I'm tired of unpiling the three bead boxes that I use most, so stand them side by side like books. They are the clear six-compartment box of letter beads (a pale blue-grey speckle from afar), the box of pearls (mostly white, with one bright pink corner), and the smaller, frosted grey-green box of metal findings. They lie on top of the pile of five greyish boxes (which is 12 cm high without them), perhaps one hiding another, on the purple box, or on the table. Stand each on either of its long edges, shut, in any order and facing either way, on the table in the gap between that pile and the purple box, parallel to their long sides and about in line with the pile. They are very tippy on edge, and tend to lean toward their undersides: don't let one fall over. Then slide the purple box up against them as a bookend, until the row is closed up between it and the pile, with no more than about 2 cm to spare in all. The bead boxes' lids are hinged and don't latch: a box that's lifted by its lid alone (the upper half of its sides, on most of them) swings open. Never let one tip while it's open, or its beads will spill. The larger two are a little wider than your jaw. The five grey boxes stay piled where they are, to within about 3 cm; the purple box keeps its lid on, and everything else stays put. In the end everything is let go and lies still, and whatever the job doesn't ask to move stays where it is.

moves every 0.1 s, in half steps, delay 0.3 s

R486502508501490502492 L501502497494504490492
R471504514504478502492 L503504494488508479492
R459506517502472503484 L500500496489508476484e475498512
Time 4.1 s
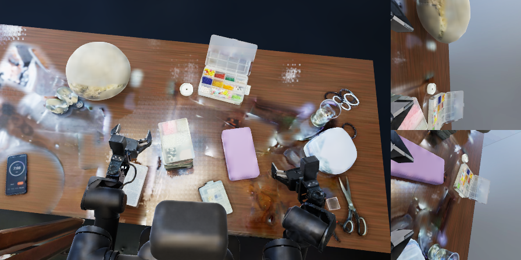C571 R577763313483557580598501521107e561760203 L443766348521527594598499478107e419762214

R450508517501470506484 L501502495488510475484e464496514
R442506520504468507484 L498510492485510478484
R442506520504468507491e543490510 L501508490484510477484
R440506521501468506500e549488513 L502506492483510475484e476498518
R446508519502468503500 L500506493483510475484e465494520
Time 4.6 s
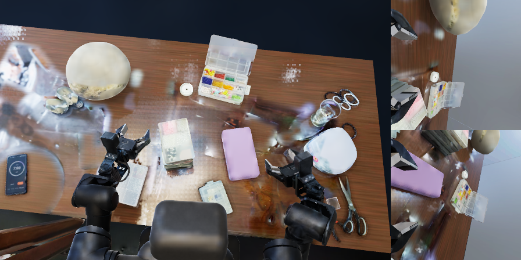C571 R567764317464554576591503541087e565759204 L445768345535532588593477471087e416762216

R438506520504464507500 L495510491482510476484
R440506521504466507500 L499508491481510474484
R441506522504466507500 L500506493482510473485e477496525
R439504522506464506500 L502506492482510473491e470494524
R441506522505464504500 L497512490479510475500
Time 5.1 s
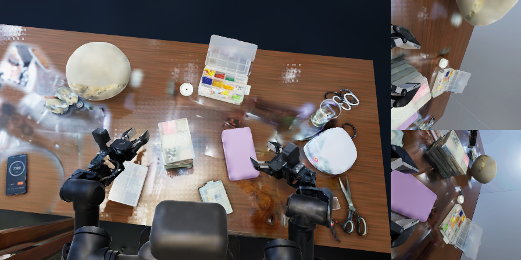C571 R550766322437548561572507569081e574758210 L448771341555535576579447468057e412761221

R441506522504464507500 L500508493480512473500
R440504523504466507500 L500506496480510473500
R440504523506466506500 L500506493479510471500e469490527
R440502523506466506500 L500506493479510471500e460486523
R440504523506466506500 L500516488478512474500
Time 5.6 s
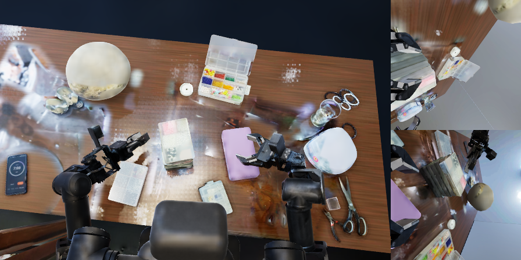C571 R535768327418541539546507588081e578757222 L450773338572531562558423472048e408761228

R438502524506466506500 L507512489477512472500
R438502524506468506500 L506510490477510472500
R440498523506470506500 L504510491480508473500e466484517
R445498520505472504500 L504508491482508476500e459480512
R462498515504482502500 L503516489486506487500
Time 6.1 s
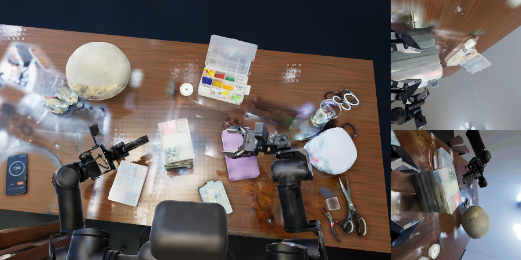C571 R521770331408536517520505598081e577756237 L451774334584522550534407483048e403759234

R469498514501486502500 L505510493489504488500
R471500510501486502500 L505504493490504487500e480488509
R471498510504488502500 L504506495491504489500e473484509
R476500507503490501500e502488527 L503508494492504493500
R484500505500492500500e509486520 L503508494494504494500
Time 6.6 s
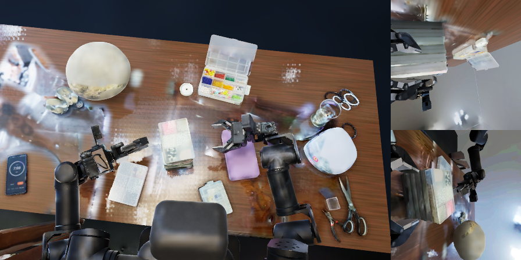C571 R509770335405533498499502600081e573754250 L452774333590511543514401495048e398756238

R491500505500494500500 L501504497497502495500
R491500505501494502500 L502502499495502496500e482488506
R488500503501494502500 L502502499495502496500e478486506
R486498504501494502500 L501506495496504498500
R486498504501492502500e507486519 L502504496497502495500
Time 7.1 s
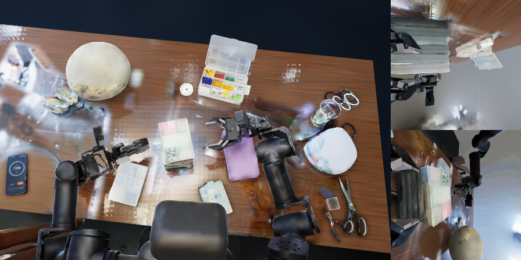C571 R506770336405532492492501600081e572752255 L453775331591507540508400499048e395754239

R489500504501494502500e509486520 L502502499497502495500
R498502504
Le489494502
Le490494499
hold
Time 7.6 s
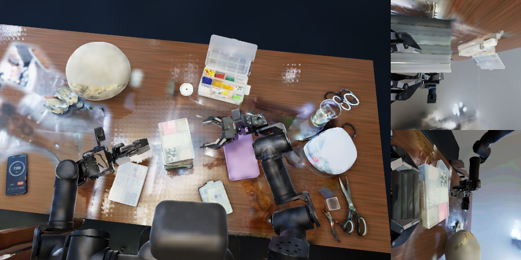C571 R503770336405530488488500599081e572751258 L453776331592505538505400502048e393753240

hold
hold
hold
hold
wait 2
R483508498 L514498501
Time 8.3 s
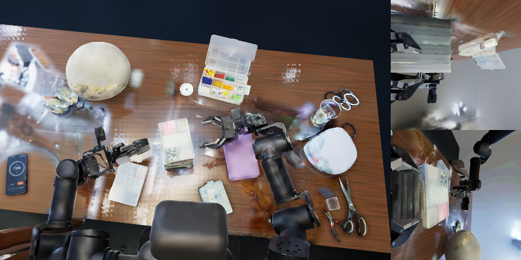C571 R503770337406531488488500599081e572750259 L453776331592505538505400502048e392753241

R466514494 L529496502
R447520489 L539496500
R436522486 L540496502
R442514487 L523498500
R455506489 L509500499
R461502492e499498505
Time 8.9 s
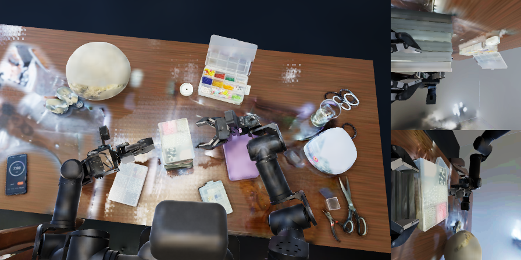C571 R496773336405531489488499599081e569751259 L459775331592505538505400502048e394754240

R460502491e501496506
R465502492
R466498494 Le492494502
R479498496 L501500502500500500492e492494502
R491498496 L499500498500502500492
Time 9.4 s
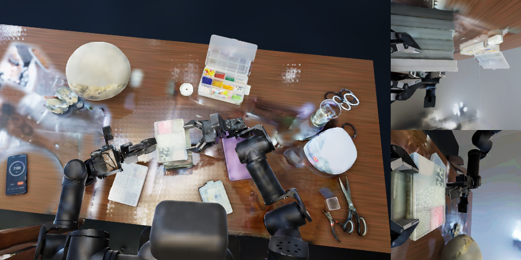C571 R485774334405530489488500599081e566752259 L461775331592505538505400502048e395754240

L500500500500500500484
L499500503500500500484
L498500501500500500484
L500500500500500500484
L500500500500500500484
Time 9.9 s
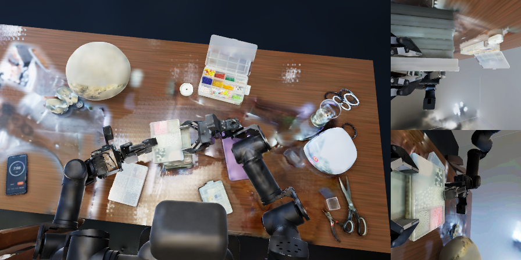C571 R481774334405530488488500599081e564752260 L461775331592505538505400502030e394754240

L500500500500500500485
L500500500500500500492
L500500500500500500492
R529496502506498499500 L502478499499500503492
R559492503512496500500 L503456501499500505490
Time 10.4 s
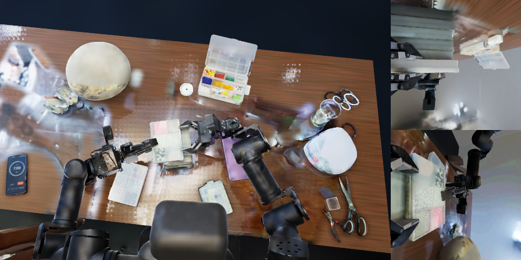C571 R481774334405531488488500599081e565752260 L461775331593505538505400502024e394754240

R550496506507498500500 L500466500
R550498503508498498492 L505476501501500513490
R561494497512496497492e542488492 L513478502497500527490
R557494502511498498484 L513474499500502521490
R549500488512492497484 L516476495500502523490
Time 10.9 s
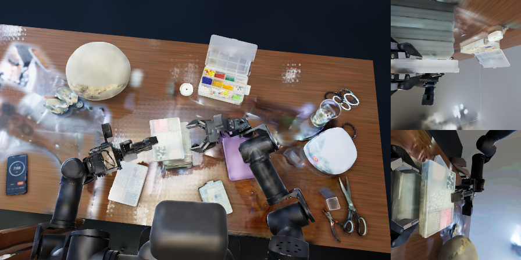C571 R489773334406532488485494599080e569751259 L461770332592510538510401503023e393753240

R545496474519486496484 L518476499498502533490
R546500467522484494484 L524468498499504535490
R539502459523482496484 L523466500498502536490
R533506458525482495484 L523464500499502535490
R533508458528482493490 L523464500499504535490
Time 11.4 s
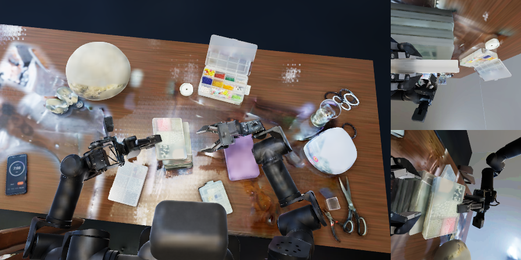C571 R502771329408537483474478594053e577749256 L465766332585539536539408507023e389750242

R531506457529482495500 L526466501499504535490
R532504459529480495500 L530466504500502537490
R532506459531480494500 L539466503499502535490
R531506461532482495500 L546466504499504535490
R530506460530482496500 L553470504499504535490
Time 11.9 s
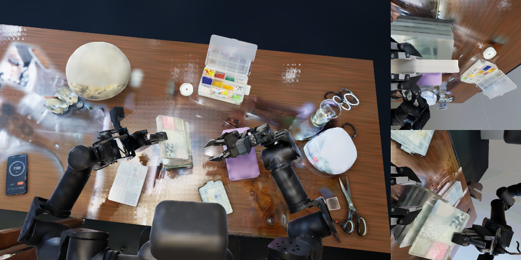C571 R509772317414546478457457579038e584748251 L470760332566568534568428511023e388746253

R531506461530482496500e534484483 L557470506500504532490e536472590
R529504462532482495500e533482485 L564474507500504532490e543464595
R531508461531480494500 L564478507500504537490
R528506461530478496500 L570478506499504538490
R527506463531480498500 L562480508500504539490e528342629
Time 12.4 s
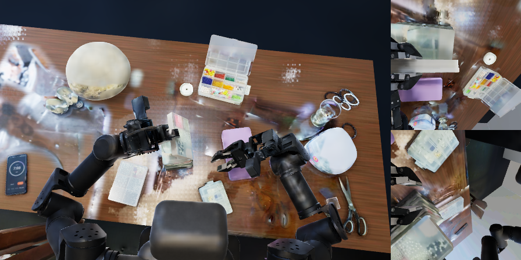C571 R515773308419554478444439557037e589746247 L480756333543585530587452513023e395741270

R527506466529478497500 L553478516503504542490
R526508464529478497500 L555476519503504542490
R525516467528476496500 L559486514502504540490e605358571
R522522466527476494500 L554496517502502540490e618372548
R517528474522480494500 L528526516504502530490
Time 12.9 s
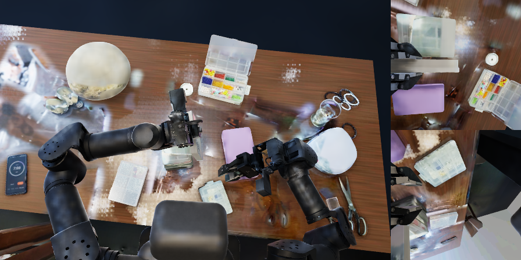C571 R522775297426564479433429521037e593744243 L498753333510596524598486512023e408712298

R513528479516484495500 L508550514504500519490
R511526482511486496500 L495564503501500513490
R507518489508490498500 L501546497500500507490e523486503
R506524490508490498500 L499534498e515478503
R506530487509490495500 L493524508503500505490
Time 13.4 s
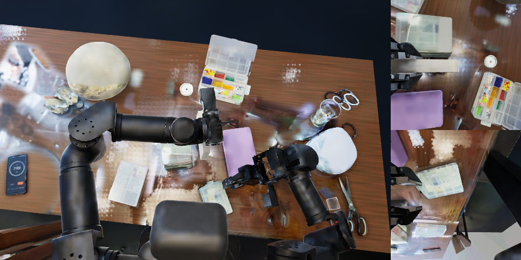C571 R526782290433571478428431495037e593745242 L504761335488596525599510511023e426695307

R505526488509492495500e499502498 L494524506
R504520491508492498500e519482505 L498522501
R507510496503496498500 L499514498
R510508501505496497500 L500506500e507486500
R503510498506496499500 Le508480502
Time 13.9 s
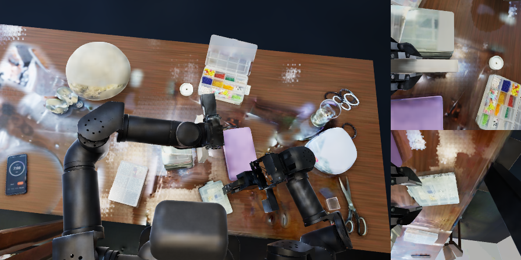C571 R527788287437574477427433485037e592746242 L503769335486596524599512512023e429694307

R506508499506496499500 L500494504
R503508498504496500500 L504494502
R504508500506496499500 L504496500
R503508498506496499500
R503506498
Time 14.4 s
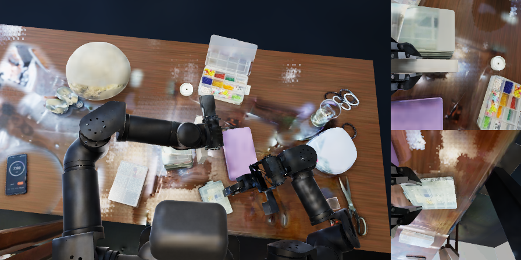C571 R527791286438575478427434480037e595743242 L503770335485596524599512512023e429693307

R503504498
hold
hold
hold
hold
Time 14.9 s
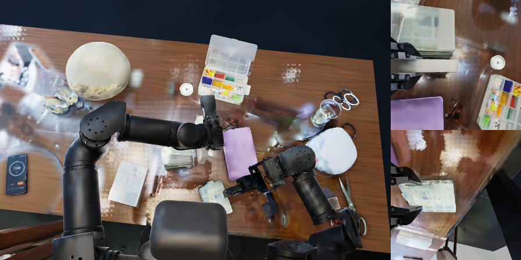C571 R528793286439576479427435476037e596742242 L503770335486596524599512512023e430693307

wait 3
L496524500
L492542502500502500490
L490540499
Re521478504 L491532501
Re525472507 L494530501
R505498501 L494530501
L495526499
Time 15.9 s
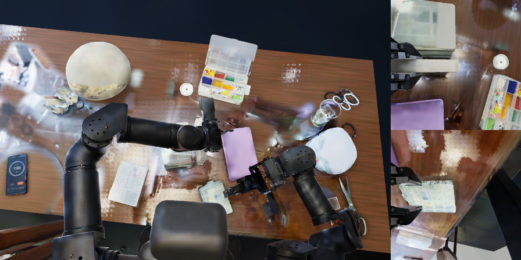C571 R528793285438576479428435476037e597742242 L502776335486596525599512511023e430695307

L496520500
Re526468508 L496518500
Re528462509 L497512502
R506500499 L498512501
L498512501
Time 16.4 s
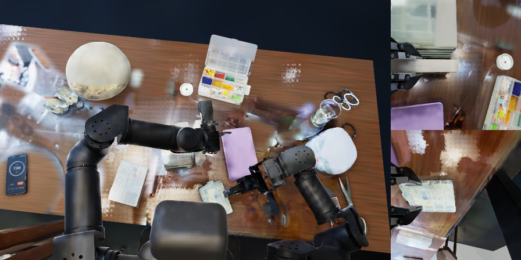C571 R527792286438576479428435476037e599739243 L501781335486596525599512511023e430698307

L497514499
Re521468509 L496514500
Re519470510 L496510500498500501514
R505500501 L498506501498500501509
L500504500500500500505
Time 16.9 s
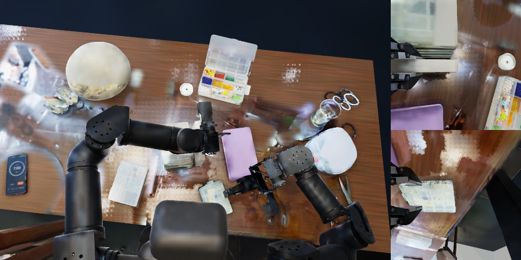C571 R527792285438576479428435477037e603735244 L501784335486596525599512511023e430699306

hold
hold
hold
hold
hold
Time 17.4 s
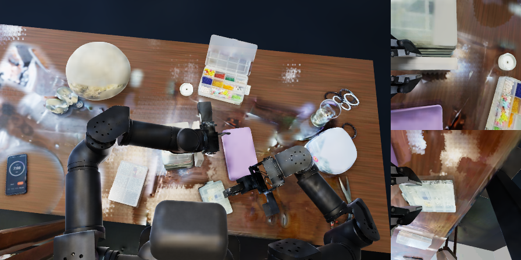C571 R528792286439576479427436476037e604732245 L501784336486596525599512511031e430699306

hold
hold
L502480499506498490500
L504458495511498480500
L506444483511498475506
Re511480507 L510440473510498473506
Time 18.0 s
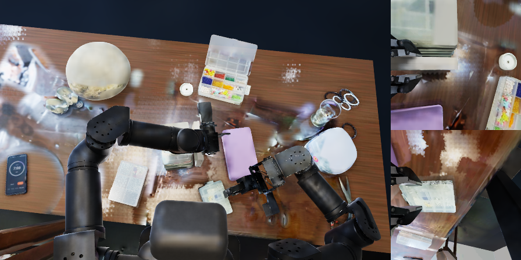C571 R528792286439576479427436476037e605731245 L501784335488596526599509511031e428699306

Re514476508 L509458451505500476500
R504500500 L506474434499500478500
L503488445497502483500
L503496445497502483500
L504496435495500480500
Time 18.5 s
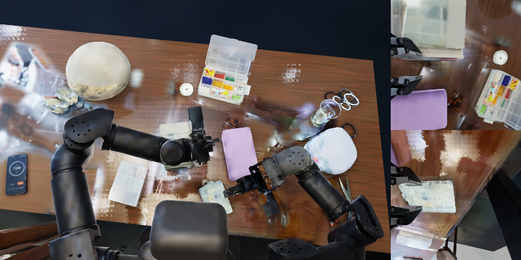C571 R528792286439577479427436476037e606729246 L503773328507594532598488513036e417698305

Re511478507 L504500435493502481500
Re511478507 L506504439494502478500
R505498501 L508508433494500473500
L502512436492500479500
R498504501 L501522437492500482500
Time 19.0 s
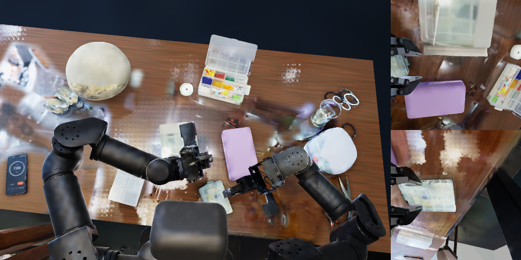C571 R528792285439576479428435476037e607728246 L505771313524592530595471512036e409703302

R497510499 L503530438491498480500
R496512498 L500536436489498481500
R495514496e504490507 L498546444490496483500e475556464
R495516496e504490507 L494556446489494485500e477560460
R501516497 L492562442488494486500
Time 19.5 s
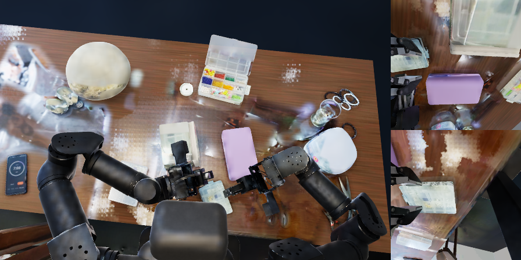C571 R528793286439577480427436475037e607727247 L507776297545586525586451515036e401714295

R499516498 L492562449491496489500
R496516498 L489560458493496492500
R495514496 L490552467494496494500
R498512497 L491542473495496496500
R498508497 L493528483e490522478
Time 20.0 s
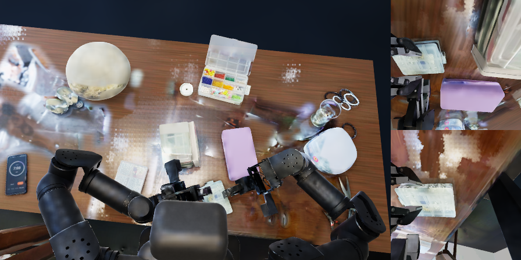C571 R527797286439577480427436475037e607727247 L507787286555581522578441521036e397725288

R498508497 L495524487498498497500e491518480
R498508497 L497522490
R498506497500498500500e504490507 L495522491499498498500
R498506497e504488507 L499518494
L497516495499500498500
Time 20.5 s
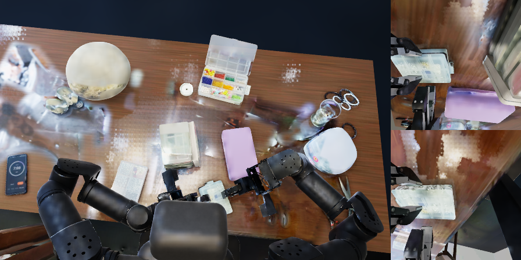C571 R527799286439577480427436475037e606728248 L506795280559578521575438524036e395730283

L498514497
R502502499 L495514496
R500504500 L497514495499498498500
L499512494
L496510498
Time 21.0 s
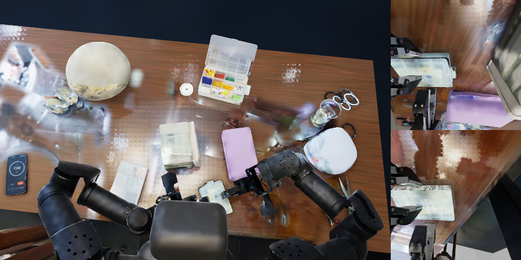C571 R526800285439577479427436475037e606727248 L506799279560577521573436524036e395732281

L496504500
hold
hold
hold
hold
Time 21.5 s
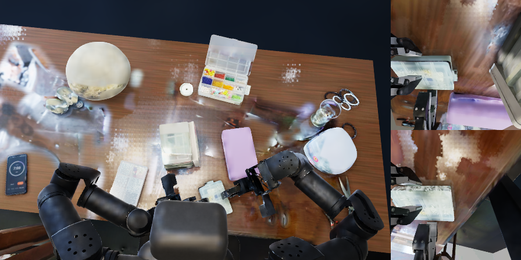C571 R526800285439577479427436475037e606727249 L506800278561576521572435525036e395733280

R497508499 L503510501
R492516498 L508516502
R488516495 L512518500
R486512492 L513514502
R487506494 L514506504
R489504493 L512502505
R489500493 L511500503
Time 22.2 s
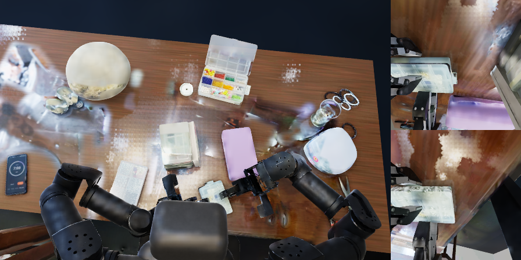C571 R525803285439577480427436475037e605728249 L507803278561577521572436525036e396734280

R491500492 L509500504
R492484493 L508484502
R493466492 L506466503
R495440496 L507436505
R495422499 L507416508
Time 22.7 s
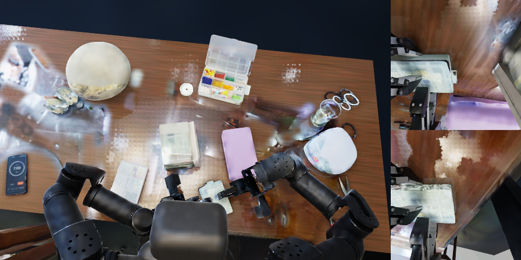C571 R523803285440578480427437475037e605728249 L509803278560578520573437526037e398735281

R496414500 L508408509e488486503
R496412500 L509406508e489488502
R496412500 L508406509
R496414500 L507406508
R482422513 L494412522504502495500
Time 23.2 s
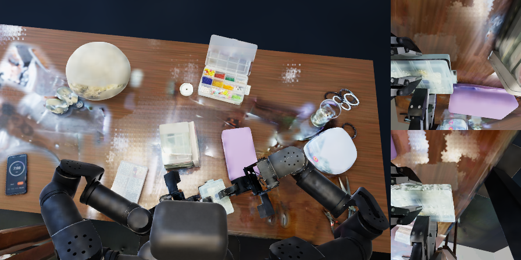C571 R523788284440577479426437476037e608723249 L509788278559578520574438526038e396731283

R470430524501502502500 L482420536504504495500
R456454539502504503500 L465446552503504498500e436452481
R450476545502504503500 L461468560505506497500e430452467
R458488531 L470482552504502495500
R455490530498504504500 L467488551503502498500
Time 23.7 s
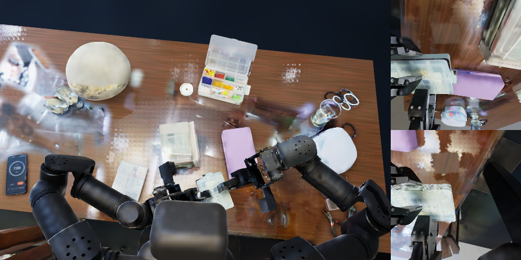C571 R519768289440578481426437477038e609717254 L504769282560578517574438524038e389723283

R450494541498506504500 L460492555503506498500
R455494530 L467492551505502497500
R455494530499502503500 L468492553503502498500
R449494539499504503500 L463492552502506499500
R455492530 L467490551
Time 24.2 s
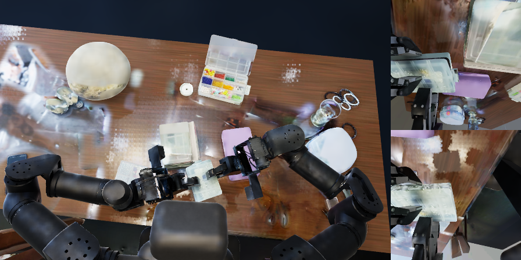C571 R509768300439578484425437480038e602720263 L494768294561577516575437521038e377713276

R455492530498504504500 L469492550505504497500
R449496539498506504500e457520529 L461494553502506496500
R455494530e463518524 L468492549
R455492530500504504500 L468492549504504500500
R449494539499504503500 L463492552503506498500
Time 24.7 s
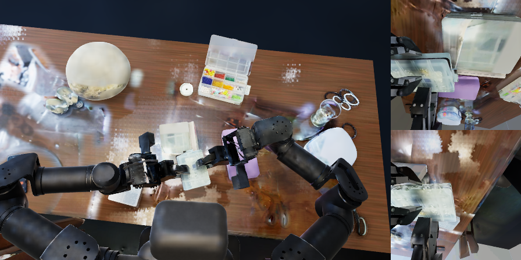C571 R500769310439578487424437484038e594722270 L484769304562577512575436517038e371706272

R455492530 L470492548e496498493
R455494530499504503500 L469492546502504499500e499502498
R448496537499506503500 L463494552501506497500
R455496530 L470494545
R455494530499502503500 L470492545501504497500
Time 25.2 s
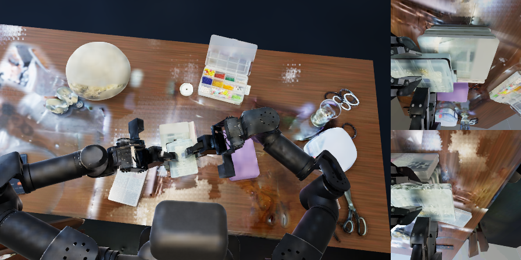C571 R491769318438578490424437487038e586724277 L476769314562578511576437513038e369704270

R449494539499504503500 L463492552501506497500
R456494532 L470492548
R464504525500502504500 L478502538502502499500
R464516525499502503500 L480514537501506497500
R473522513 L490518527
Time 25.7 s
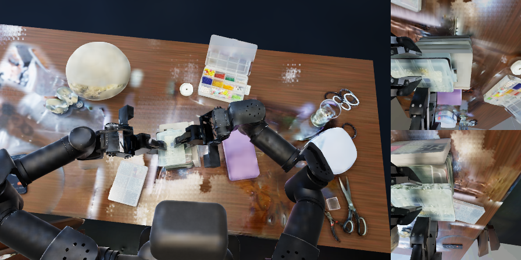C571 R481769328437578492423437491038e575725283 L465769325563577508577437511038e370703271

R482520501 L500518512
R506502487503504501500 L496508500
R522486478505512501500 L485502497
R531480457504510502500 L480502498501498495509
R533482442502508499500 L479504503503494489510
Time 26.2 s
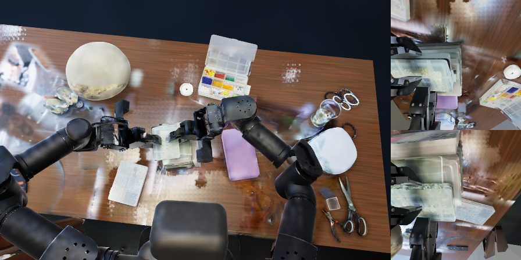C571 R477773333437578496423437492038e572725284 L461773330564577507576436508038e371704273

R522490430 L484506500502492483507
R511498422497502499500 L488504500502492480500
R508504433e524526458 L491506501503494485500
R499508434496500500500e516530460 L494506501503494485500
R492514431495502499500 L497504502504492479500
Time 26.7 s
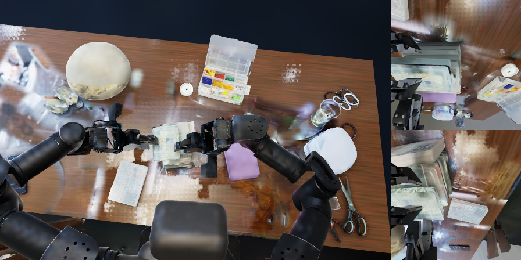C571 R483769320438578502422438496037e584730274 L458773330573568511567427509047e369704269

R491516429495502499500 L494506501502492480500
R483522434493504500500 L494506501502492480500
R472530435493506500500 L495506503504492479500
R468530437494504501500 L495508499503492482500
R458532451497506502500 L495508499504492479500
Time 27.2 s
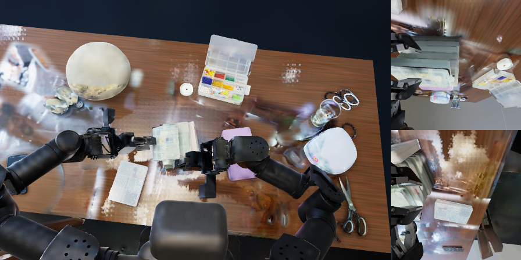C571 R481772305439579502421439501037e587736265 L457774330583553518552415510047e367705265

R446536466497512502500 L496508498507492475500
R447530468495510503500 L494510497503492482500
R447532475498510504500 L493510495503494482500
R442536487502512503500 L495506499506494478500e501522490
R441536486499512503500 L495510499503494482500e503524489
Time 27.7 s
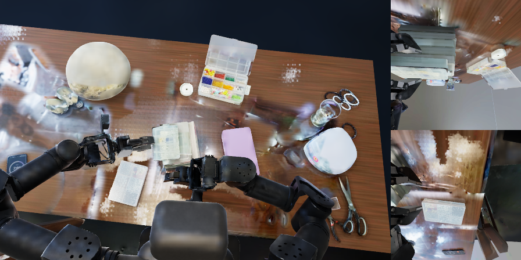C571 R472780296439579505422438508037e583744260 L457774331590536525535407508047e367708263

R445532488499510503500 L499506498503494482500
R448528491499508503500 L497504499504494484500
R457526490499506503500 L499506498503496489500
R465520492499506503500 L499504498502496492500
R477516492 L499502498503498494500
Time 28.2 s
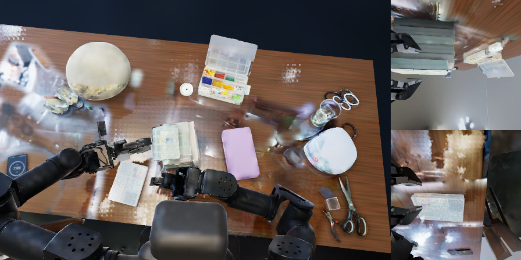C571 R457788295438577514425436516037e572751257 L455774330593516532516401504047e367712261

R481512495 L499504498501498495500
R485512497 L500504500500498493500
R485510497
R487508498500502500500 L500504500501498497500
R490506499 L500502500501498497500
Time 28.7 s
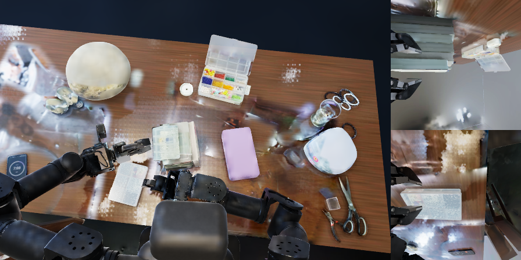C571 R451792294437576516426435518037e566754255 L455775330593509535509400502047e367714261

R491508496 L502502499500500496500
R489508497
R489508497 L500504500501498497500
R494504497
R498502497
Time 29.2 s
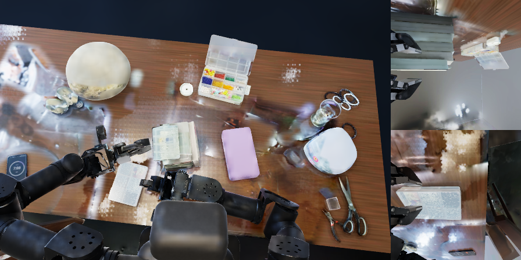C571 R448794294438576517426435518037e563755256 L455775330593506535506400502047e368715261

hold
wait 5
L517500502
L533500502500498500500
L543500498
L542500497499498498500
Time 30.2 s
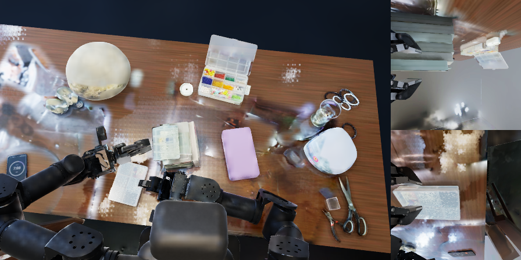C571 R448794294438576516426435519037e562755255 L455776331593506537506400501047e368716261

L525498499499498498492
L510498497499500498492
L500500500500500500484
L500500500500500500484
L500498500500500500484
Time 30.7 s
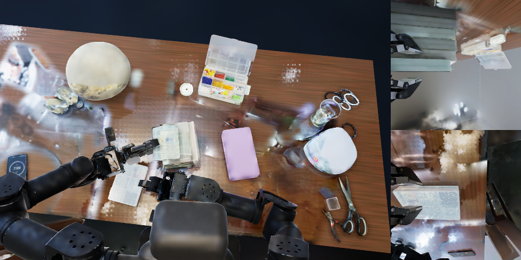C571 R448794294438576516426435519037e562755255 L463776330593505538505400502041e370718262

L500498500500500500484
L498500501500500500485
L500500500500500500486
L500500500500500500492
L500500500500500500492
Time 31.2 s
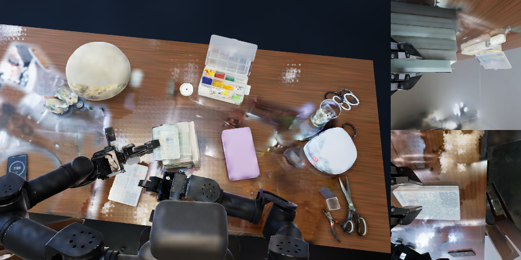C571 R448794294438576516426435519037e562755255 L463776330593505538505400502023e370718262

L501478502499500503492
L503456501500500507490
L511454503499500519490
L520460507499500531490
L525462507499502535490
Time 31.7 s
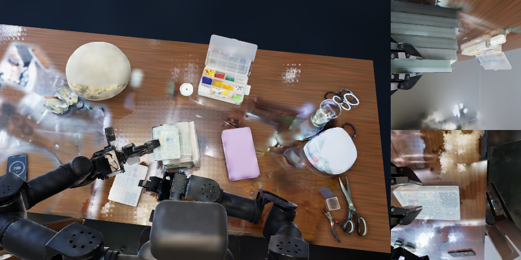C571 R448794294438576516426435519037e562755255 L463773330592509537508400504022e368715261

L525460507498502533490
L525462507500500532490
L526462506501502534490
L526464506499502535490
L526462508499502535490
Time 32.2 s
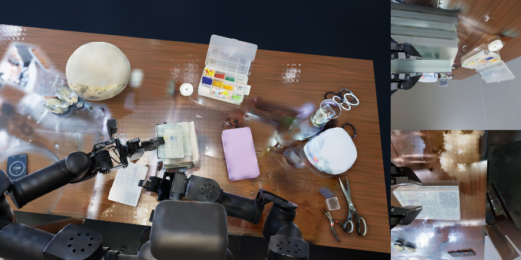C571 R448794294438576516426435519037e562755255 L468768331584540537540409507022e366708260

L533462504498502533490
L536464507500502532490
L543466507500504532490e533522550
L549468509498504533490e547526561
L560472507498502533490
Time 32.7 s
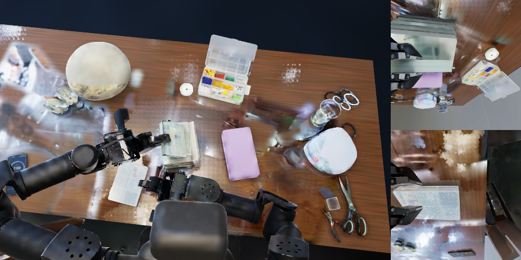C571 R448794294438576516426435519037e562755255 L473763331565568534569429511022e369707267

L564476507498502533490
L571476507498504533490
L573482511498504533490
L576482512498504533490
L574482513498502536490
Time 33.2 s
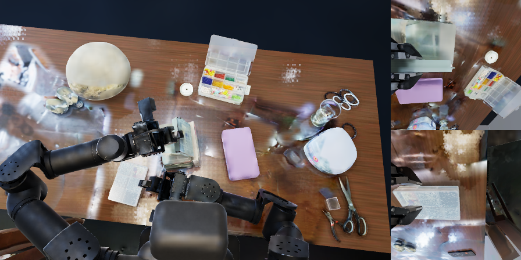C571 R448794294438576516426435519037e562755255 L485758333538587530589457512022e385711284

L576482512498502536490
L576482512498502536490
L570494513498502536490e628422546
L567502512499502538490e631400535
L532526516504500530490
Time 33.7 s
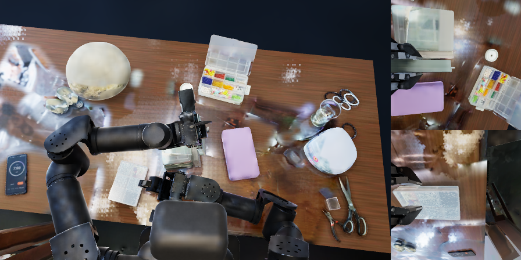C571 R448794294438576516426435519037e562755255 L501756335511596526598486511022e411709301

L508542514505500516490
L494554506501498509490
L500544500500500507490e523486500
L502532499e522476501
L495518507503500505490
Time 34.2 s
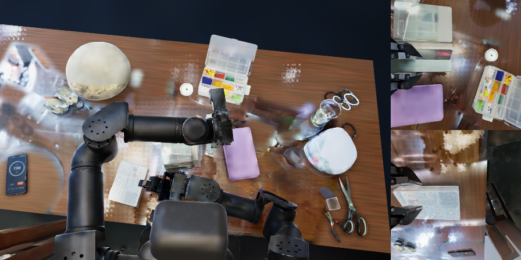C571 R448794294438576516426435519037e562755255 L511762336488596525599509511022e434697307

L494516506
L498516501
L498516501
L498516501499500503490
L498514501e509494499
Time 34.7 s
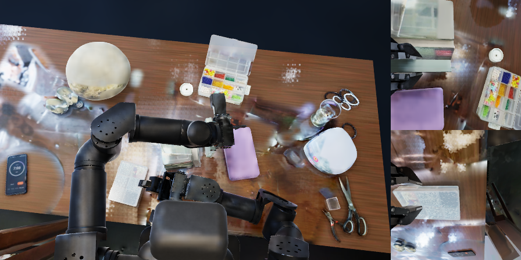C571 R448794294438576516426435519037e562755255 L511769336485596524599513511022e437696307

L497514499e507492500
L498508504
hold
hold
hold
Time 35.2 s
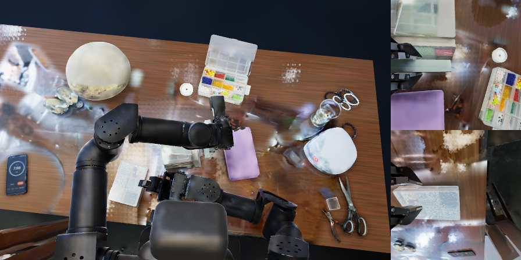C571 R448794294438576516426435519037e562755255 L510774336484596524598514511022e438697307

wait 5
L497516499
L494532497503500501490
L490544494
L491546492501502502490
L492538493
L494528494
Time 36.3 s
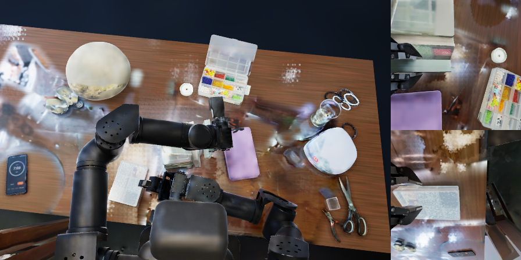C571 R448794294438576516426435519037e562755255 L509777337484595525598514512022e438698306

L495524496502500499490
L496520498
L496520493
L496516498
Re504494511 L496514498
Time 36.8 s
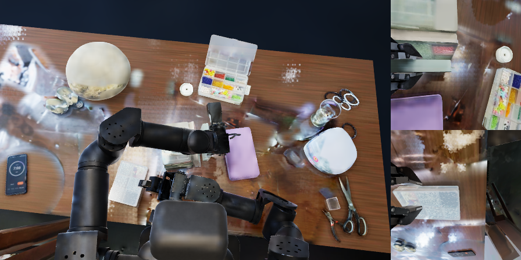C571 R448794294438576516426435519037e562755256 L508784336484595527598513511022e438701306

Re504494511 L495512499
L495514499
L497514499
L497510499501500502514
L497504499501500502509
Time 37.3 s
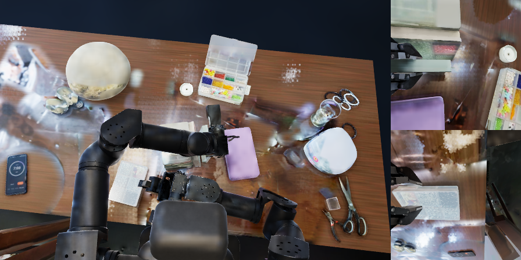C571 R447794294438577516426436519037e563755256 L508788335484595527599513510022e438703306

L499502498498500501506
L498502497
hold
hold
hold
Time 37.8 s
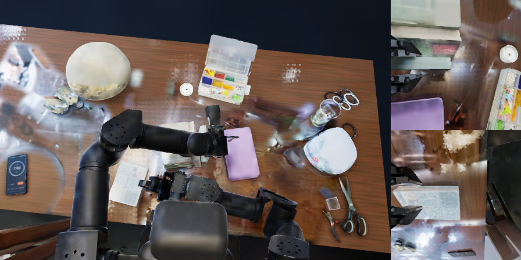C571 R447794294438576516426435519037e563754257 L507789336484595527598514511030e436703306

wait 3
L503478501499508491500
L504454500498518480500
L495432507499520478500
L488424511501516478500
L492446509502510487500
L469466506498508492506
L447472500495510491506
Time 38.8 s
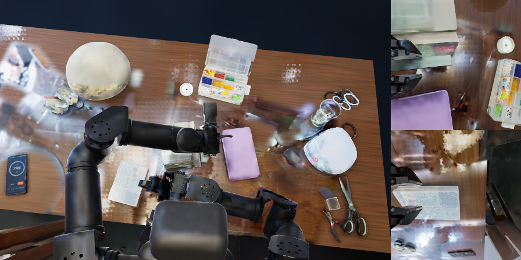C571 R447794294438576516426435519037e563754257 L507778335500597526600500498030e427698306

L440474507495506491505
L441480502495506491500e426500480
L435484499494506490500e422506473
L429490497491504489500
L453494499494502494500
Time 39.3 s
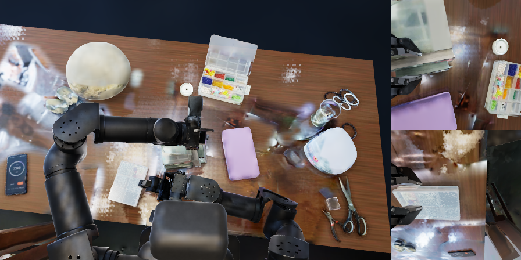C571 R447794294438576516426435519037e563754257 L495771335509597522599493489036e411694303

Re503494510 L452494497496504493500
Re504494511 L442490492495506487500
L426490499494504485500
L452494500497502490500
L451498498498502489500e455510466
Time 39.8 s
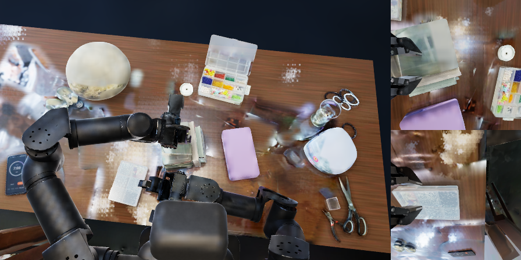C571 R447794294437576516426435519037e563754257 L482770333518597515598484486036e397694298

L442500487496506486500e443512454
L425506486494504485500
L454504492496502489500
L453508490497500490500
L444512479495504487500
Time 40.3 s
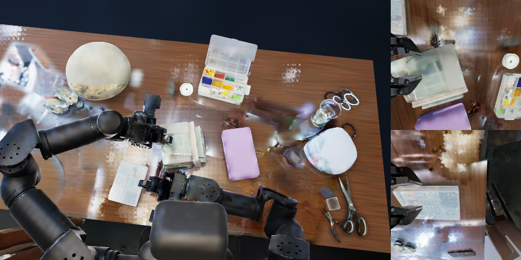C571 R447794294438576516426436519037e563754258 L466770330532594509594470481036e382695287

L429516476494504485500
L453512486497502490500
L454514485495502491500
L448518474493504488500
Re503494510 L431524473493502488500
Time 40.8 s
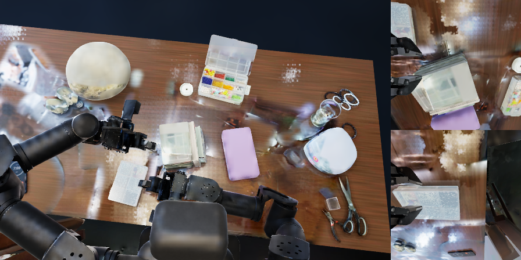C571 R447794294438576516426435519037e563753258 L454772326541591505590461479036e373695277

Re502494511 L454516480495502491500
R499502503 L455518482496500493500
R497506502 L449524476494502490500
R494508501 L435530471492500491500
R496506500 L457520481494500494500
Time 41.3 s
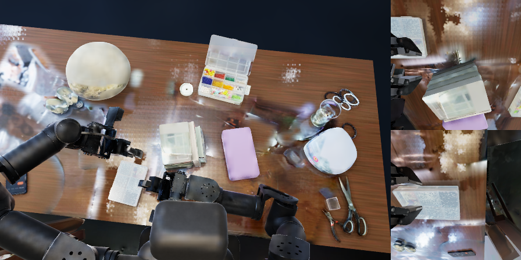C571 R447794294438576516426435518037e564753259 L442777319551586498584450477036e367696269

R493508500 L460524479494500494500
R491512501 L453534471493502492500
R491514501 L441542465490500494500
R494510501 L463528475494498497500
R493510500 L471530478495500499500
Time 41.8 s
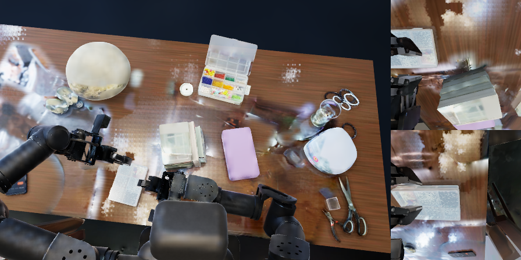C571 R446796295437576516426435519037e562753259 L429783313557582493579443478036e365697263

R493512500 L472536472494502497500
R493512500 L471540470494502497500
R494510501 L474532476494502497500
R495508499e498494513 L482520485
R497506499e498492513 L490520490
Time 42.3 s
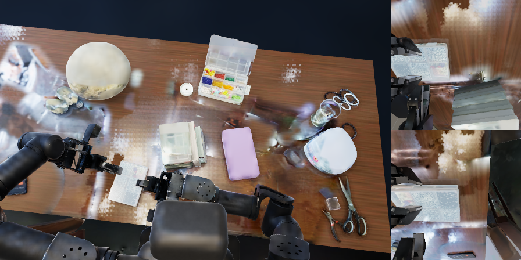C571 R445798295437576516426435519037e561753260 L422791307560579488577439480036e364698261

R498504501 L497520490499500498500
R498504504 L497520490
R498504501 L496518493497500499500
R498504501 L497514495
R498504501 L497512495499500498500e501514497
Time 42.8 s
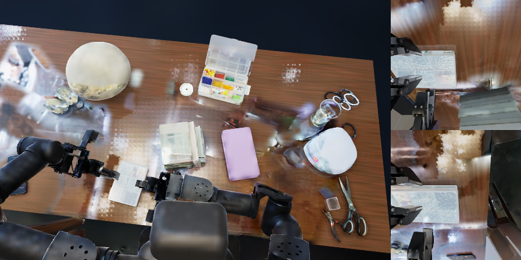C571 R444800295438576516426435519037e560753261 L419796303561578486575437481036e364700260

R497504499 L497512495e501514497
R497502499 L499512494499500498500
R498502501 L497512495
L497506499
hold
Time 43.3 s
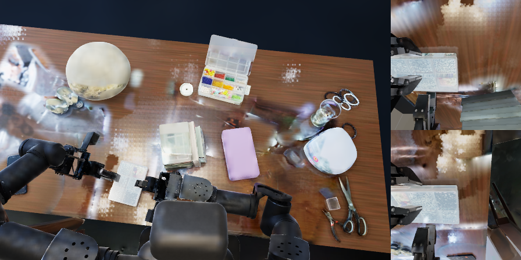C571 R443800295437576516426435519037e560753261 L419799302562577485575436481036e364702260

hold
hold
hold
hold
hold
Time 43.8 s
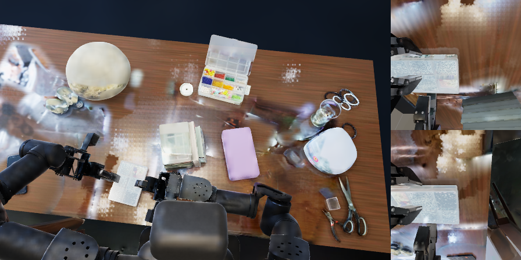C571 R443800295438576516426435519037e559753261 L419800302562577485575436481036e364702260

R496508500 L503508498
R494516501 L506516499
R492516502 L510518497
R490514503 L511514496
R488506503 L511508496
R489502502 L511504496
R490500503 L511500496
R489500502 L516498495
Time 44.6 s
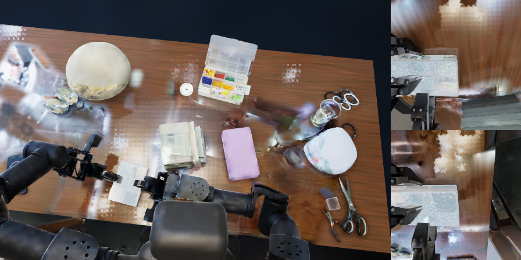C571 R441803296437576516426435519037e557753261 L420803301562577485575436481036e365703261

R491484501 L515480494
R500500500 L500500500500500500500
R500500500500500500500 L500500500
L505498497
L503496498
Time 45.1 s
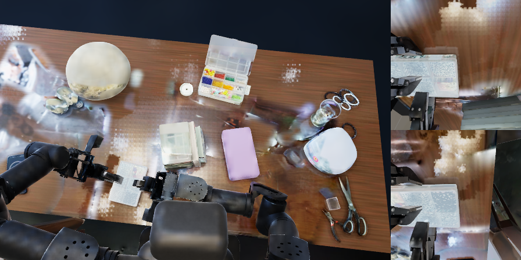C571 R441804296438577516425436519038e556753262 L421803301561578485576438481038e365703261

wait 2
R498498501 L503498498
R496498500 L505498497
R496498500 L506498499
R495498503 L506498499
R497498502 L508498498
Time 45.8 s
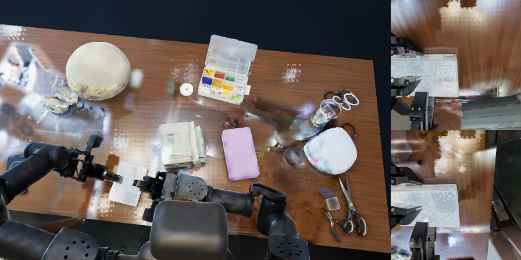C571 R441804296439578516425437519038e556753262 L421803301561578485576438481038e365703261

R496498500 L508498498
R496498500 L508498498
R497498502 L508498498
R496498500 L508498498
R496498500 L508498498
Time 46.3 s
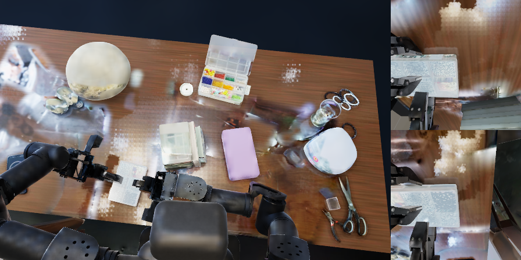C571 R440804296439578516425437519038e556753262 L421804301560578486576438481038e364702260

R496498500 L508498498
R496498500 L508498498
L508498498
L508498498
L508498498
L508498498
L508498498
R496482500 L508482498
R496466500 L510466497
R495438503 L510440501
R497418506 L509422504
R495410507 L508412507
R495410507 L509412504
R497410506 L509412504
R497408506 L510412506
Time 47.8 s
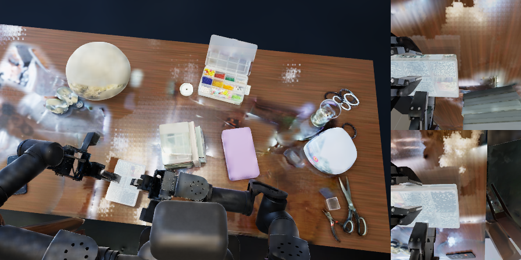C571 R440792295440579515424438520038e556752264 L421792300560579485576438482038e362699257

R509414520502496503500e511470535 L523420517502498499500
R523422533502492503500e525462543 L534426527502494499500
R540448549504490502500 L549450537502490496500
R548472555504490502500 L556474541502488496500
R537486544504492502500 L548488530500492496500
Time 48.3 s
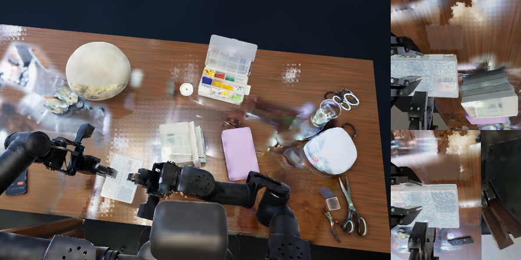C571 R442773297439578513424438519038e558748269 L423772301559579486577439483038e361694254

R537492544504492502500 L548494530500492496500
R544496548501488502500 L553498536501490497500
R538496543501492502500 L548496528501492497500
R538494543501492502500 L548496528500492496500
R544498544501488502500 L556500533500490496500
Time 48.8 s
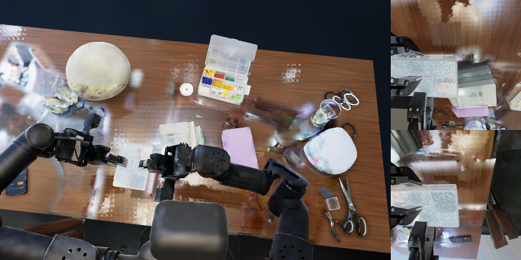C571 R455768308438578507423437509038e567739275 L434768312561579493579439491039e363695259

R537496544501492502500 L548498528501492497500
R536496542501492502500 L549498525499492498500e512520521
R544496544501488502500 L556500533499488498500e515522526
R537496541500492500500 L550498527500492496500
R535494540500492500500 L547496526501492497500
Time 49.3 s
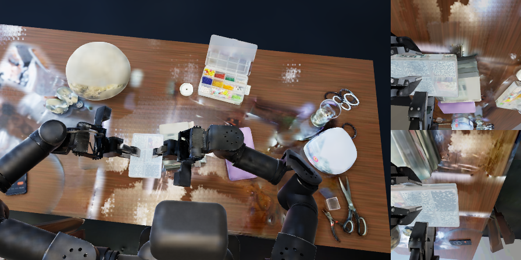C571 R465769318437578502422437502038e573732279 L444768319561579499579439498039e366697265

R542496545499488503500 L555498535501488497500
R536496539499492503500 L549498525501492497500
R527508531500494500500 L540508516499496498500
R525520527500492500500 L537520520499494498500
R516524521 L529524514
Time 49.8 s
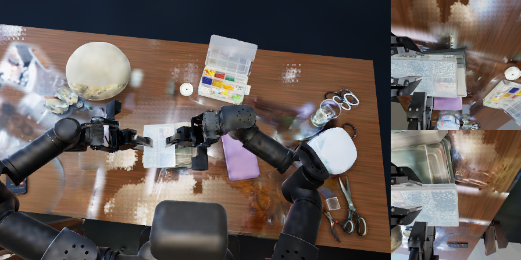C571 R476769329437578496422437495038e574725283 L456769328562579506578438506039e369701270

R502520508 L514524504
R511504498498500504500 L495514496
R528488496496504505500 L484504493
R547482501497508502500 L477502497500498493509
R559484505497510499500 L476506502502494487509
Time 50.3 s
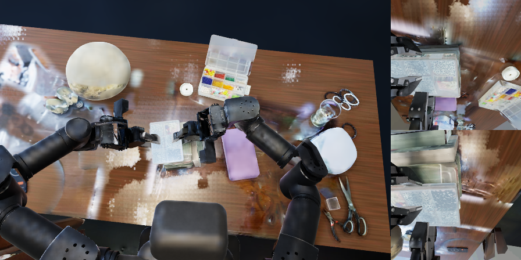C571 R480773332437577494423437492038e574723284 L460773331562578507578438508039e371703273

R567486508496512498540 L480508502502490480507
R571490507494514497540 L487508501504488475500
R576500504491516496540 L487510501504488475500
R579508501491516496522 L491510501503490473500
R553508500494510497510 L494508501502494483500
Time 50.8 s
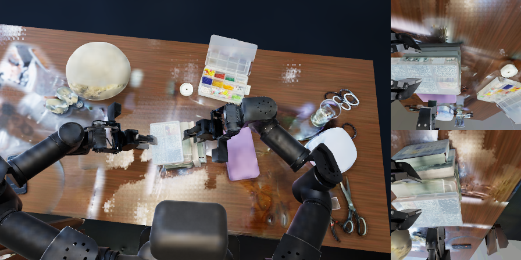C571 R494768333436577496423436501068e583722280 L457773330573567512566426510047e369703269

R552512498491512496500e523508475 L491510501504492484500
R563516494486516496500e529508470 L494504501507490475500
R553518495489514497500 L492510498503492482500
R553518495489514497500 L494510497503492482500
R563516494486518496500 L493506500507490475500
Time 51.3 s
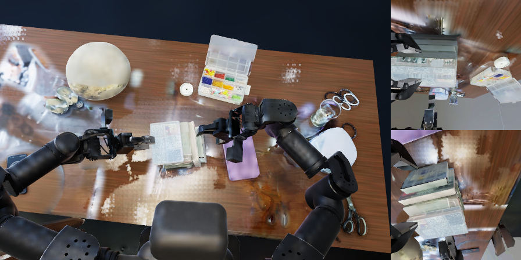C571 R507769333438578497422439514090e590721275 L456773331584550519549414510047e367705265

R558518497490514494500 L491512496504494484500
R554516494491514496500 L491514496504494484500
R559516494486518496500 L493506500508492477500
R553518495488514495500 L493512495503494485500e501522490
R541516495492510498500 L495512496502494487500e502520492
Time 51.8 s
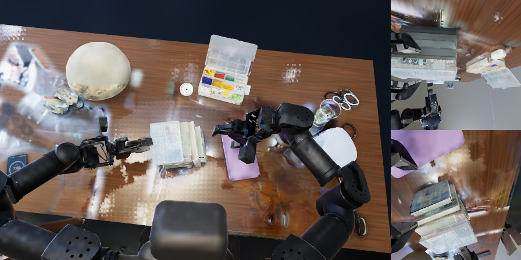C571 R521773332439580498424443531090e598720268 L455773331591529528529404507047e366708262

R538514494492512498500 L496504500505494485500
R541514495493512495500 L496508498503496489500
R531512494494508497500 L496508498501496490500
R518508494 L497506499501498495500
R516510495496504498500 L496508498501498497500
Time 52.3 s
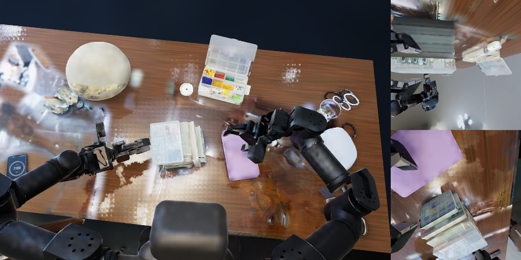C571 R533776332442581498427448544090e602719264 L454774330593515533514401504047e367711261

R519508496496504498500 L497504499501498495500
R519508496496504498500 L497506499501498495500
R514508496497504499500 L498506501
R514508496496504500500 L498504501501498497500
R514508496495504499500 L498504501501498495500
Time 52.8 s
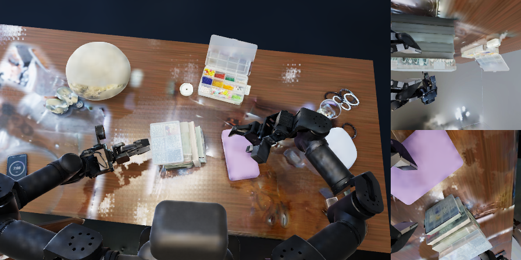C571 R536776331442582498428450547090e603719263 L454774330593509535509400503047e367713261

R516508495496504498500 L497506499
R510506497 L499506498
R505504497
R502502496
R501502497
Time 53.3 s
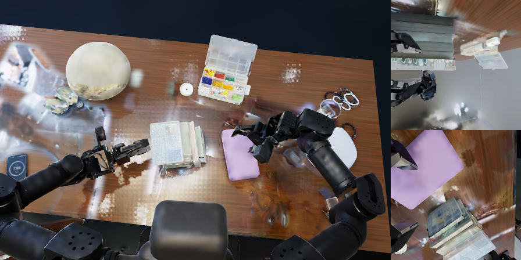C571 R539777331443582498429451551090e604718262 L454775330593506536505400502047e368714261

R502504499
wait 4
L513500502
L528502505
L539500503501498497500
L539498503
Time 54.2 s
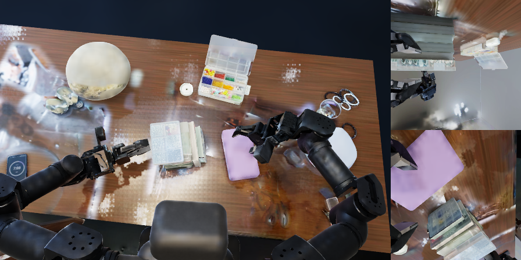C571 R539778331443582498429451551090e604718261 L454775330593506537506400502047e368714261

L523498500499500498492
L509498499499500498492
L503498501500500500484
L501498502500500500484
L501496502500500500484
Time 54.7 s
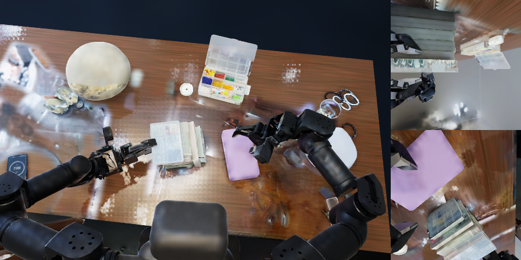C571 R539778331443582498429452551090e604718261 L461776331593505537505400502041e369716262

L501496502500500500484
L501496502500500500484
L500498500500500500485
L500498500500500500492
L500500500500500500492
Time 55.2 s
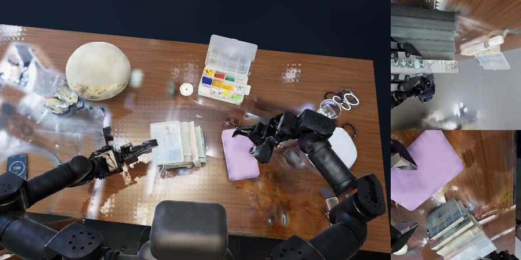C571 R539778331443582498429452551090e604718261 L461776331593506537505400502025e369716262

R507502500495508499500 L503478501499500503492
R514504501489518497500 L503456501500500507490
R522508501485522495500 L513450502499500519490
R525510499485522495500 L522458506499500531486
R528510500485522495500 L528456505500502532492
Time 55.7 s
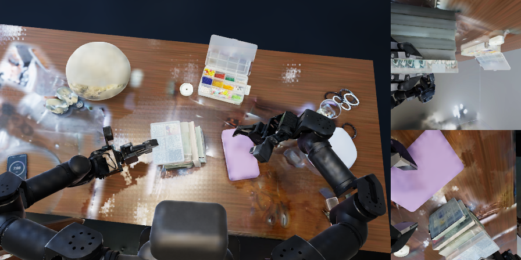C571 R540778331443582499432454558090e605718261 L461772330592509537508400504023e368714262

R531510501484524496500 L528458505498502533492
R532512503484526496500 L529460506499502535492
R532512503483526494500 L529458506499502535490
R529514502483526494500 L529460506498502533490
R529514502484526496500 L531460505500502532490
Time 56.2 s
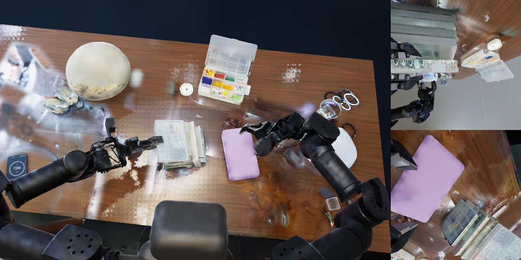C571 R547781332447584498444466575090e607717258 L466766331586537536537408507023e365707260

R529518502482526497500 L541462507499502535490
R529518502482526497500 L548464507499502535490
R529522502484526496500 L560466507500504532490e543524563
R529524502484526496500 L564468507498504533490e558528573
R528524500485524495500 L576472507497502532490
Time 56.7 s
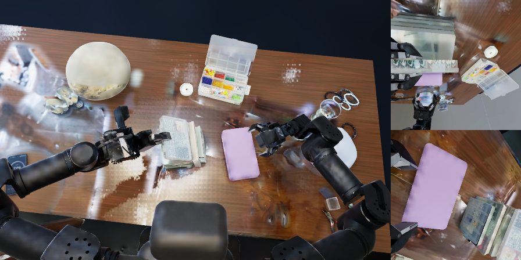C571 R555785333450586497465483592090e608717256 L474759332565569533570429511023e370706269

R525522499485522495500 L578478508499502531490
R513514499492514498500 L555482507501502518490
R510510501495510499500e496512498 L552486507499502519490
R510510501495510499500 L558492513498500529490
R506508503496508500500 L561488506499502519490
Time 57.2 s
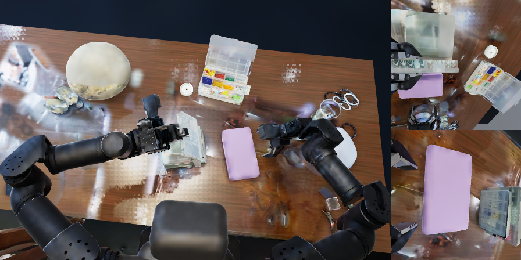C571 R561790333453588496483496598090e608717256 L488755333544584531586451511023e384710285

R504502502 L558488508498502520490
L560490512496500530490
L558486508499502522490
L558496508500502523490e590448536
L560508512498500533490e614438534
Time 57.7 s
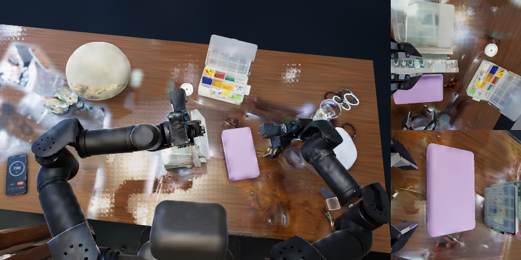C571 R563793333453588495488500599090e607719255 L503753335521594527596475512023e406707299

L547500510501502522490
L518526508502500511490
L500550507501498509490e523488503
L499558498499500510490e524484502
L498542504501500509490
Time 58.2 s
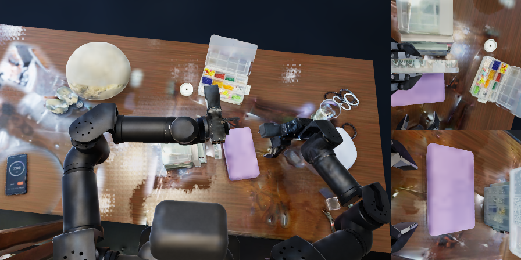C571 R563792333453588495488499599090e607719256 L514754337504596526599493511023e427699306

L499528505501498506490
L501524502
L499524498e507490500
L497522499e505486501
L495512503502500503490
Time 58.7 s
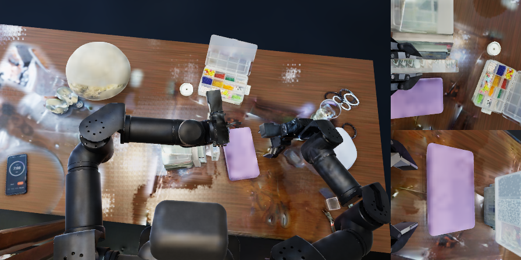C571 R563792333453588495488499599090e607719256 L514764337498597526599499511023e431698307

L498510501
L499512503
L499512503
L498512501
L500512500
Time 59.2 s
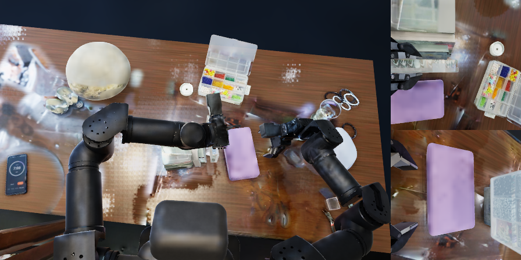C571 R563792333453588495488499599090e607719256 L513768336497597526599500511023e432697307

L500508500
hold
hold
hold
L498524501
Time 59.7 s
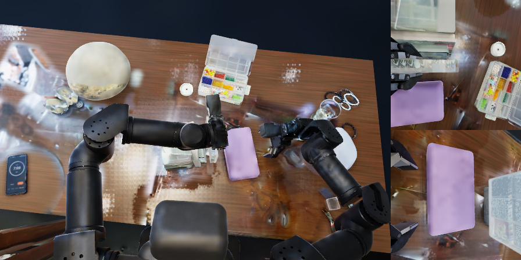C571 R563792333453588495488499599090e607719256 L512770336497597526599500511023e432698307

L496542500
L495538499
L497530499
L500526500
L496528498497500499490
L499524498
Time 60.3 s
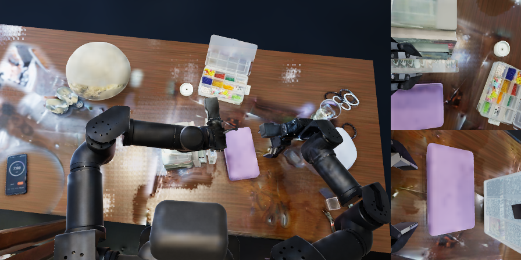C571 R563792333453588495488499599090e607719256 L512776336497597526599500512023e432701306

L497518499
L497514499
L499514498
L498516501
L500516500
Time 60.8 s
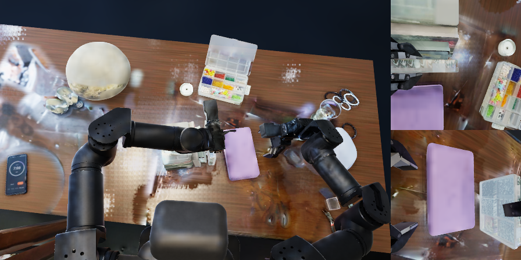C571 R563792333453588495488499599090e607719256 L511782336498597525599499512023e432703306

L500510500500500500514
L502504499500502500509
L500502500500500500505
hold
hold
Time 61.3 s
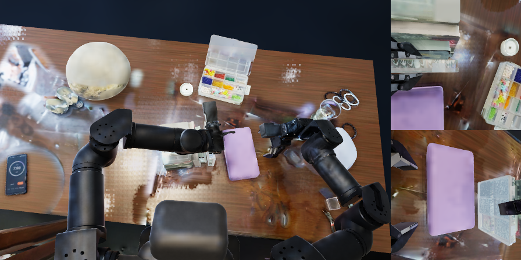C571 R563792333453588495488499599090e607719256 L511784336498597525599499511031e432704306

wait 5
L500484500
L500466500
L501434502
L498412504
L483422503
L470444501
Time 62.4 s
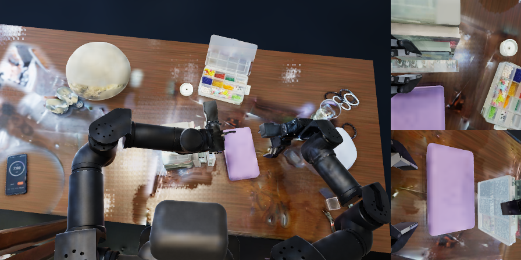C571 R563792333453588495488499599090e607719256 L511779336497597524599500512031e431702306

L477472500
L494486501
L500494500
L500496500
L500496500
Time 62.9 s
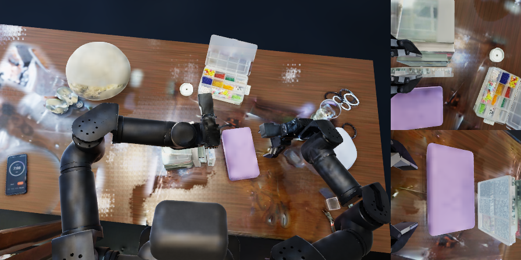C571 R563792333453588495488499599090e607719256 L507768336498597525599499512031e425697306

L500496500
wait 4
R497526499
R497552499
R485570495
R475574493
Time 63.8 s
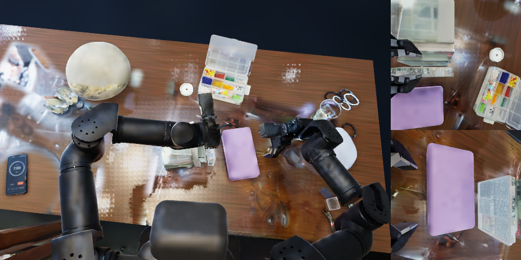C571 R563793333453588495489499599090e607719256 L507767336498597525599499512031e425696306

R480550493
R470522492
R456506495
R447502496
R453502495
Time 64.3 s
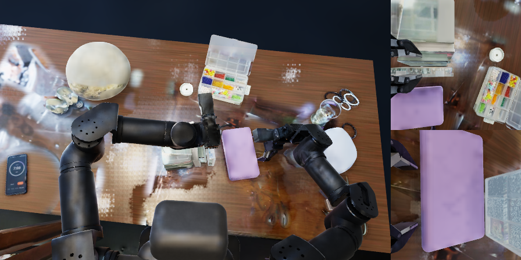C571 R559806333453588496490500599090e602725258 L507767336498597525599499512031e425696306

R463502496
R466502497
R468504497
R469502499e488516503
R471502498e487516501
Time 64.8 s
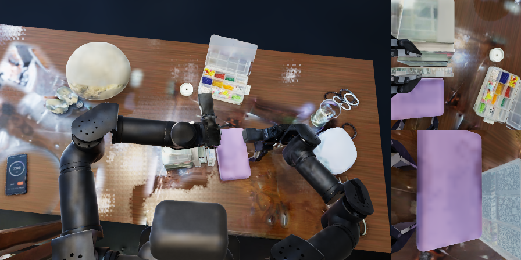C571 R549806333453588495489499599090e601726259 L507767336498597525599499512031e425696306

R470502496
R482502497
R490500499
R509496499
R524490502
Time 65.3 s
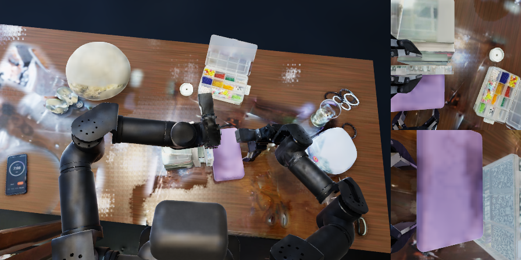C571 R543806333453588495489500599090e599728260 L507767336498597525599499512031e425696306

R537462504
R543438507
R539418512
R536414510
R526432508
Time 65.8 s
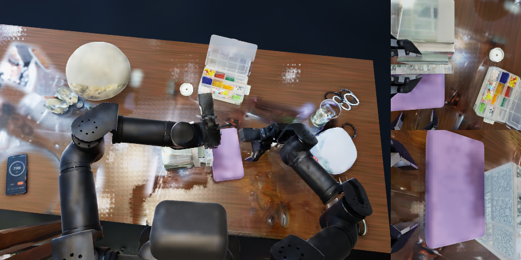C571 R549800333453588494488501599090e602726259 L507767336498597525599499512031e425696306

R518450508
R508476502
R504490502
hold
hold
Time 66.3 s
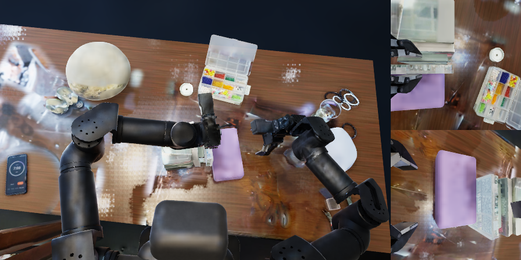C571 R555785334453588495489500599090e606720257 L507767336498597525599499512031e425696306

hold
hold
hold
hold
hold
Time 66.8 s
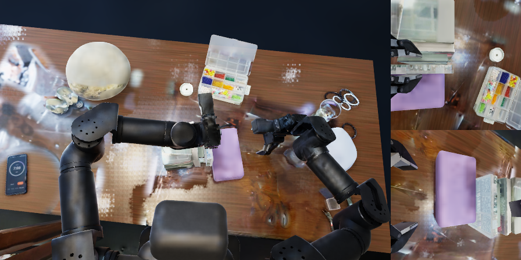C571 R555785334453588495489500599090e607719257 L507767336498597525599499512031e425696306

hold
hold
hold
hold
hold
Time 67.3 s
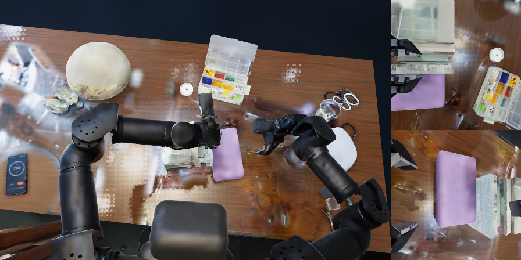C571 R555785334453588495489500599090e607719257 L507767336498597525599499512031e425696306

done
